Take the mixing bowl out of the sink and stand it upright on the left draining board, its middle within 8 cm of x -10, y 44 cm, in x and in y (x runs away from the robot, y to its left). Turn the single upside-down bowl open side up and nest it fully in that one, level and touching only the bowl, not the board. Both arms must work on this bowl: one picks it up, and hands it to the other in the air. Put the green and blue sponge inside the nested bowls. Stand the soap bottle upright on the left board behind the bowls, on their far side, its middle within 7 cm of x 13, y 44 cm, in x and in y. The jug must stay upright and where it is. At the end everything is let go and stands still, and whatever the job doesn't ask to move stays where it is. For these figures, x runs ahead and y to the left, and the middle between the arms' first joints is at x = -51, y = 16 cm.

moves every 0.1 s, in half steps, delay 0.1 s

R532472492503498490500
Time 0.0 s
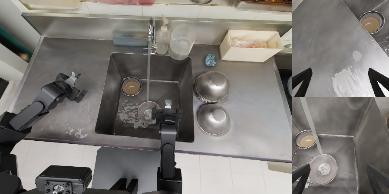C569 R521675304506561579600498494099e529685199 L409659329507580560575535444099e339636261

R561444485505496478500
R589422479508496470500
R587412482510496469500
R583414482510496469500
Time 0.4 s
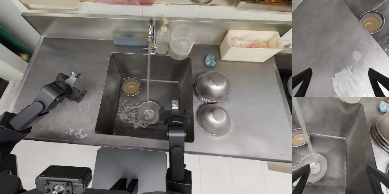C569 R533667301512559580599485497099e541681198 L409659329507580560575535444099e339636261

R581414482511496471500
R587422480508498468500
R589430477504498466500
R581454474498498468500
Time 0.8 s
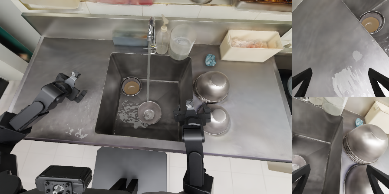C569 R550652299521551584594466498099e558672195 L409659329507580560575535444099e339636261

R575466476498500470500
R559478479497500476500
R565488481493502474500e544444464
R573492482491504472500
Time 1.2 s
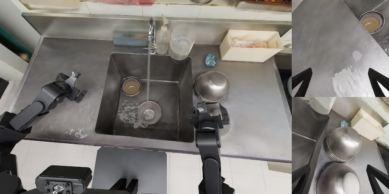C569 R563644295529545584586448498099e569661188 L409659329507580560575535444099e339636261

R565500483489506479500
R563500483491506478500
R561500485491504476500
R563504483489506479500
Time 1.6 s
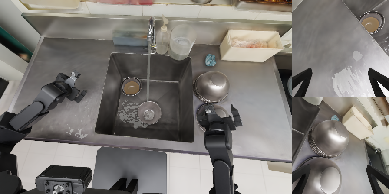C569 R574642292538544582576435499099e575653183 L409659329507580560575535444099e339636261

R538504490493504488500
R532504492494502490500
R530502492493502488500
R536502490493504486500
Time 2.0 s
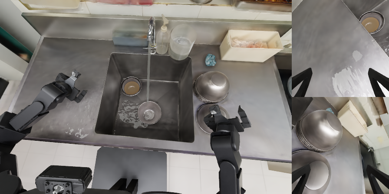C569 R582642290543543579570428501099e577648180 L409659329507580560575535444099e339636261

R528504493496502490500
R524506493496502492500
R522502493496502492500
R520502495496502494500
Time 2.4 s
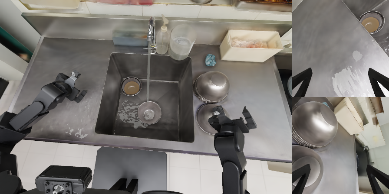C569 R586642289547541578565424501099e578646178 L409659329507580560575535444099e339636261

R522502495496502492500
R520504495496502492500
R514506495496502496500
R508504498
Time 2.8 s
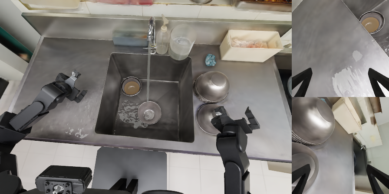C569 R589642288549540577562422501099e578645177 L409659329507580560575535444099e339636261

R506502498
R504502498
R504504498
R504504498
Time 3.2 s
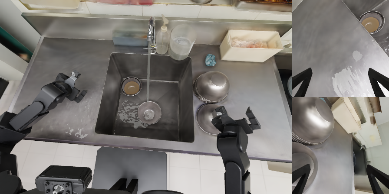C569 R589641288549540577562421501099e578644177 L409659329507580560575535444099e339636261

R504504498
hold
hold
hold
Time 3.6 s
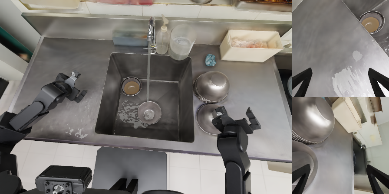C569 R590642288550540577562421502099e578644177 L409659329507580560575535444099e339636261

R498506502
R498512504
R496516506
R494518508
R492518508
R494516508
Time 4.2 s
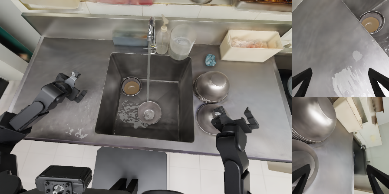C569 R590644289550541576560420503099e578644177 L409659329507580560575535444099e339636261

R494514506
R496514504
R496516504
R496516502
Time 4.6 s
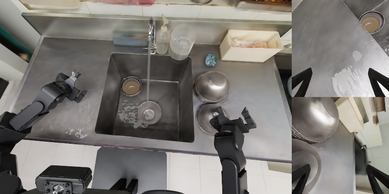C569 R589647289550541577560420503099e578645177 L409659329507580560575535444099e339636261

R496514502
R496514502
R496518502
R498520502
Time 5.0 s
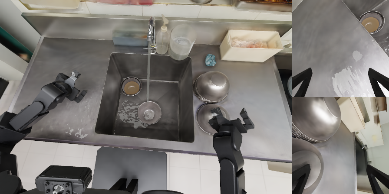C569 R589649289550540577560420503099e577647176 L409659329507580560575535444099e339636261

R498526502
R500500500500500500500
hold
hold
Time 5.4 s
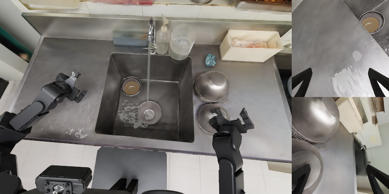C569 R590649289550538577559420501099e576647176 L409659329507580560575535444099e339636261

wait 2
R498504502
R498508502
R483508487
R467508472
R451508476
R439510487
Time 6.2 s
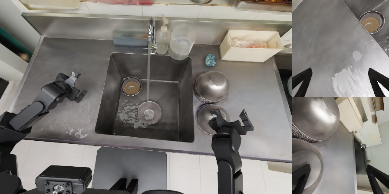C569 R588649287552538577559420500099e574648175 L409659329507580560575535444099e339636261

R435510491
R431510485
R441510485
R451510488
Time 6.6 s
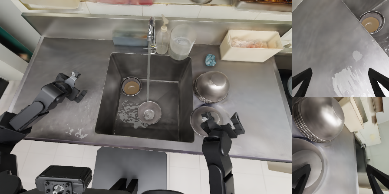C569 R579649285552538576559419500098e572651174 L409659329507580560575535444099e339636261

R470494492
R480480495
R458480502501494490500
R432478509505494476500
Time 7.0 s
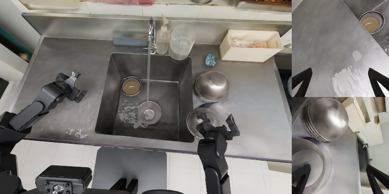C569 R575649283552540575559419501098e571653175 L409659329507580560575535444099e339636261

R407482515505490478500
R401482517507488480500
R407482515507488478500
R405486515505490482500
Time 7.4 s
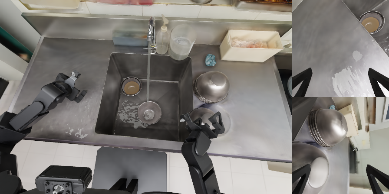C569 R562647285557529577541409504098e569658182 L409659329507580560575535444099e339636261

R413502512503494480500
R417516514503496480500
R426532508497498484500
R454548508496502490500
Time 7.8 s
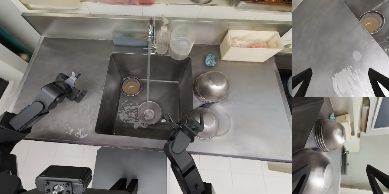C569 R549648287560519577526403504098e563667189 L409659329507580560575535444099e339636261

R480566507492508492500
R490580504488512493500e447530485
R490562501490508497500e451526482
R492554496492506500500
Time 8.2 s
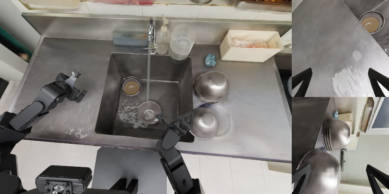C569 R544659288566517573517402507098e555673190 L409659329507580560575535444099e339636261

R498542498496506496500
R498544498494506498500
R496540498494504500500
R496530498496504498500e467514488
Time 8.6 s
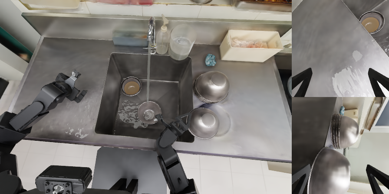C569 R544666288570518570516402510098e550675188 L409659329507580560575535444099e339636261

R496526496e467512488
R496526496496504502500
R502520496496504498500
R502514498
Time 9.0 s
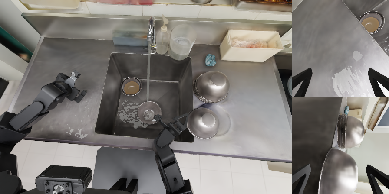C569 R542671288570519568515402512098e546677187 L409659329507580560575535444099e339636261

R500516498498504498500
R498512498e482508495
R496508498e482506495
R496502498
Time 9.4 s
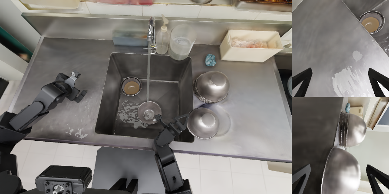C569 R543673288572519567514402512098e545677187 L409659329507580560575535444099e339636261

hold
hold
R526500495
R548502492
R563502487
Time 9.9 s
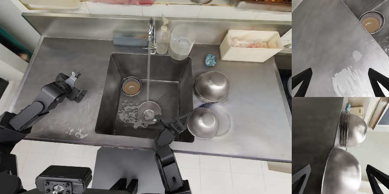C569 R545673287572519567515402512098e545677186 L409659329507580560575535444099e339636261

R568498489
R542488492
R518478497
R502456502504498500500
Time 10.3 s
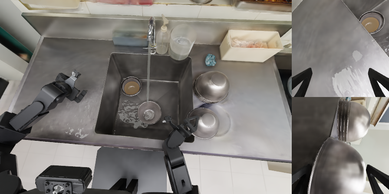C569 R555673285573520566514402514098e551672182 L409659329507580560575535444099e339636261

R504432504510498496500
R510414507514498491500
R510410509516498491500
R517406511520496491500
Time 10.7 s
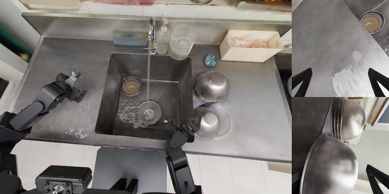C569 R557666285573517566511402514098e554671183 L409659329507580560575535444099e339636261

R518408509519496489500
R522412509517496487500
R520412509517496489500
R510436505514496493500
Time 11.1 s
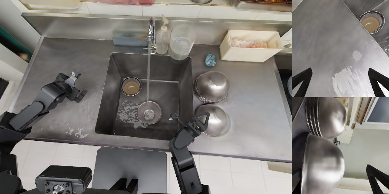C569 R561654286574508567505400507098e559668184 L409659329507580560575535444099e339636261

R500462504510498496500e519490511
R494482504e510494509
R494484504
R494486504
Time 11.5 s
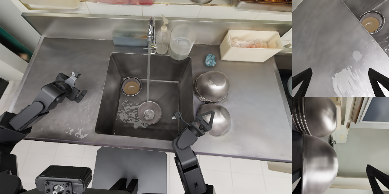C569 R563648286574503567501400503098e562666186 L409659329507580560575535444099e339636261

R494486504
R494488504
R494490502
R496496500
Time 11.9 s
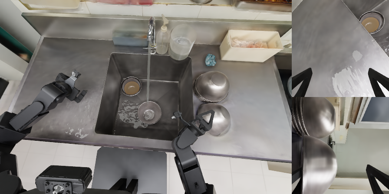C569 R563647286574502568501400502098e562666186 L409659329507580560575535444099e339636261

hold
hold
hold
R512496501498500492460
R526494503497500484460
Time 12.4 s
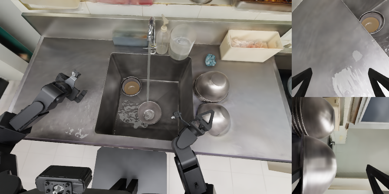C569 R563646286573501568501400501092e563666186 L409659329507580560575535444099e339636261

R536496502495502480460
R538508500491504480460
R540514498489506483460
R536512498491506484465
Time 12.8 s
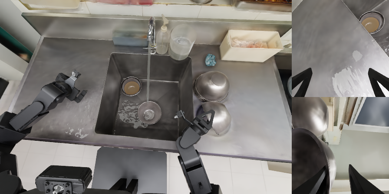C569 R566643288572493569489401501026e568662186 L409659329507580560575535444099e339636261

R532510498493506486484
R524514497494504492494
R522512497494504492494e516482493
R524508497496504490494
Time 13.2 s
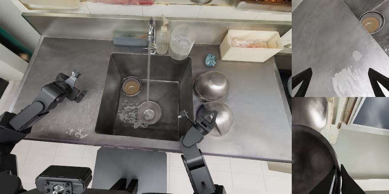C569 R570643288572490569483402503007e571659186 L409659329507580560575535444099e339636261

R526508499493504488494
R524512497493504488494
R520514495494504490494
R516514495494504496494
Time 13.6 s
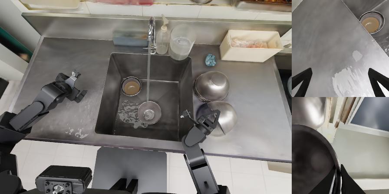C569 R572642288572486568477403504007e573656186 L409659329507580560575535444099e339636261

R512512495496504498494
R510510496
R510510496
R510510496
R510508496
R506506498
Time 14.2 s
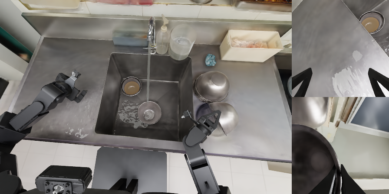C569 R574643288572486568475403506007e573655185 L409659329507580560575535444099e339636261

hold
hold
hold
hold
R494472498496494506494 L512494495498498496460
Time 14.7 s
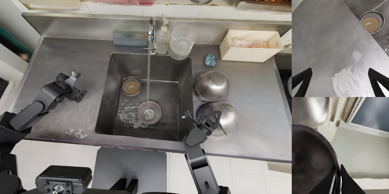C569 R574643288573486567475403507007e574655185 L409659329507580560575535444099e339636261

R488442499495490512494 L526488491496498492460
R482434499500490508494 L528486493498500492460
R472446499505484512494 L538480490497502490475e508478530
R466470500497478524494 L536476490496498490491e508468534
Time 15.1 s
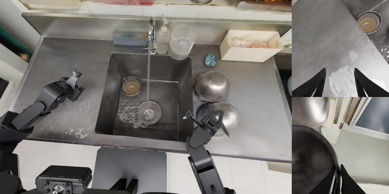C569 R574639287570497571483402512007e576652185 L411658328508582557578530445046e341637263

R464470496493476526494 L539472486498500494500
R464468494495476524494e524464495 L539478484496500490500
R464470494495478522494e528458493 L549482481493502488500e518482533
R464478494491476522494 L549478483493502488500e516470539
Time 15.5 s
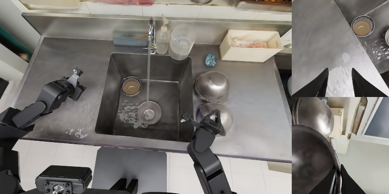C569 R568638287558516580502402518007e578648184 L417655325512584554582523447040e343633268

R466474494493476524494 L539472488498502492500
R468478492491478524494 L543478484496500490500
R468478494491478522494 L549482479493500488500e524480535
R466480496493478522494 L549476483495502488500e522466539
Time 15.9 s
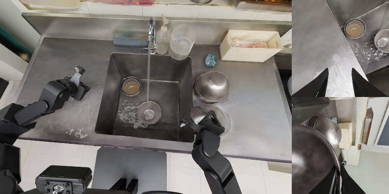C569 R562636286540533586520406527007e583641182 L424652323516585550585514449040e346630274

R458486502491482526494 L539474486498502492500
R452492508490488531494 L541480484496500490500
R445492523492496530494 L547482480494502490500e528476535
R435494531492502532494 L547476482496502490500e526464537
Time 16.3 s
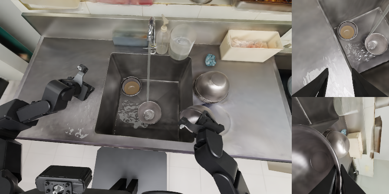C569 R554635287524546585537415536007e587635186 L431648320521586546587505450040e350627279

R424500536492504532494 L539472486498500492500
R424502538492506530494 L543480482496500490500
R445500525495500518494e506504580 L531490484498504494500e517472523
R443502525495500522494e494512578 L529484487498504494500e515462523
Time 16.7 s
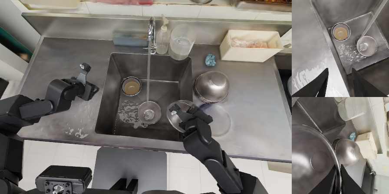C569 R542635293518556581558427538007e590637206 L438645318526586544588498452040e355623285

R441510523487508525494 L527478489498498494500
R443494529499500520494 L524486491
R447504525495500516494 L535488484498504494500
R445512527489510529494e515410605 L533484484494500492500e521464523
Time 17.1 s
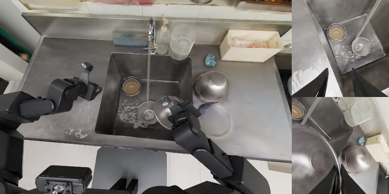C569 R532637297512563577571441538007e589635222 L442643317528586542588493454040e358618289

R457498522495502512494 L527484489498502492500e515454521
R459502522493504512494 L526476493504502496500
R443516527487510527494e483436607 L529484483496500492500
R455498526495502514494e486442583 L529490485496504494500
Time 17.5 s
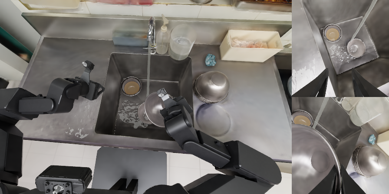C569 R524638302507569572583455534007e590624237 L446640315532586540589487457040e361612292

R451502524493502514494 L531486484496504494500e523472517
R443514525487510527494 L531482486496498492500e525466519
R447502527495504518494 L526476493
R455498524497502516494 L529486487500504494500
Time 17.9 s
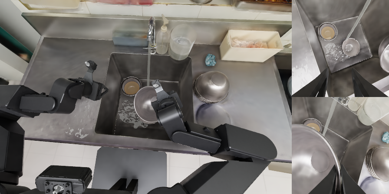C569 R516640306501573568590469531007e586618252 L450638314535586537589482459040e364610294

R465504522493508518494e474486547 L523490487496500494500
R453500526493506520494e467484556 L527488485496500494500e521482513
R467492520498500508494 L521490489498504496500e512478509
R479498515498502508494 L514482497504502496500
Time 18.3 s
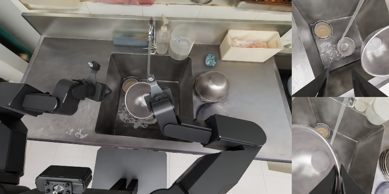C569 R507641310494576565594483529007e580617262 L455637311538585535589477460040e369609297

R479498513497504510494 L512492491
R473500513497504510494e482476533 L515494489498502496500
R477498511498502508494e484466531 L517492489
R485492511500500502494 L514492491e508490506
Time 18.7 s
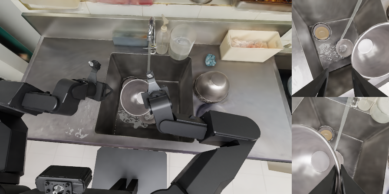C569 R503642312490577563596491525007e577617266 L457635311539585536588476460040e370607298

R482496509498502506494 L512494491498500498500
R480498509498500506494 L512488495
R481498511498500506494e489474521 L514490493500502496500
R488498509e493464516 L512494493
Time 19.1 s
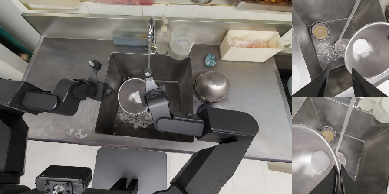C569 R501642314488577562597496524007e575614269 L458635310540585535588474461040e371606298

R494488506 L508496496
R496492502 L506498496
R496494500 L506496496
R496494500 L506496496
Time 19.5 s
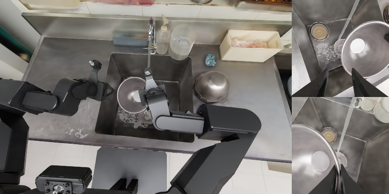C569 R500642314488577562597496523007e575611271 L458634310541585535588474461040e372606298

R496496500 L506498496
R496494500 L504500496
R496496500
R496496500
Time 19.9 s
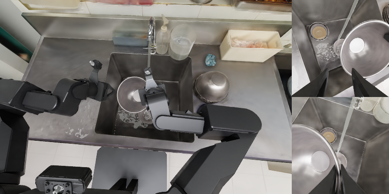C569 R500641315488577563597496523007e575610271 L459634310541584534588473461040e372606299

hold
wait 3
L512520509504502498500
L523536517508502496500
L521550517504500496500
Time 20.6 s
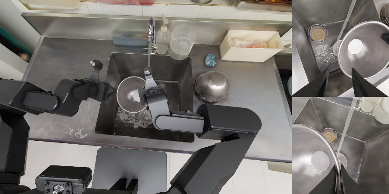C569 R500641315488577563597496524007e574610271 L461634311544582536586473458040e372608299

L513542517
L507534520
L509528520
L507530516500498502500
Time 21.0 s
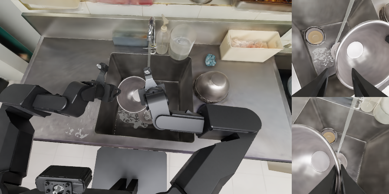C569 R500641315488577563597496524007e574610271 L464640313546581537585472457040e374615298

L505526516
L501524514
L503522514
L503524512
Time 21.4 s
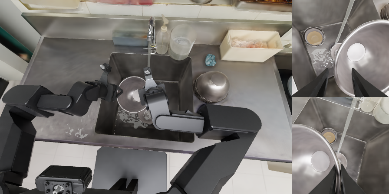C569 R500641315488577563597496524007e574610271 L466643314546581537585472456040e375617298

L505524512e506526496
L501520510e504522496
L500516506
L496506508
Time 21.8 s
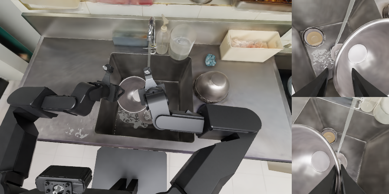C569 R500641315488577563597496524007e574610271 L467646315546581538585472456040e377620298

L494506508
L494506508
L496506508
L496506506
L496504504
L498504502
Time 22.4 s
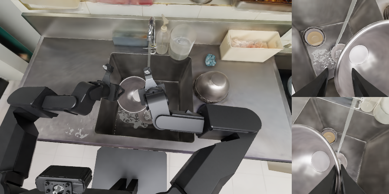C569 R500641315488577563597496524007e574610271 L467646316545581538586472457040e377620298

hold
hold
hold
hold
L500500500500500498460
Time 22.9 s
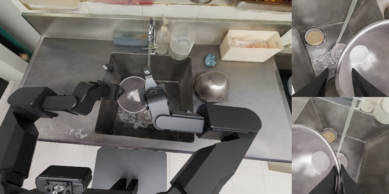C569 R500641315488577563597496524007e574610271 L467647316545581538586472457040e376621297

L500498500500500498460
L498498500500500500474
L502494498502502500493
L502496498502502500494
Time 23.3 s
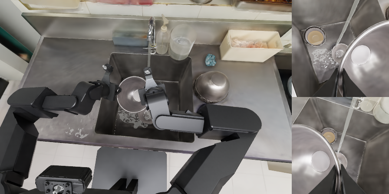C569 R500641315488577563597497523007e574610271 L466647316544581538586472458007e376621297

L502496498502502500494
L502496498
L502498496
L502498496
L502498496
L502498496
L502498496
L502498496
L502498496
L502498496
R500502498500500500534
R500502500500500500534
R500502500500502500527
R500500500500502502508 L499500510
R498500498 L499500510
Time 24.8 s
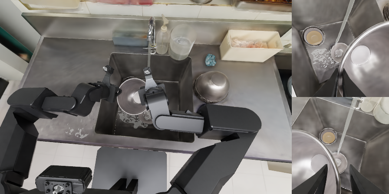C569 R500641315488577563597496523038e574610271 L467647314546581537585472456007e376621297

R502502498 L498500508
R502504500 L498502508
R507480482 L498502506
R510454461
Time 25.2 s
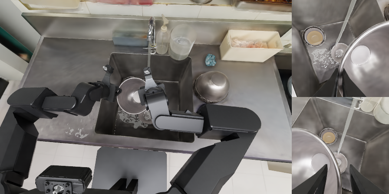C569 R500641314488578562597497523039e574609271 L467647315545581537586473456007e376621297

R506430452
R507430450504496500500e508408498
R506462468e506430496 L474484501494496502494
R505478486506496496500 L450468503488492505494
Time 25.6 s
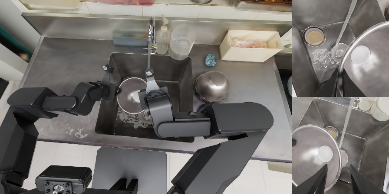C569 R501630307487578562597498523039e575599272 L466647315544582536586472457007e375620297

R504502494 L432452509490490504494
R502504494 L424450510492490506494
R500500496 L428456504490492506494
R500500496e500480498 L432454503490492506494
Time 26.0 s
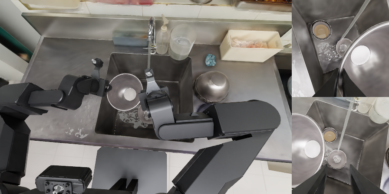C569 R501629306488577563597496523039e575594271 L455640316538587531590473465007e368612296

Re500476498 L430454504490490506494
R502492498 L428454506490490506494
L430456506490490504494e442424467
L428458508490488506494e444420463
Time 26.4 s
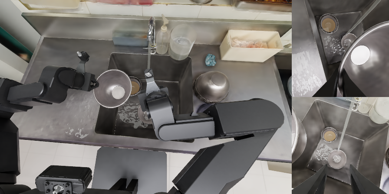C569 R501629306488577563597496524039e575592271 L444632315533591523592474471007e360601292

L421452518495486510494
L431464514490488506494
L452482506492490504494
L458484506494492504494e475454471
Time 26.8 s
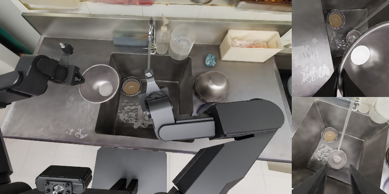C569 R501629306488577563597497524039e575592271 L432623317528594521595477477007e351589286

L462484502492494504494e477448471
Re500486498 L453476512498490504494
Re500486498 L460484510496490502494
R500494502 L472496501494494502494e485468477
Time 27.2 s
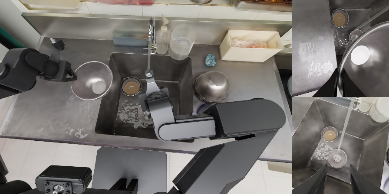C569 R501630305488577562597497524039e575591271 L426620317525595518596478481007e348581282

L476494501496496502494e487462477
L470486508500494504494
L472492505496494502494
L476496501494494500494
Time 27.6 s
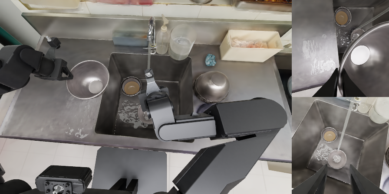C569 R501629306488577563597496524039e575590271 L423618317523596516596480482007e347575279

L478496503496494500494e489472479
L482496503e491476480
L482494507
L488502505
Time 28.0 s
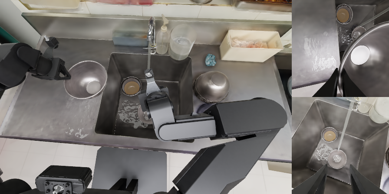C569 R501629306488577563597496524039e575590271 L422617317522596514597480484007e346572277

L488502501
L488502501
L492502500
hold
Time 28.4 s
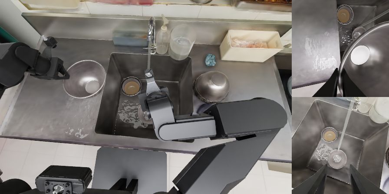C569 R501629306488577563597496524039e575590271 L421617317522596514597480485007e345572277

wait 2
R498506504498502500500e498504502
R493522516494504500500e491512510
R486546533490506501500e479524525
R476578549484508499500e464540540
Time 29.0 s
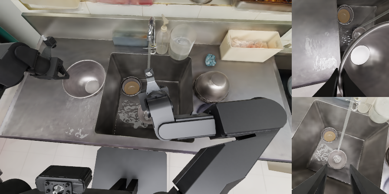C569 R501630307488577562597497522039e574591272 L420617317522596514597480485007e345572276

R471610558478512497500e450556551
R467632560476516497500e439566555
R463652558474518495500e427576556
R462668550474520493500e421586552
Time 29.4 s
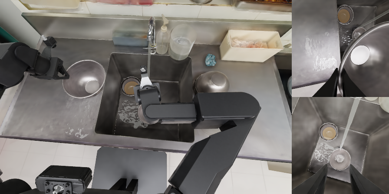C569 R495649318493584553599499515039e565600281 L420617317522596514597480485007e345572276

R462682538474522491500e412594546
R461690522473522489500e406600537
R464692506475520487500e403600527
R467686490479520485500e403600517
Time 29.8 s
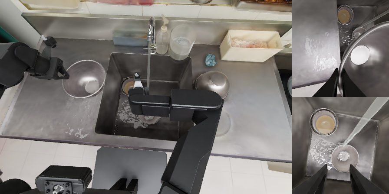C569 R486682324502592540600496503039e548616289 L420617317523596514597480485007e345572276

R471676475481520485500e404596507
R470662463483518487500e408590497
R476642459487516485500e415580490
R482620459489514487500e425570486
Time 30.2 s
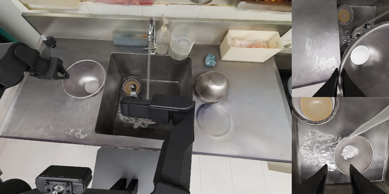C569 R479713320514595529599488493039e531632291 L420617317523596514597480485007e345572276

R484596461491512488500e437556485
R490572466494508490500e453542486
R495546476496504494500e469528490
R497526484e486516493
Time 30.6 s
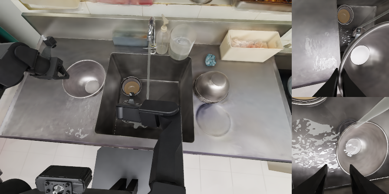C569 R476728314522595524597481487039e521641289 L420617317523596514597480485007e345572276

R499514490
R497512490
R495512488
R496512490
R496512490
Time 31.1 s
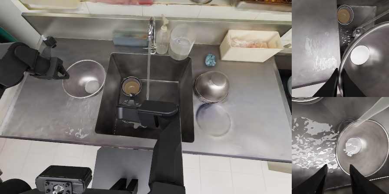C569 R476730314523595523597480486039e520642289 L420617317523596514597480485007e345572276

R497508490
R498506492
hold
hold
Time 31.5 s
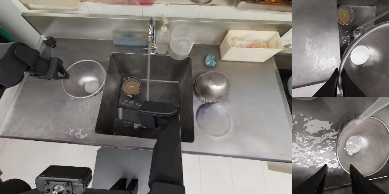C569 R476731312523595522597480486039e519643288 L420617317523596514597480485007e345572276

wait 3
R504528508
R509550514
R516544509
R520538507500504496500
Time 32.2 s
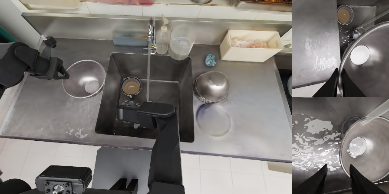C569 R476737313521595522597481487039e517645287 L420617317523596514597480485007e345572276

R513532513
R511532511
R510524507
R510518507
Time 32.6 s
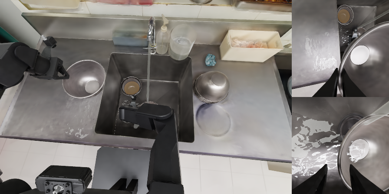C569 R477743315522595522597481486039e515647286 L420617317523596514597480485007e345572276

R508516508
R506516506
R506516504
R506514506
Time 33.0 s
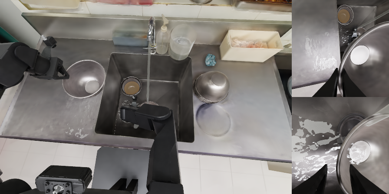C569 R479746316522595522597480486039e513648285 L420617317523596514597480485007e345572276

R508514506
R506512506
R504508502
hold
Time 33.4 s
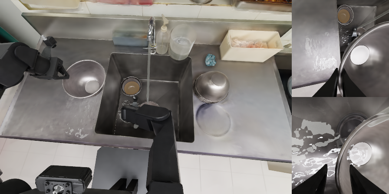C569 R480749316523595522597480486039e512649285 L420617317523596514597480485007e345572276

hold
hold
hold
R500498502500500500461
R500498502500500500461
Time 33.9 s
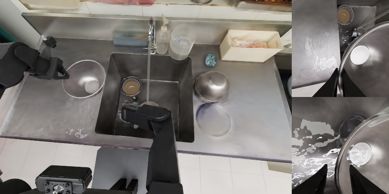C569 R480749316523595522597480486032e512649285 L420617317523596514597480485007e345572276

R500498502500500500475
R500498502500500500493
R500498502500500500494
R500498502500500500494
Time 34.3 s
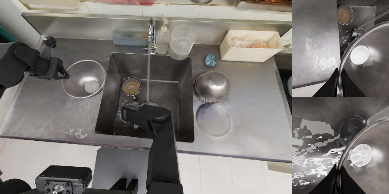C569 R480749316523595522597480486007e512649285 L420617317523596514597480485007e345572276

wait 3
R494470496500492500494 L484504501
R490440493500484500494 L468508502
R480416497500478504494 L454512502
R486434507502484504494 L468512502
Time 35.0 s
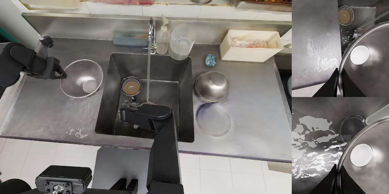C569 R478744314522595523597479492007e514646287 L417617318523596515597479484007e343572274

R486438497502482502494 L472512501
R487436481498476500494 L468512502e483492475
R483422479498470502494 L454516502e476492465
R490438499502482504494 L466508502
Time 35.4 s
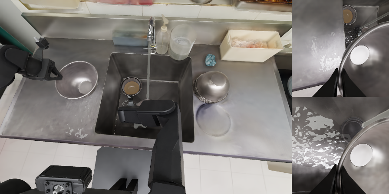C569 R476732312519595525598479505007e518638291 L411620318523596514597480484007e339573269

R488440495502480504494 L470502506
R487438483500476500494 L466504504
R485422481502470500494 L452508506
R480412493504470504494 L448508509
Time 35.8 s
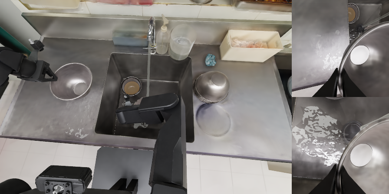C569 R473721310515595527596479519007e520629295 L405621318523596514596479483007e335573264

R483416487500470502494 L452508506
R487424483500470502494 L454510506e484492469
R483422485502470502494 L452512506e484490469
R481420483502470502494 L452508504
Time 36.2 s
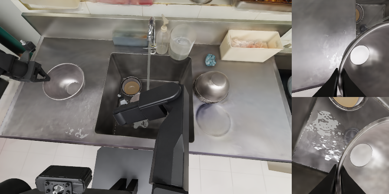C569 R470707308509595530591480537007e520615299 L396623319522596514597480484007e331574258

R481424485502470502494e502434508 L454506504
R481422483502470502494e504432506 L452508506
R483424477500470500494 L452508506
R485424481500470500494 L452510506
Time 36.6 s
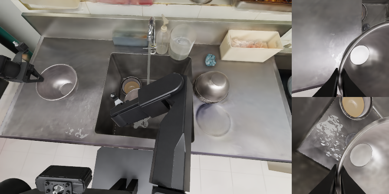C569 R466694305502595531582480554007e520602300 L388625319523596514596479483007e328575253

R483422485502470502494 L452512506
R479420483502470502494 L450512507e491496476
R481424479502470500494e506434494 L452514504e493494476
R475424483504468502494e507436490 L448508505
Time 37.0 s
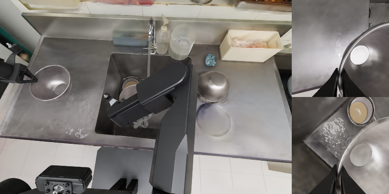C569 R464680303497595531570480569007e519587300 L379627319522596514597480483007e325576248

R475428475498468502494 L448508507
R479434485502474502494 L454508506
R470432494506472504494 L446510507
R461436484500462504494e509450486 L440514505
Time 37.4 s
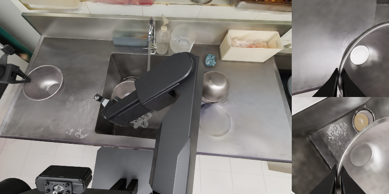C569 R460669299491595529555480581007e519575298 L371628320523596515596479484007e323577243

R451438484502458504494e505458486 L428518506
R446446493504462506494 L424520506498494500494
R444464497502462504494 L428522506
R434472503504462506494 L428524504496494500494
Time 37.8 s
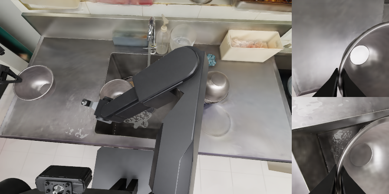C569 R451660294482596523528483594007e519569296 L359630321523596516596480483007e322579239

R429480514506464508494e474504503 L428522504498494500494
R426488512504464506494e474514507 L426522504
R424494510502466506494 L452516502e500494498
R422502506500464506494 L476512501496496500494e502490504
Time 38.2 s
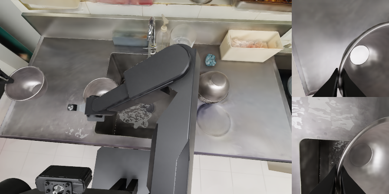C569 R438658294474595518500482598007e513568296 L347633322523596515597480484007e321580237

R422498508500464508494 L496500502
R423498514502466508494e462528508 L502492506
R428500512502470506494e464534510 L502496504
R434502507498476506494 L504496504
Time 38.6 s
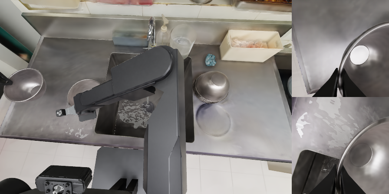C569 R425659293468594509473481594007e505570297 L345635321522597514597480485007e321580237

R446500507500480506494 L502496504
R465506512502490506494 L502498502
R480516509e498538508 L502498504
R490522503500498502494e507544512 L504500502
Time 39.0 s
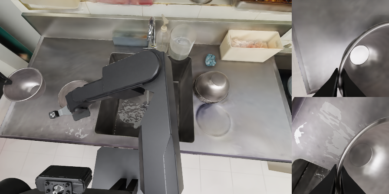C569 R417661294465594505461480590007e499574298 L345634321522596514597480485007e321580237

R488518497
R490508503498498504494
R492506508
R492508506
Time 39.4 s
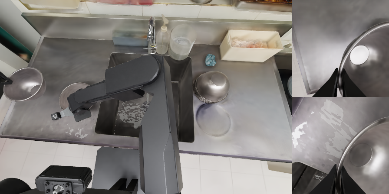C569 R416665294464593503459481589007e499580299 L345634321522596514597480485007e321579237

R492514500500498502494e504532506
R492510496e506534506
R492506496
hold
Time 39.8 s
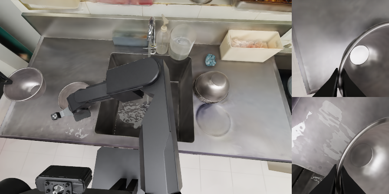C569 R414666294463593504458480588007e499583300 L345634321522596514597480485007e321579237

hold
hold
R502494500498502500540
R506488500498502500540
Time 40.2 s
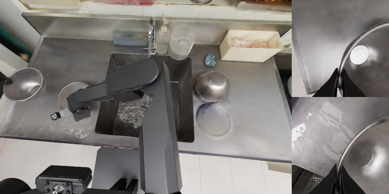C569 R414666294463593504458480589007e499584300 L345634321522596514597480485007e321579237

R516462499500502502540
R528436499500502502540
R524438499502500502540
R532444508502510506534
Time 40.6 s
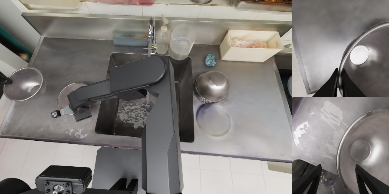C569 R417660295464593504460481590067e504581300 L345634321522596514597480485007e321579237

R546452508496524506517e574490496
R544466506496516504506e564496497
R538470508496518508500
R540474506495526510500
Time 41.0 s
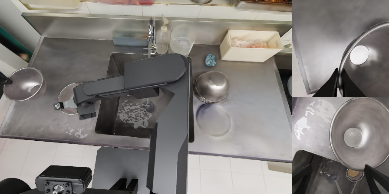C569 R425653299462592508474481595092e516578299 L345634321522596514597480485007e321579237

R558470507493532510500
R565470517495536510500
R557470509495532510500
R556470503493530510500
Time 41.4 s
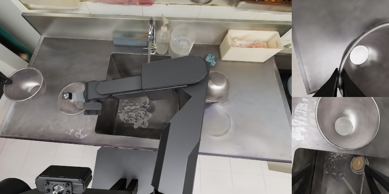C569 R435649303458590515500483599092e528578297 L345634321522596514597480485007e321579237

R563474511495532510500
R569476515494534508500
R569480511496532508500
R569482511498530508500
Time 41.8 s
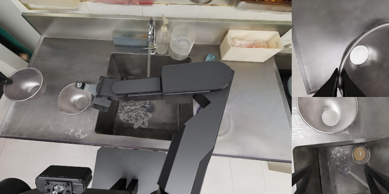C569 R447644309458588523526487596092e541579293 L345634321522596514597480485007e321579237

R548490502498520504500
R550492503498518504500 L508500500
R556492505498522504500 L516500497
R560492507498524504500 L522500495
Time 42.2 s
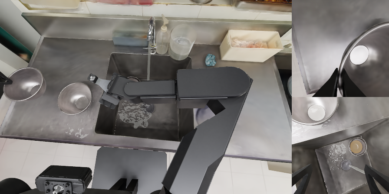C569 R459643312460587530543489590092e551579288 L345634321522596514597480486007e321579237

R563496509500522502500 L524502495
R560498507500522502500 L522502495
R565498509500522502500 L522502495
R571498512500524502500 L524502495
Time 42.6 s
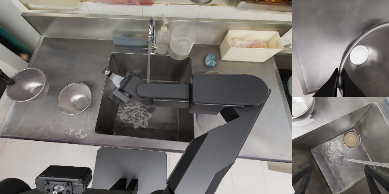C569 R471642316465586537558489580092e560579282 L348635321522596514597480486007e321579237

R569500513500524502500 L526500497
R569500511500522502500 L526500497
R571502512500524500500 L524502495
R573504512500526500500 L524502495
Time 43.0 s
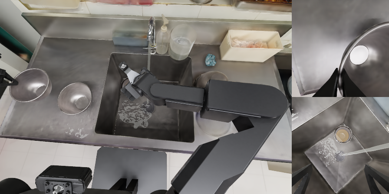C569 R483641321470585543570489570092e568580276 L351635320522596514597480486007e321579237

R569502513502524500500 L522502495
R571502514502524500500 L524502495
R571502514500526500500 L524502495
R573502518502526500500 L524502495
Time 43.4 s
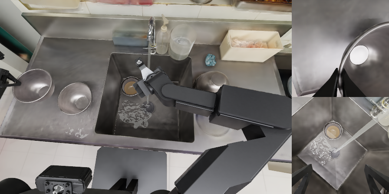C569 R499642324479585549583489555092e575581269 L355635320522596515597480486007e321579238

R573502520502526502500 L524502495
R579502524502528502500 L524502495
R579502524500528500500 L524502493
R577502524500528500500 L524502493
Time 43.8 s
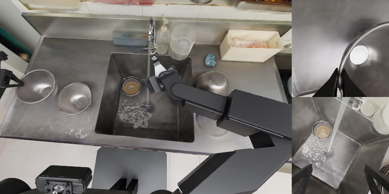C569 R512642328487584553591489540092e580581264 L359635319522596514597480486007e322579239

R577502526502530500500 L524502495
R579504524502530500500 L524502495
R577506524500528502500 L524502495
R579508524500528502500 L522502493
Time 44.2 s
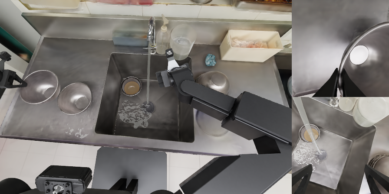C569 R526642333497583555597488523092e583582260 L362636318522596515597480486007e322578239

R582506528502528500500 L522502493
R555502519500518500500 L516502495
R551502521500518502500 L518502495
R561504527502522502500 L518502495
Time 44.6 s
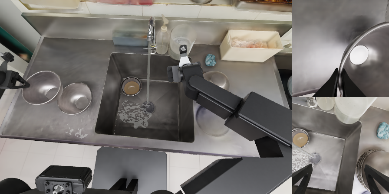C569 R538644338505583555599488508092e584583258 L365636318522596514597480486007e322578240

R578508532502526500500 L524504495
R557506519500518500500 L518502495
R553504523500518502500 L516504495
R558506529502520502500 L518504493
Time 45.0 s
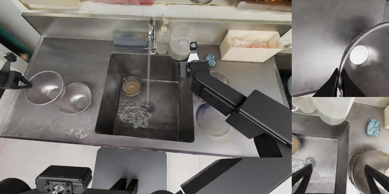C569 R548645342512583555599488497092e584584258 L368636318522596514597480486007e323578241

R572508538502524500500 L522504493
R547506526500516502500 L518504493
R542504530502514502500 L516504495
R546506538502516502500 L518504495
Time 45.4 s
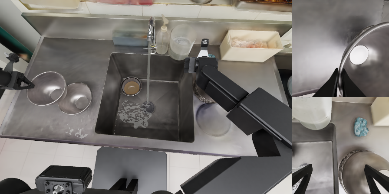C569 R560647347519583553598488484092e584585258 L370636317522596514597480486007e323577242

R560512545502522500500 L522504493
R544506532502516500500 L518504493
R542508530502514502500 L516504493
R548508538502516502500 L518504495
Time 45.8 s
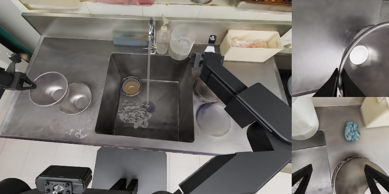C569 R570649354525582551596488473092e582587262 L373636316522596514597480486007e323577243

R562514545502520500500 L524504495
R542506530502514502500 L520502495
R542512530500512502500 L518502493
R546518540500512502500 L518504495
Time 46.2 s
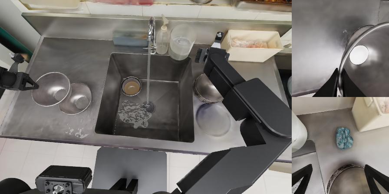C569 R579652360529582550593489465092e579589266 L375636316522596515597480486007e324576244

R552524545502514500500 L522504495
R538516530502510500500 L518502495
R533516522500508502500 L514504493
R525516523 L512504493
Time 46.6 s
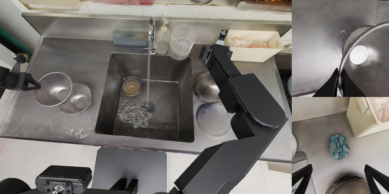C569 R586656367531582548591489460092e574592272 L378636316522596515597480486007e325576246

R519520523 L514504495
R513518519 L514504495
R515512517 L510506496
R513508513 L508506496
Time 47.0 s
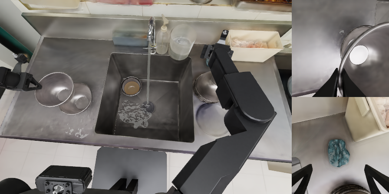C569 R590660371532582547591489459092e571594275 L379636316522596515597480486007e325575246

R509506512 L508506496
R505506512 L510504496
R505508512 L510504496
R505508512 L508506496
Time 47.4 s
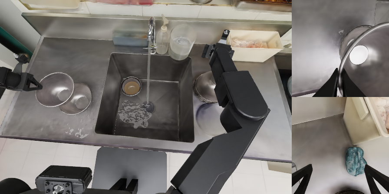C569 R592661372532582547590489459092e569595277 L380636315522596515597480486007e325575246

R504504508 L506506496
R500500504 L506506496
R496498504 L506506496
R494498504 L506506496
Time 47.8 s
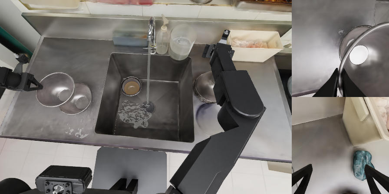C569 R593663373532582547590488458092e568597279 L380636315522596515597480486007e325575247

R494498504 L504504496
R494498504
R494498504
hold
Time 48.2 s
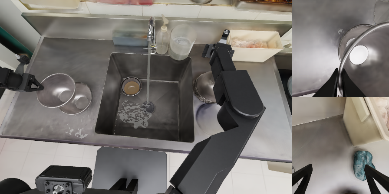C569 R593662374532582547590489458092e567597279 L381637315522596515597480485007e325576247

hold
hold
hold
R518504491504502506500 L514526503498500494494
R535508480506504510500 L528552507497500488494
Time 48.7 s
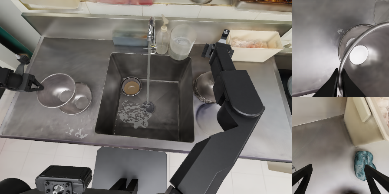C569 R593662374532582548590489458092e567597279 L381637315522596514597480485007e325576247

R553512469505508512500 L530566504493502488494
R568514461505510512500 L516562505496500492494
R561512469507508512500 L500554508
R551512473507506512500 L494548504
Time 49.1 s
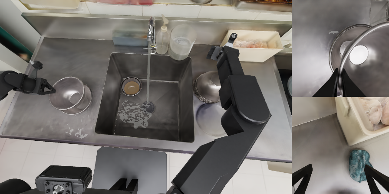C569 R599664371525582551590501456092e572598275 L388648316531594513594472483007e326579252

R537508480502504506500 L494528502e500520508
R533504480502504504500 L494522504e498520506
R529502485502504504500 L494518508
R531506482502504506500 L490518508
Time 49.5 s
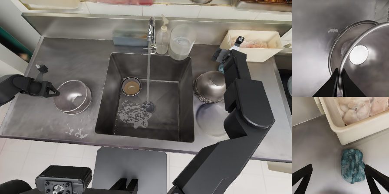C569 R604665368521582554589507455092e575599272 L389654315531594511594471484007e327582254

R531508482502506504500 L490514508
R529506483500506502500 L490514508
R525504485500504504500 L490516506
R525502485 L490516506
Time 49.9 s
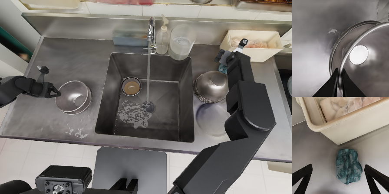C569 R607666367519582555588510453092e576600271 L389657315532594512594470485007e327583254

R527504483502504504500 L490516506
R523504485 L490512506
R517504487 L490508504
R512500491 L490506506
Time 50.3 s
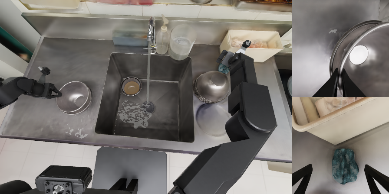C569 R609667365518581555587513453092e576601270 L388658315532594512594470485007e327584255

R508500494 L490504506
R508500494 L490504506
R508500494 L490504504
R506500494 L494504504
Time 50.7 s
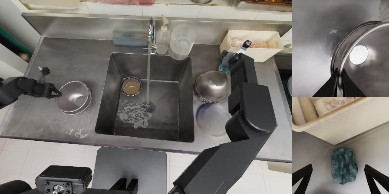C569 R610667365518581555587513452092e577601270 L388659316531594512594471485007e327584255

R504502496 L496502502
R500502500
hold
R496500502
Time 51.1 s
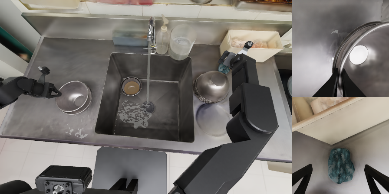C569 R611667364518581555587513452092e577601269 L387659316530594513595471485007e327584255

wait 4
R498506500 L500500500498500498524
R498512500 L500500500498500498524
R500518498 L498500500500498500520
R500518498
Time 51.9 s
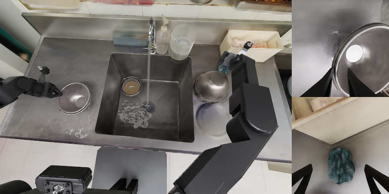C569 R611668364518581555587513452092e577601269 L387659316531594513595471485027e327584255

R500516500 L504500498
R498516502
R498518502500500498500
R500516500
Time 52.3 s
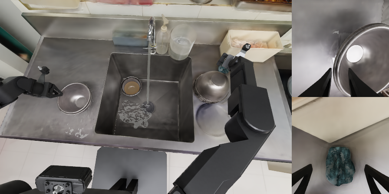C569 R611671364518581555587513452092e577603270 L387659316530594513595471485029e327584255

R500514500
R502516500
R502518500
R500520500
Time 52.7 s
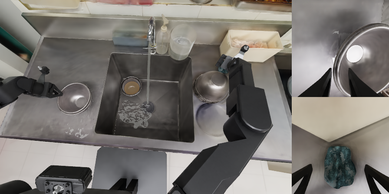C569 R611673364519581555587512453092e576604270 L387659316530594513595471485029e327584255

R502518500 Le498510496
R500516500 Le496512496
R500516500502500500500
R500514500 L498496500
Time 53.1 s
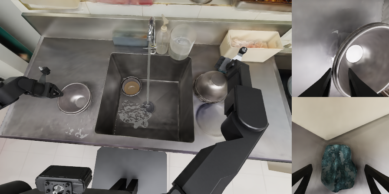C569 R611677364519581555587512453092e575606271 L387660316531594512595471486029e327585255

R502510498 L498496500
hold
hold
hold
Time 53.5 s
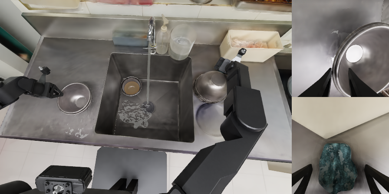C569 R611678363519581556588512453092e575607271 L388659316531594512595471485029e327585255

hold
hold
hold
hold
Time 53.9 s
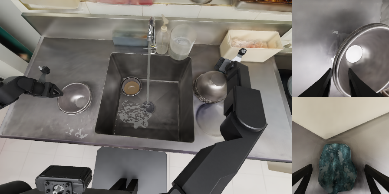C569 R611678363519581556587512453092e575607271 L388659316531594513595471485029e327585255

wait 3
R500500500500500500495
R500500500500500500495
R500500500500500500492
R500500500500500500492
R500500500500500500492
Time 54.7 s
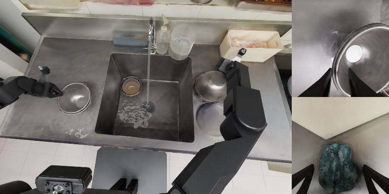C569 R611678363519581556587512453084e575607271 L388659316531594513595471485029e327585255

R500500500500500500492
R500500500500500500492
R500498500500500500492
R500498500500500500492
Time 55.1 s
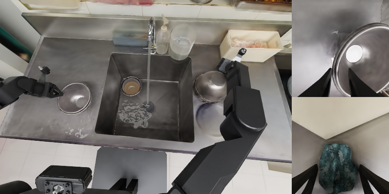C569 R611678363519581556587512453071e575607271 L388659316531594513595471485029e327585255

R500498500500500500492
R498498500500500500492
R498500500500500500492
R498498500500500500492
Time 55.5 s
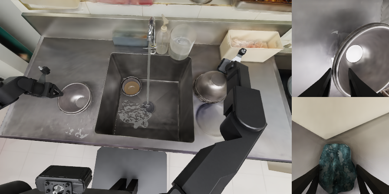C569 R611678363519581556587512453060e575607271 L388659316531594512595471485029e327585255

R500498500500500500492
R502498500500500500495
R500498500500500500495
R502498500500500500506
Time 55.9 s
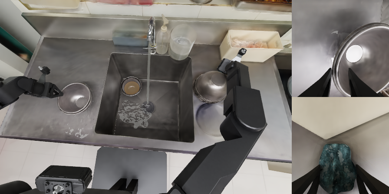C569 R611678363519581556587512453058e575607271 L388659316531594512595471485029e327585255

R498468498 L496486498
R498440494 L490472497
R496414494 L488462499
R498430500 L492464506
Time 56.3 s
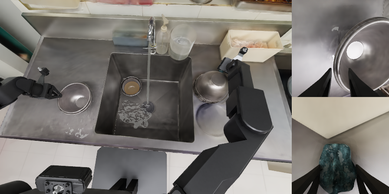C569 R611673362519581555587513452058e577604269 L386658314530595510595471486029e326585253

R488438499 L490466508
R484438493 L484466505
R480418495502494498500 L478460509
R492430498504496498500 L483468511
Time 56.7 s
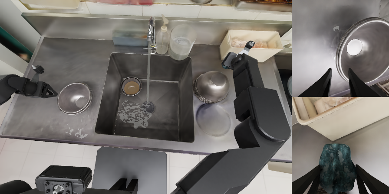C569 R609661361518581555587513452058e582597263 L384653314531595510595471485029e325584250

R471450489502492498500 L477474513
R451462480498488496500 L469476514
R435452477500484496500 L457474518504494502500
R453456490504488498500 L467480518504494502500
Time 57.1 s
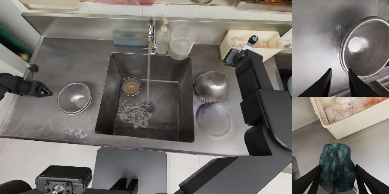C569 R605651358518581556588512454058e585592258 L380650313531595509594471484029e323583247

R443476489502486496500 L471480517504496500500
R437490479498486494500 L467478516
R421486476500480496500 L455474518504494502500
R441482485502484496500 L465478518506494502500
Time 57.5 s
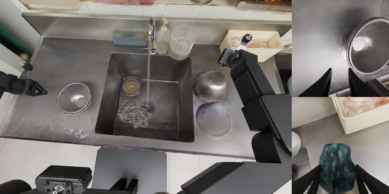C569 R594647355515581557592510461058e588590253 L375647314530595509595472484029e322583244

R441484483500486496500 L469480516506496500500
R437486479500486496500 L465478514
R423484476502482494500 L455476518504494502500
R443486483502486496500 L465478518504494502500
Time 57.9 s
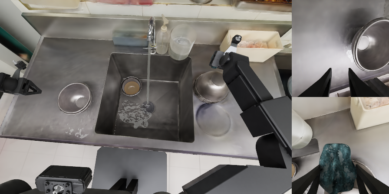C569 R583645351512581558595508469058e589589250 L369645315529595510595472484029e321583241

R441488481500486496500 L469478516
R439486477500488496500 L465478514
R423484474500482496500 L455474516504494500500
R441486483500484496500 L465480516504492500500
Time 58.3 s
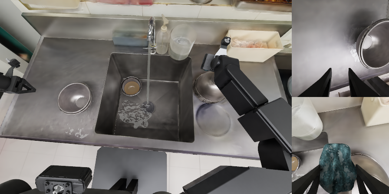C569 R573644348510580558596506474058e590588249 L365644315529595510595473484029e321583239

R445486483502486496500 L467478518506494502500
R439488481502486496500 L465478514
R419488476500480496500 L457474514504496500500
R439488483500484496500 L463480514504494500500
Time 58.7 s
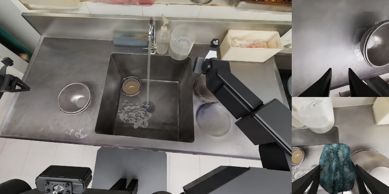C569 R561643344506581559599504484058e589587249 L358641316528595510595474485029e320583237

R437488485502484496500 L465480516504494502500
R429490484502482496500 L463476514
R413490480500476496500 L457474516504496500500
R433490487500482498500 L465478514504494500500
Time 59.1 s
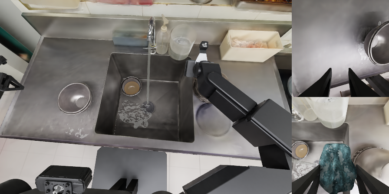C569 R549642340502581559600502493058e589586250 L353639317527596510595474485029e320583236

R437490487502482498500 L465480512504494500500
R433492483502482498500 L463476512504496502500
R415492480502476496500 L455474514504494502500
R431492485500480496500 L467478512504494500500
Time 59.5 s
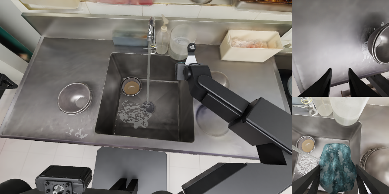C569 R538641337497581558600501504058e587586253 L347637318526596510596475486029e320583235

R437494485500482498500 L479484511504494500500
R435494485502480498500 L490488508
R417496482500474498500 L492488508
R435496485500480498500 L494488508
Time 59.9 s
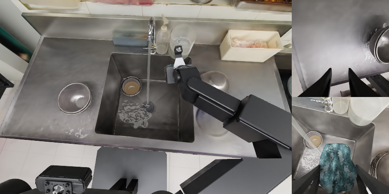C569 R526641335491582557599501515058e585585258 L344636318526596511596475488029e320583235

R439496487500480498500 L494488508
R433496485502478498500 L494492506e502486500
R419496482502474498500 L496496502e502486500
R433496483500480498500
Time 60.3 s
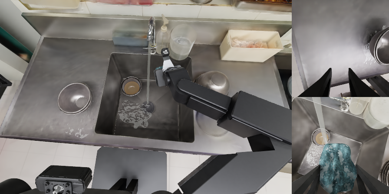C569 R514641332484582555596500528058e581585263 L343634319525596514596476488029e320582234

R441496485500482498500 L506504500
R435496485500478498500 L506504500
R419496482500474498500
R437496485502480500500
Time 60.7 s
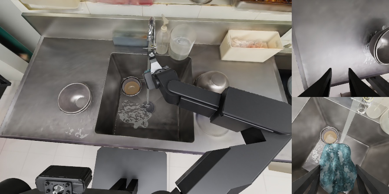C569 R501641329477583552592500540058e577585268 L343634319526596513596476488029e320581234

R443496485502482500500
R437498483500480498500 L502496502
R419500480500474498500 L502498502
R435498483502478498500
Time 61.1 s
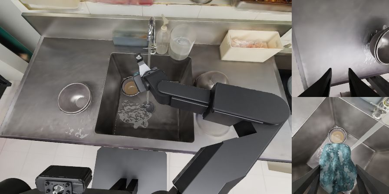C569 R489641327471583548586501551058e571585274 L343635319526596513596476489029e320581234

R447498487502482498500
R441500485500480498500
R421500484500476496500
R441500491500482498500
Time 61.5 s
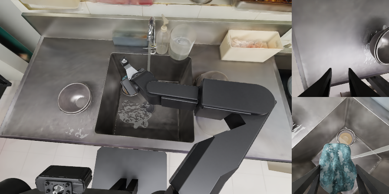C569 R477642323465583543578501563058e565585280 L343635319526596513596476488029e320581234

R448500497500484496500
R448500501500486496500
R426500498502480496500
R444498495502484496500
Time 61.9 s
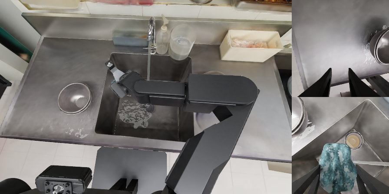C569 R464642320461584536569501573058e556584286 L343635319526596513596476488029e320581234

R452500502502486496500
R444500503500484494500
R428502502500480494500
R442500501502484496500
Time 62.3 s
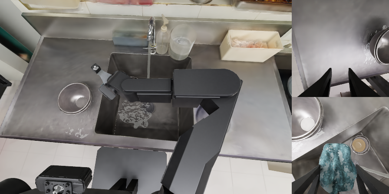C569 R452643317458586530559500581058e547584291 L343635319526596513596476488029e320581234

R452502506502488494500
R446504507500486492500
R426502504500482494500
R444500503502486496500
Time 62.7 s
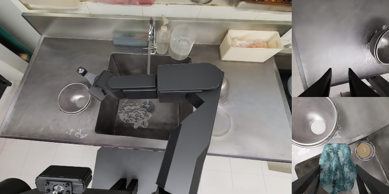C569 R441644315458588523548500588058e536583296 L343635319526596513596476488029e320581234

R452500508502488494500e446484511
R446504507500484492500
R426502506500482492500
R444502503500488494500
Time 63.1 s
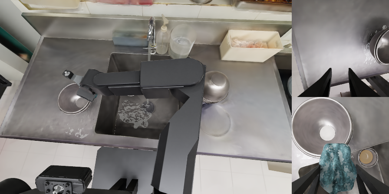C569 R429645314458589517536499593058e524582298 L343635319526596513596476488029e320581234

R450504509500490494500
R444508509500486494500
R426510508500482492500
R448508503500488494500
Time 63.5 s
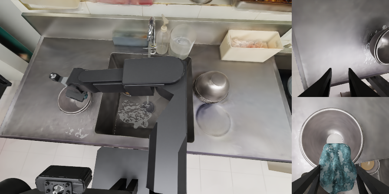C569 R417646312460591510524500597058e512582300 L343635319526596513596476488029e320581234

R462528510500496496500
R467548512500494496500
R464552510498494496500
R472558499
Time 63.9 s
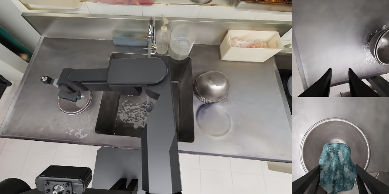C569 R409651312461592507517500599058e502584300 L343635319526596513596476488029e320581234

R488556509
R499556512
R500538508
R496528502
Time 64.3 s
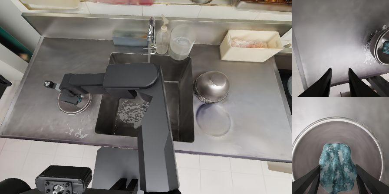C569 R406660313462592506516500599058e498590301 L343635319526596513596476488029e320581234

R494526502e494530500
R496532502e494536500
R496530498
R494518502
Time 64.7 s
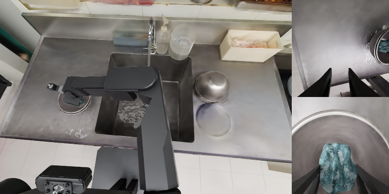C569 R406665312463593506516500599058e497594301 L343635319526596513596476488029e320581234

R494516506
R496520502
R496522500
R498516500
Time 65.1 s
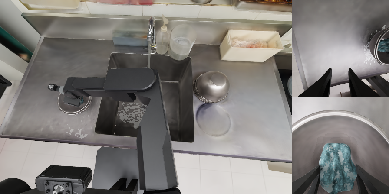C569 R405667313462592506516500599058e496596301 L343635319526596513596476488029e320581234

R498512502e498518500
R500508502e500516500
R498510500
R500502502
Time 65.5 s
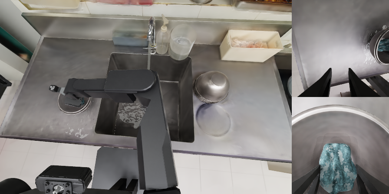C569 R405669313462592506516500599058e496598301 L343635319526596513596476488029e320581234

R500502504
hold
hold
hold
hold
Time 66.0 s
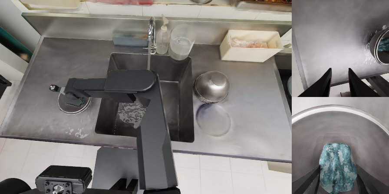C569 R405669313462592506516500599058e496599301 L343635319526596513596476488029e320581234

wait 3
R500496500500500500514
R502492500500500500511
R510462497500500500507
R518432497
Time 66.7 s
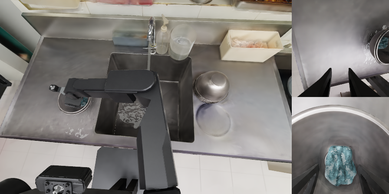C569 R405669313462592506516500599068e496599301 L343635319526596513596476488029e320581234

R530408498504500502500
R538400504506502506500
R556428499506508510500
R568454499509514514500
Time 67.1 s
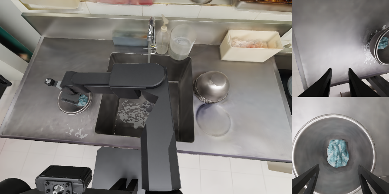C569 R409656314462592508518499598068e502591301 L343635319526596513596476488029e320581234

R568470491507512514500
R568474491509514514500
R568474491511516515500
R565478487507512514500
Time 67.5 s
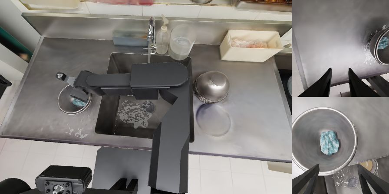C569 R423649316454587520534496594068e520590300 L343635319526596513596476488029e320581234

R568480491507512516500
R568480493509516518500
R567488487507514514500
R567486487507514514500
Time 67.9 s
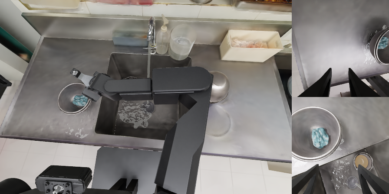C569 R436644318449580532547494588068e536591297 L343635319526596513596476488029e320581234

R566482489507516516500
R564484489507514516500
R568486493507514514500
R568486493507516516500
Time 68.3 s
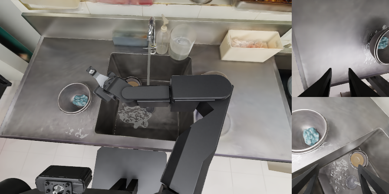C569 R449641320446572544558495581068e550594291 L343635319526596513596476488029e320581234

R570484494507516516500
R570488494507516512500
R570486498509516512500
R572484498509516512500
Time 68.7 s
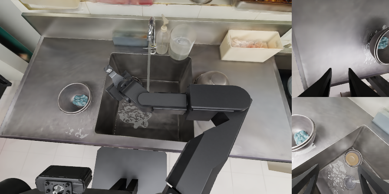C569 R463638322446564555569496572068e562596283 L343635319526596513596476488029e320581234

R550492495504510508500
R546492498504510506500
R554490501506512508500
R574488504506516510500
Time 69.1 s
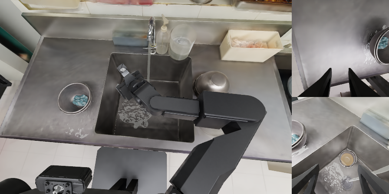C569 R473636323448558563576497565068e571598276 L343635319526596513596476488029e320581234

R556496503504512506500
R546494502504510504500
R548492504506508506500
R573492508506514506500
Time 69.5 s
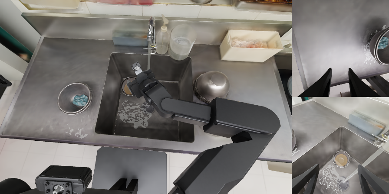C569 R485635326452553570582498558068e578599268 L343635319526596513596476488029e320581234

R558498507502514504500
R548496508504510504500
R555494511506510504500
R583498518504518504500
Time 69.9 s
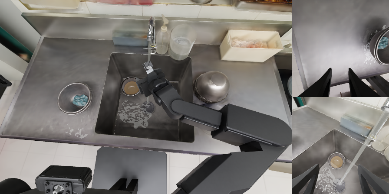C569 R494633328454548575585498553068e584599260 L343635319526596513596476488029e320581234

R565500517502516502500
R555500517502514502500
R557496517504512504500
R579498524506518504500
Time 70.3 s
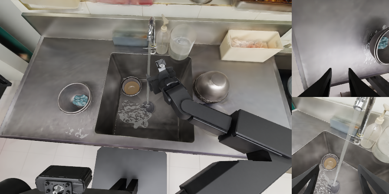C569 R506632331460544581589498545068e588598253 L343635319526596513596476488029e320581234

R567502519504516502500
R551504525502512502500
R550500538504512504500
R567498551506518504500
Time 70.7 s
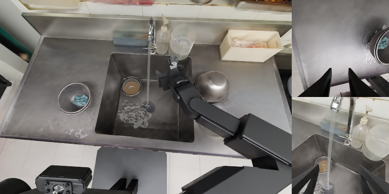C569 R517631336467540585593498537068e591598248 L343635319526596513596476488029e320581234

R550502534502514502500
R534504540500510502500
R525504557502508504500
R530502577504510504500
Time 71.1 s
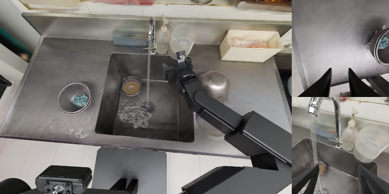C569 R525631344472537589595499530068e590598249 L343635319526596513596476488029e320581234

R517504549502506502500
R509504550502506502500
R497502562
R492502581504502502500
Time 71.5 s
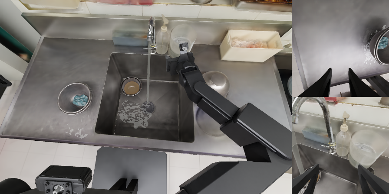C569 R527632355475535590596499527068e587600254 L343635319526596513596476488029e320581234

R497498554
R505496554
R503494564504504502500
R496492578504506502500
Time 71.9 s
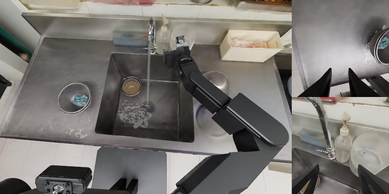C569 R526635366475534591596500526068e582602262 L343635319526596513596476488029e320581234

R493488556
R502484546
R506486542506502500500
R506486544506504500500
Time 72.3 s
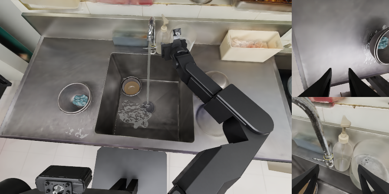C569 R524635376476533591597501525068e577603270 L343635319526596513596476488029e320581234

R494488536
R495484528
R503482524
R503482522
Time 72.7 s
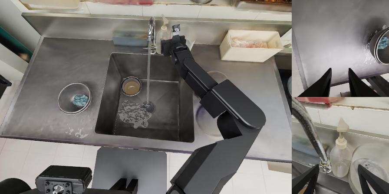C569 R523636382476533591597501525068e573604273 L343635319526596513596476488029e320581234

R499484520
R497484520
R497484520
R501482516
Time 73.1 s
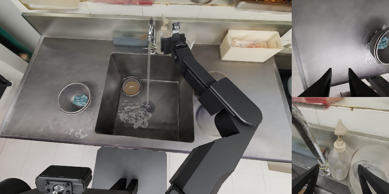C569 R524636385477533592597501525068e571604275 L343635319526596513596476488029e320581234

R500482508
R500484504
R498484504
R498484504
R498484504
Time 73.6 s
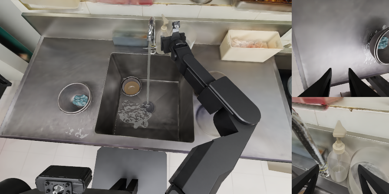C569 R524636386477532592597500524068e571604276 L343635319526596513596476488029e320581234

R498486502
R498494500
hold
hold
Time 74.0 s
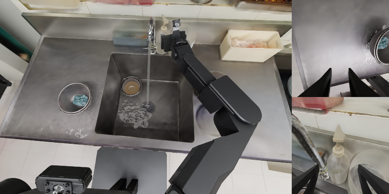C569 R524634387477531592597500524068e571603276 L343635319526596513596476488029e320581234

hold
R489508527502500502484
R484516549502500502484
R490518543498502500491
R502518536
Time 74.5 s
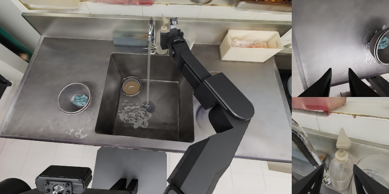C569 R520635392475530592597501526051e566604280 L343635319526596513596476488029e320581234

R512514535
R516514539500506498500
R503508526
R503506520
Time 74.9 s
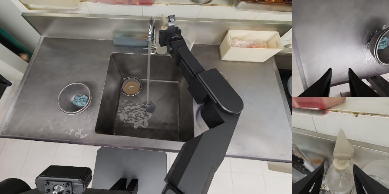C569 R519637398476530592597501525051e560605284 L343635319526596513596476488029e320581234

R509506518
R509508520
R503508518
R505508516
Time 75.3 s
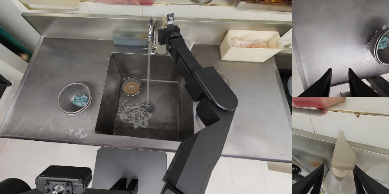C569 R519638401476530592597501525051e557605286 L343635319526596513596476488029e320581234

R505506516
R507506516
R508504510
R508502504
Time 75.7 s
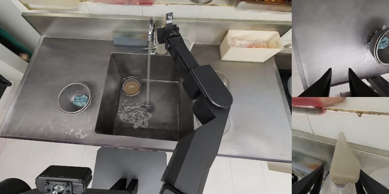C569 R518639404476530592597501525051e554605288 L343635319526596513596476488029e320581234

R508500502
R508502502
R508502502
R506502500
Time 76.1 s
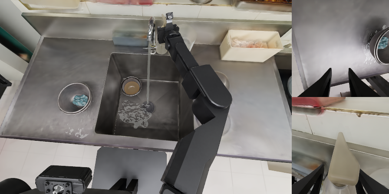C569 R518639404477530592597501524051e554605288 L343635319526596513596476488029e320581234

hold
hold
R502500500500500500460
R500500500500500500460
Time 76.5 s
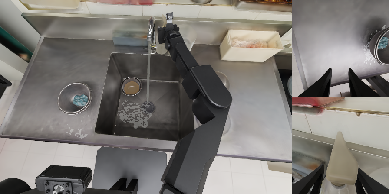C569 R519639404477530592597501524045e554605288 L343635319526596513596476488029e320581234

R500500500500500500462
R500498498500500500471
R502500500500500500471
R498500498500500500471
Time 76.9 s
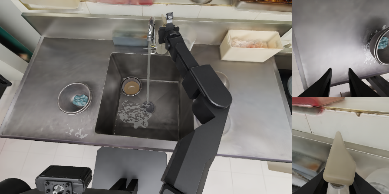C569 R519639404477530592597500524030e554604288 L343635319526596513596476488029e320581234

hold
R496500498
hold
R496454506
R493406512
R491362514
R491338512508500504490
R490338506508498506490
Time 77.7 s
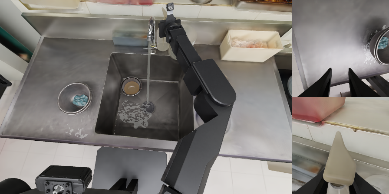C569 R519627405478534591597498524030e554598289 L343635319526596513596476488029e320581234

R494350500506498506490
R499372478506498504490
R502380458506496504490
R499422434504494504490
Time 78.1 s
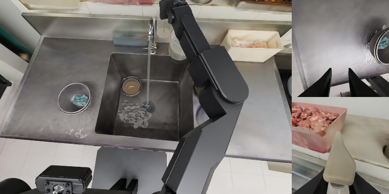C569 R519604404478533592597499524030e556587286 L343635319526596513596476488029e320581234

R498458424506494504490
R488488415504488502490
R481496441502488502490
R481500443500490502490
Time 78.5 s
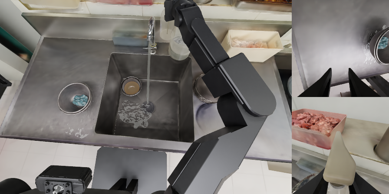C569 R521597391476531592597498526030e568585278 L343635319526596513596476488029e320581234

R487498435500492504490
R488498417502490504490
R497496440502494502490
R493498440500494502490
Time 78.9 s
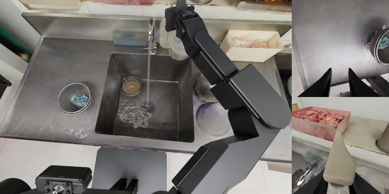C569 R521598379473532591596499529030e575586270 L343635319526596513596476488029e320581234

R491496432502492502490
R488498417502488502490
R497498442502494504490
R493498442502494504490
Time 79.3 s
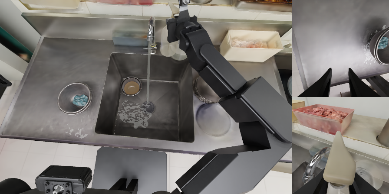C569 R522599367470532590595499532030e582587262 L343635319526596513596476488029e320581234

R491496432502492502490e528496457
R490498414500490502490e533496444
R499494442
R485490445504492502490
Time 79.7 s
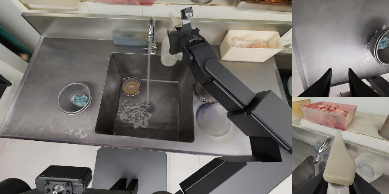C569 R522601356467533588594500535030e587587254 L343635319526596513596476488029e320581234

R473494435504490502490
R468500418504488502490
R481500443502492502490
R462508458500488502490
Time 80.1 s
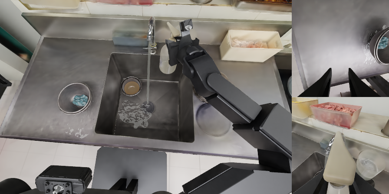C569 R519601344463531587592499539030e590587248 L343635319526596513596476488029e320581234

R444514465500486502490
R428522456500482502490
R444516469500486502490
R439518483500486502490
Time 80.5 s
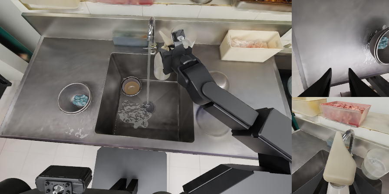C569 R511604338457531584589500546030e590588248 L343635319526596513596476488029e320581234

R434518495500488502490
R414524496500484500490
R433518491500486500490
R440518495500488502490
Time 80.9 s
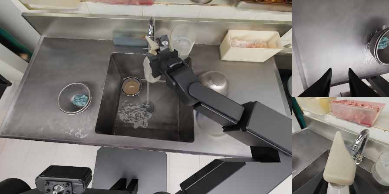C569 R499607337450531581585500553030e586589255 L343635319526596513596476488029e320581234

R438518503500488502490
R420524506500486500490
R438518503500488502490
R450518511500492502490
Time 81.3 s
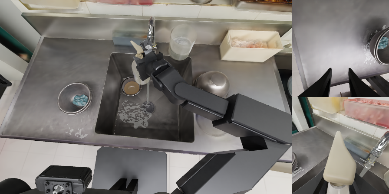C569 R486611336443531576580499560030e581591264 L343635319526596513596476488029e320581234

R453518520500494502490
R431522524500492502490
R443516513500492502490
R449516515500494500490
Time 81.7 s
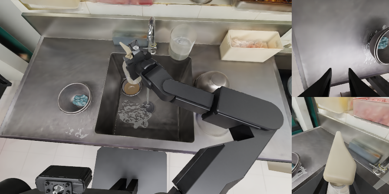C569 R478614339440531573577499564030e575593271 L343635319526596513596476488029e320581234

R449516525500496500490
R431518530500494502490
R445512517500492502490
R451514521498494502490
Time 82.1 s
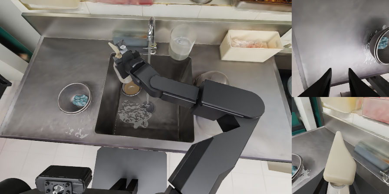C569 R464617341435531569573499569030e566595280 L343635319526596513596476488029e320581234

R452516532500498502490
R434518537500496502490
R447514521
R453514524498498502490
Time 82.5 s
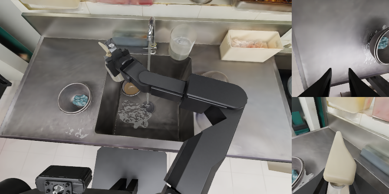C569 R454620345432531566570499572030e558596286 L343635319526596513596476488029e320581234

R452512536500498502490
R434516543
R449510527
R453512526500498502490
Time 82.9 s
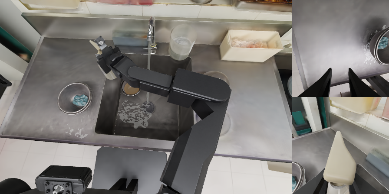C569 R443622350430531565568499574030e548598292 L343635319526596513596476488029e320581234

R452514534500496502490
R438516545
R451510528500498502490
R451512526
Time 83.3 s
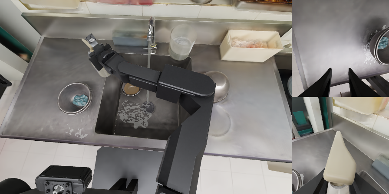C569 R433625355428531562565499576030e538599296 L343635319526596513596476488029e320581234

R450514537500498502490
R438516547498498502490
R451510528
R455512528498500502490
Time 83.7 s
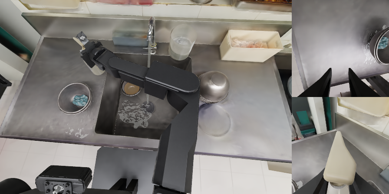C569 R423627360426531559562499578030e527600299 L343635319526596513596476488029e320581234

R450516535
R438518545500500502490
R449512527
R459516528
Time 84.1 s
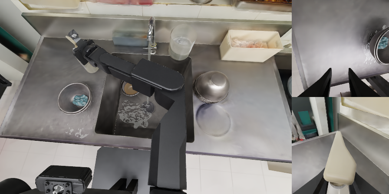C569 R414629365424531558560499580030e517600301 L343635319526596513596476488029e320581234

R468520532498502500490
R468524536498502500490
R465520524
R477514515
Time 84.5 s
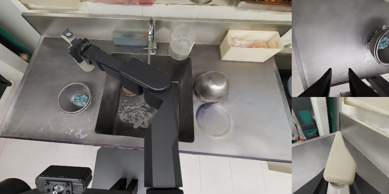C569 R405632369423531556559499581030e507601301 L343635319526596513596476488029e320581234

R493518512
R500520508
R498522506
R494520500
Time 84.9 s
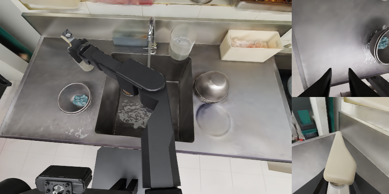C569 R404635371424531557559499580030e503602301 L343635319526596513596476488029e320581234

R490518497
R490518499
R492516500
R494512500
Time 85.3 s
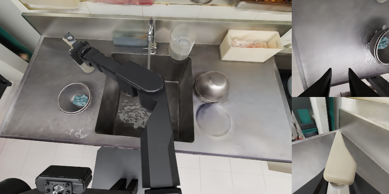C569 R403639371424531556559499581030e502604301 L343635319526596513596476488029e320581234

R496508500
R496506500
R496504500
R494504498
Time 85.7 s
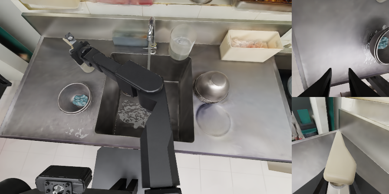C569 R403639371424531557559499581030e501605301 L343635319526596513596476488029e320581234

R494504498
R496504498
R496504498
R498504498
R498504498
R498504496
R498504498
R498504496
R500504498
R500504498
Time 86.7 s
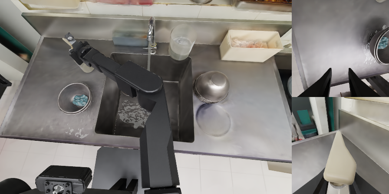C569 R403639371424530557560500580030e501605301 L343635319526596513596476488029e320581234

R500504498
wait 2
R502502498500498500536
R504500496500498500536
R531476480500500500532
R558448465500500500512
R576424452
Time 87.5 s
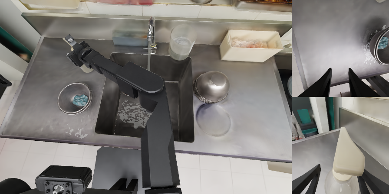C569 R405640368424532556559500580063e505605301 L343635319526596513596476488029e320581234

R574408454506498502500
R534424462506496504500
R503454474504494504500
R491480488
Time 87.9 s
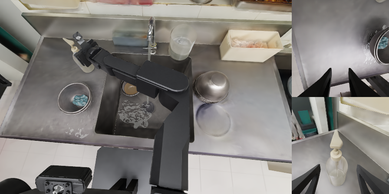C569 R417631363424531557560500580064e521602300 L343635319526596513596476488029e320581234

R496484496
R498484498
R498484498
R498486498
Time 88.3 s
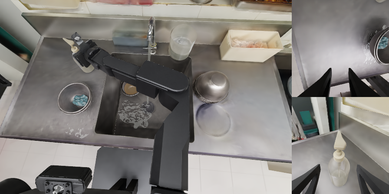C569 R416630361424531556559500580064e521601300 L343635319526596513596476488029e320581234

R500488502
R500490502
R502494502
hold
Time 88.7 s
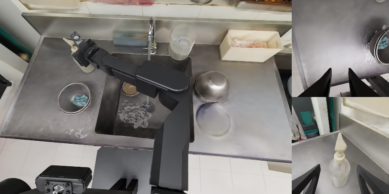C569 R416629361423531556559500581064e521601300 L343635319526596513596476488029e320581234

hold
hold
hold
hold
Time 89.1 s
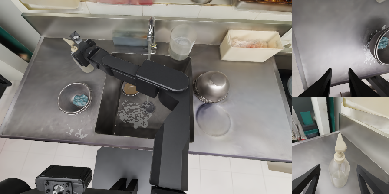C569 R416628361423530556559500581064e521601300 L343635319526596513596476488029e320581234

hold
hold
hold
hold
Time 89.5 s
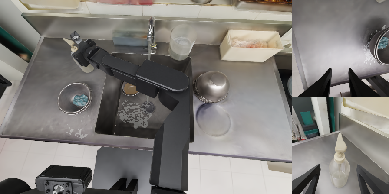C569 R416628361423530556559500581064e521601300 L343635319526596513596476488029e320581234

hold
hold
hold
hold
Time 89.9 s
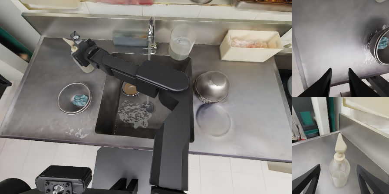C569 R416628361423530556559500581064e521601300 L343635319526596513596476488029e320581234

done
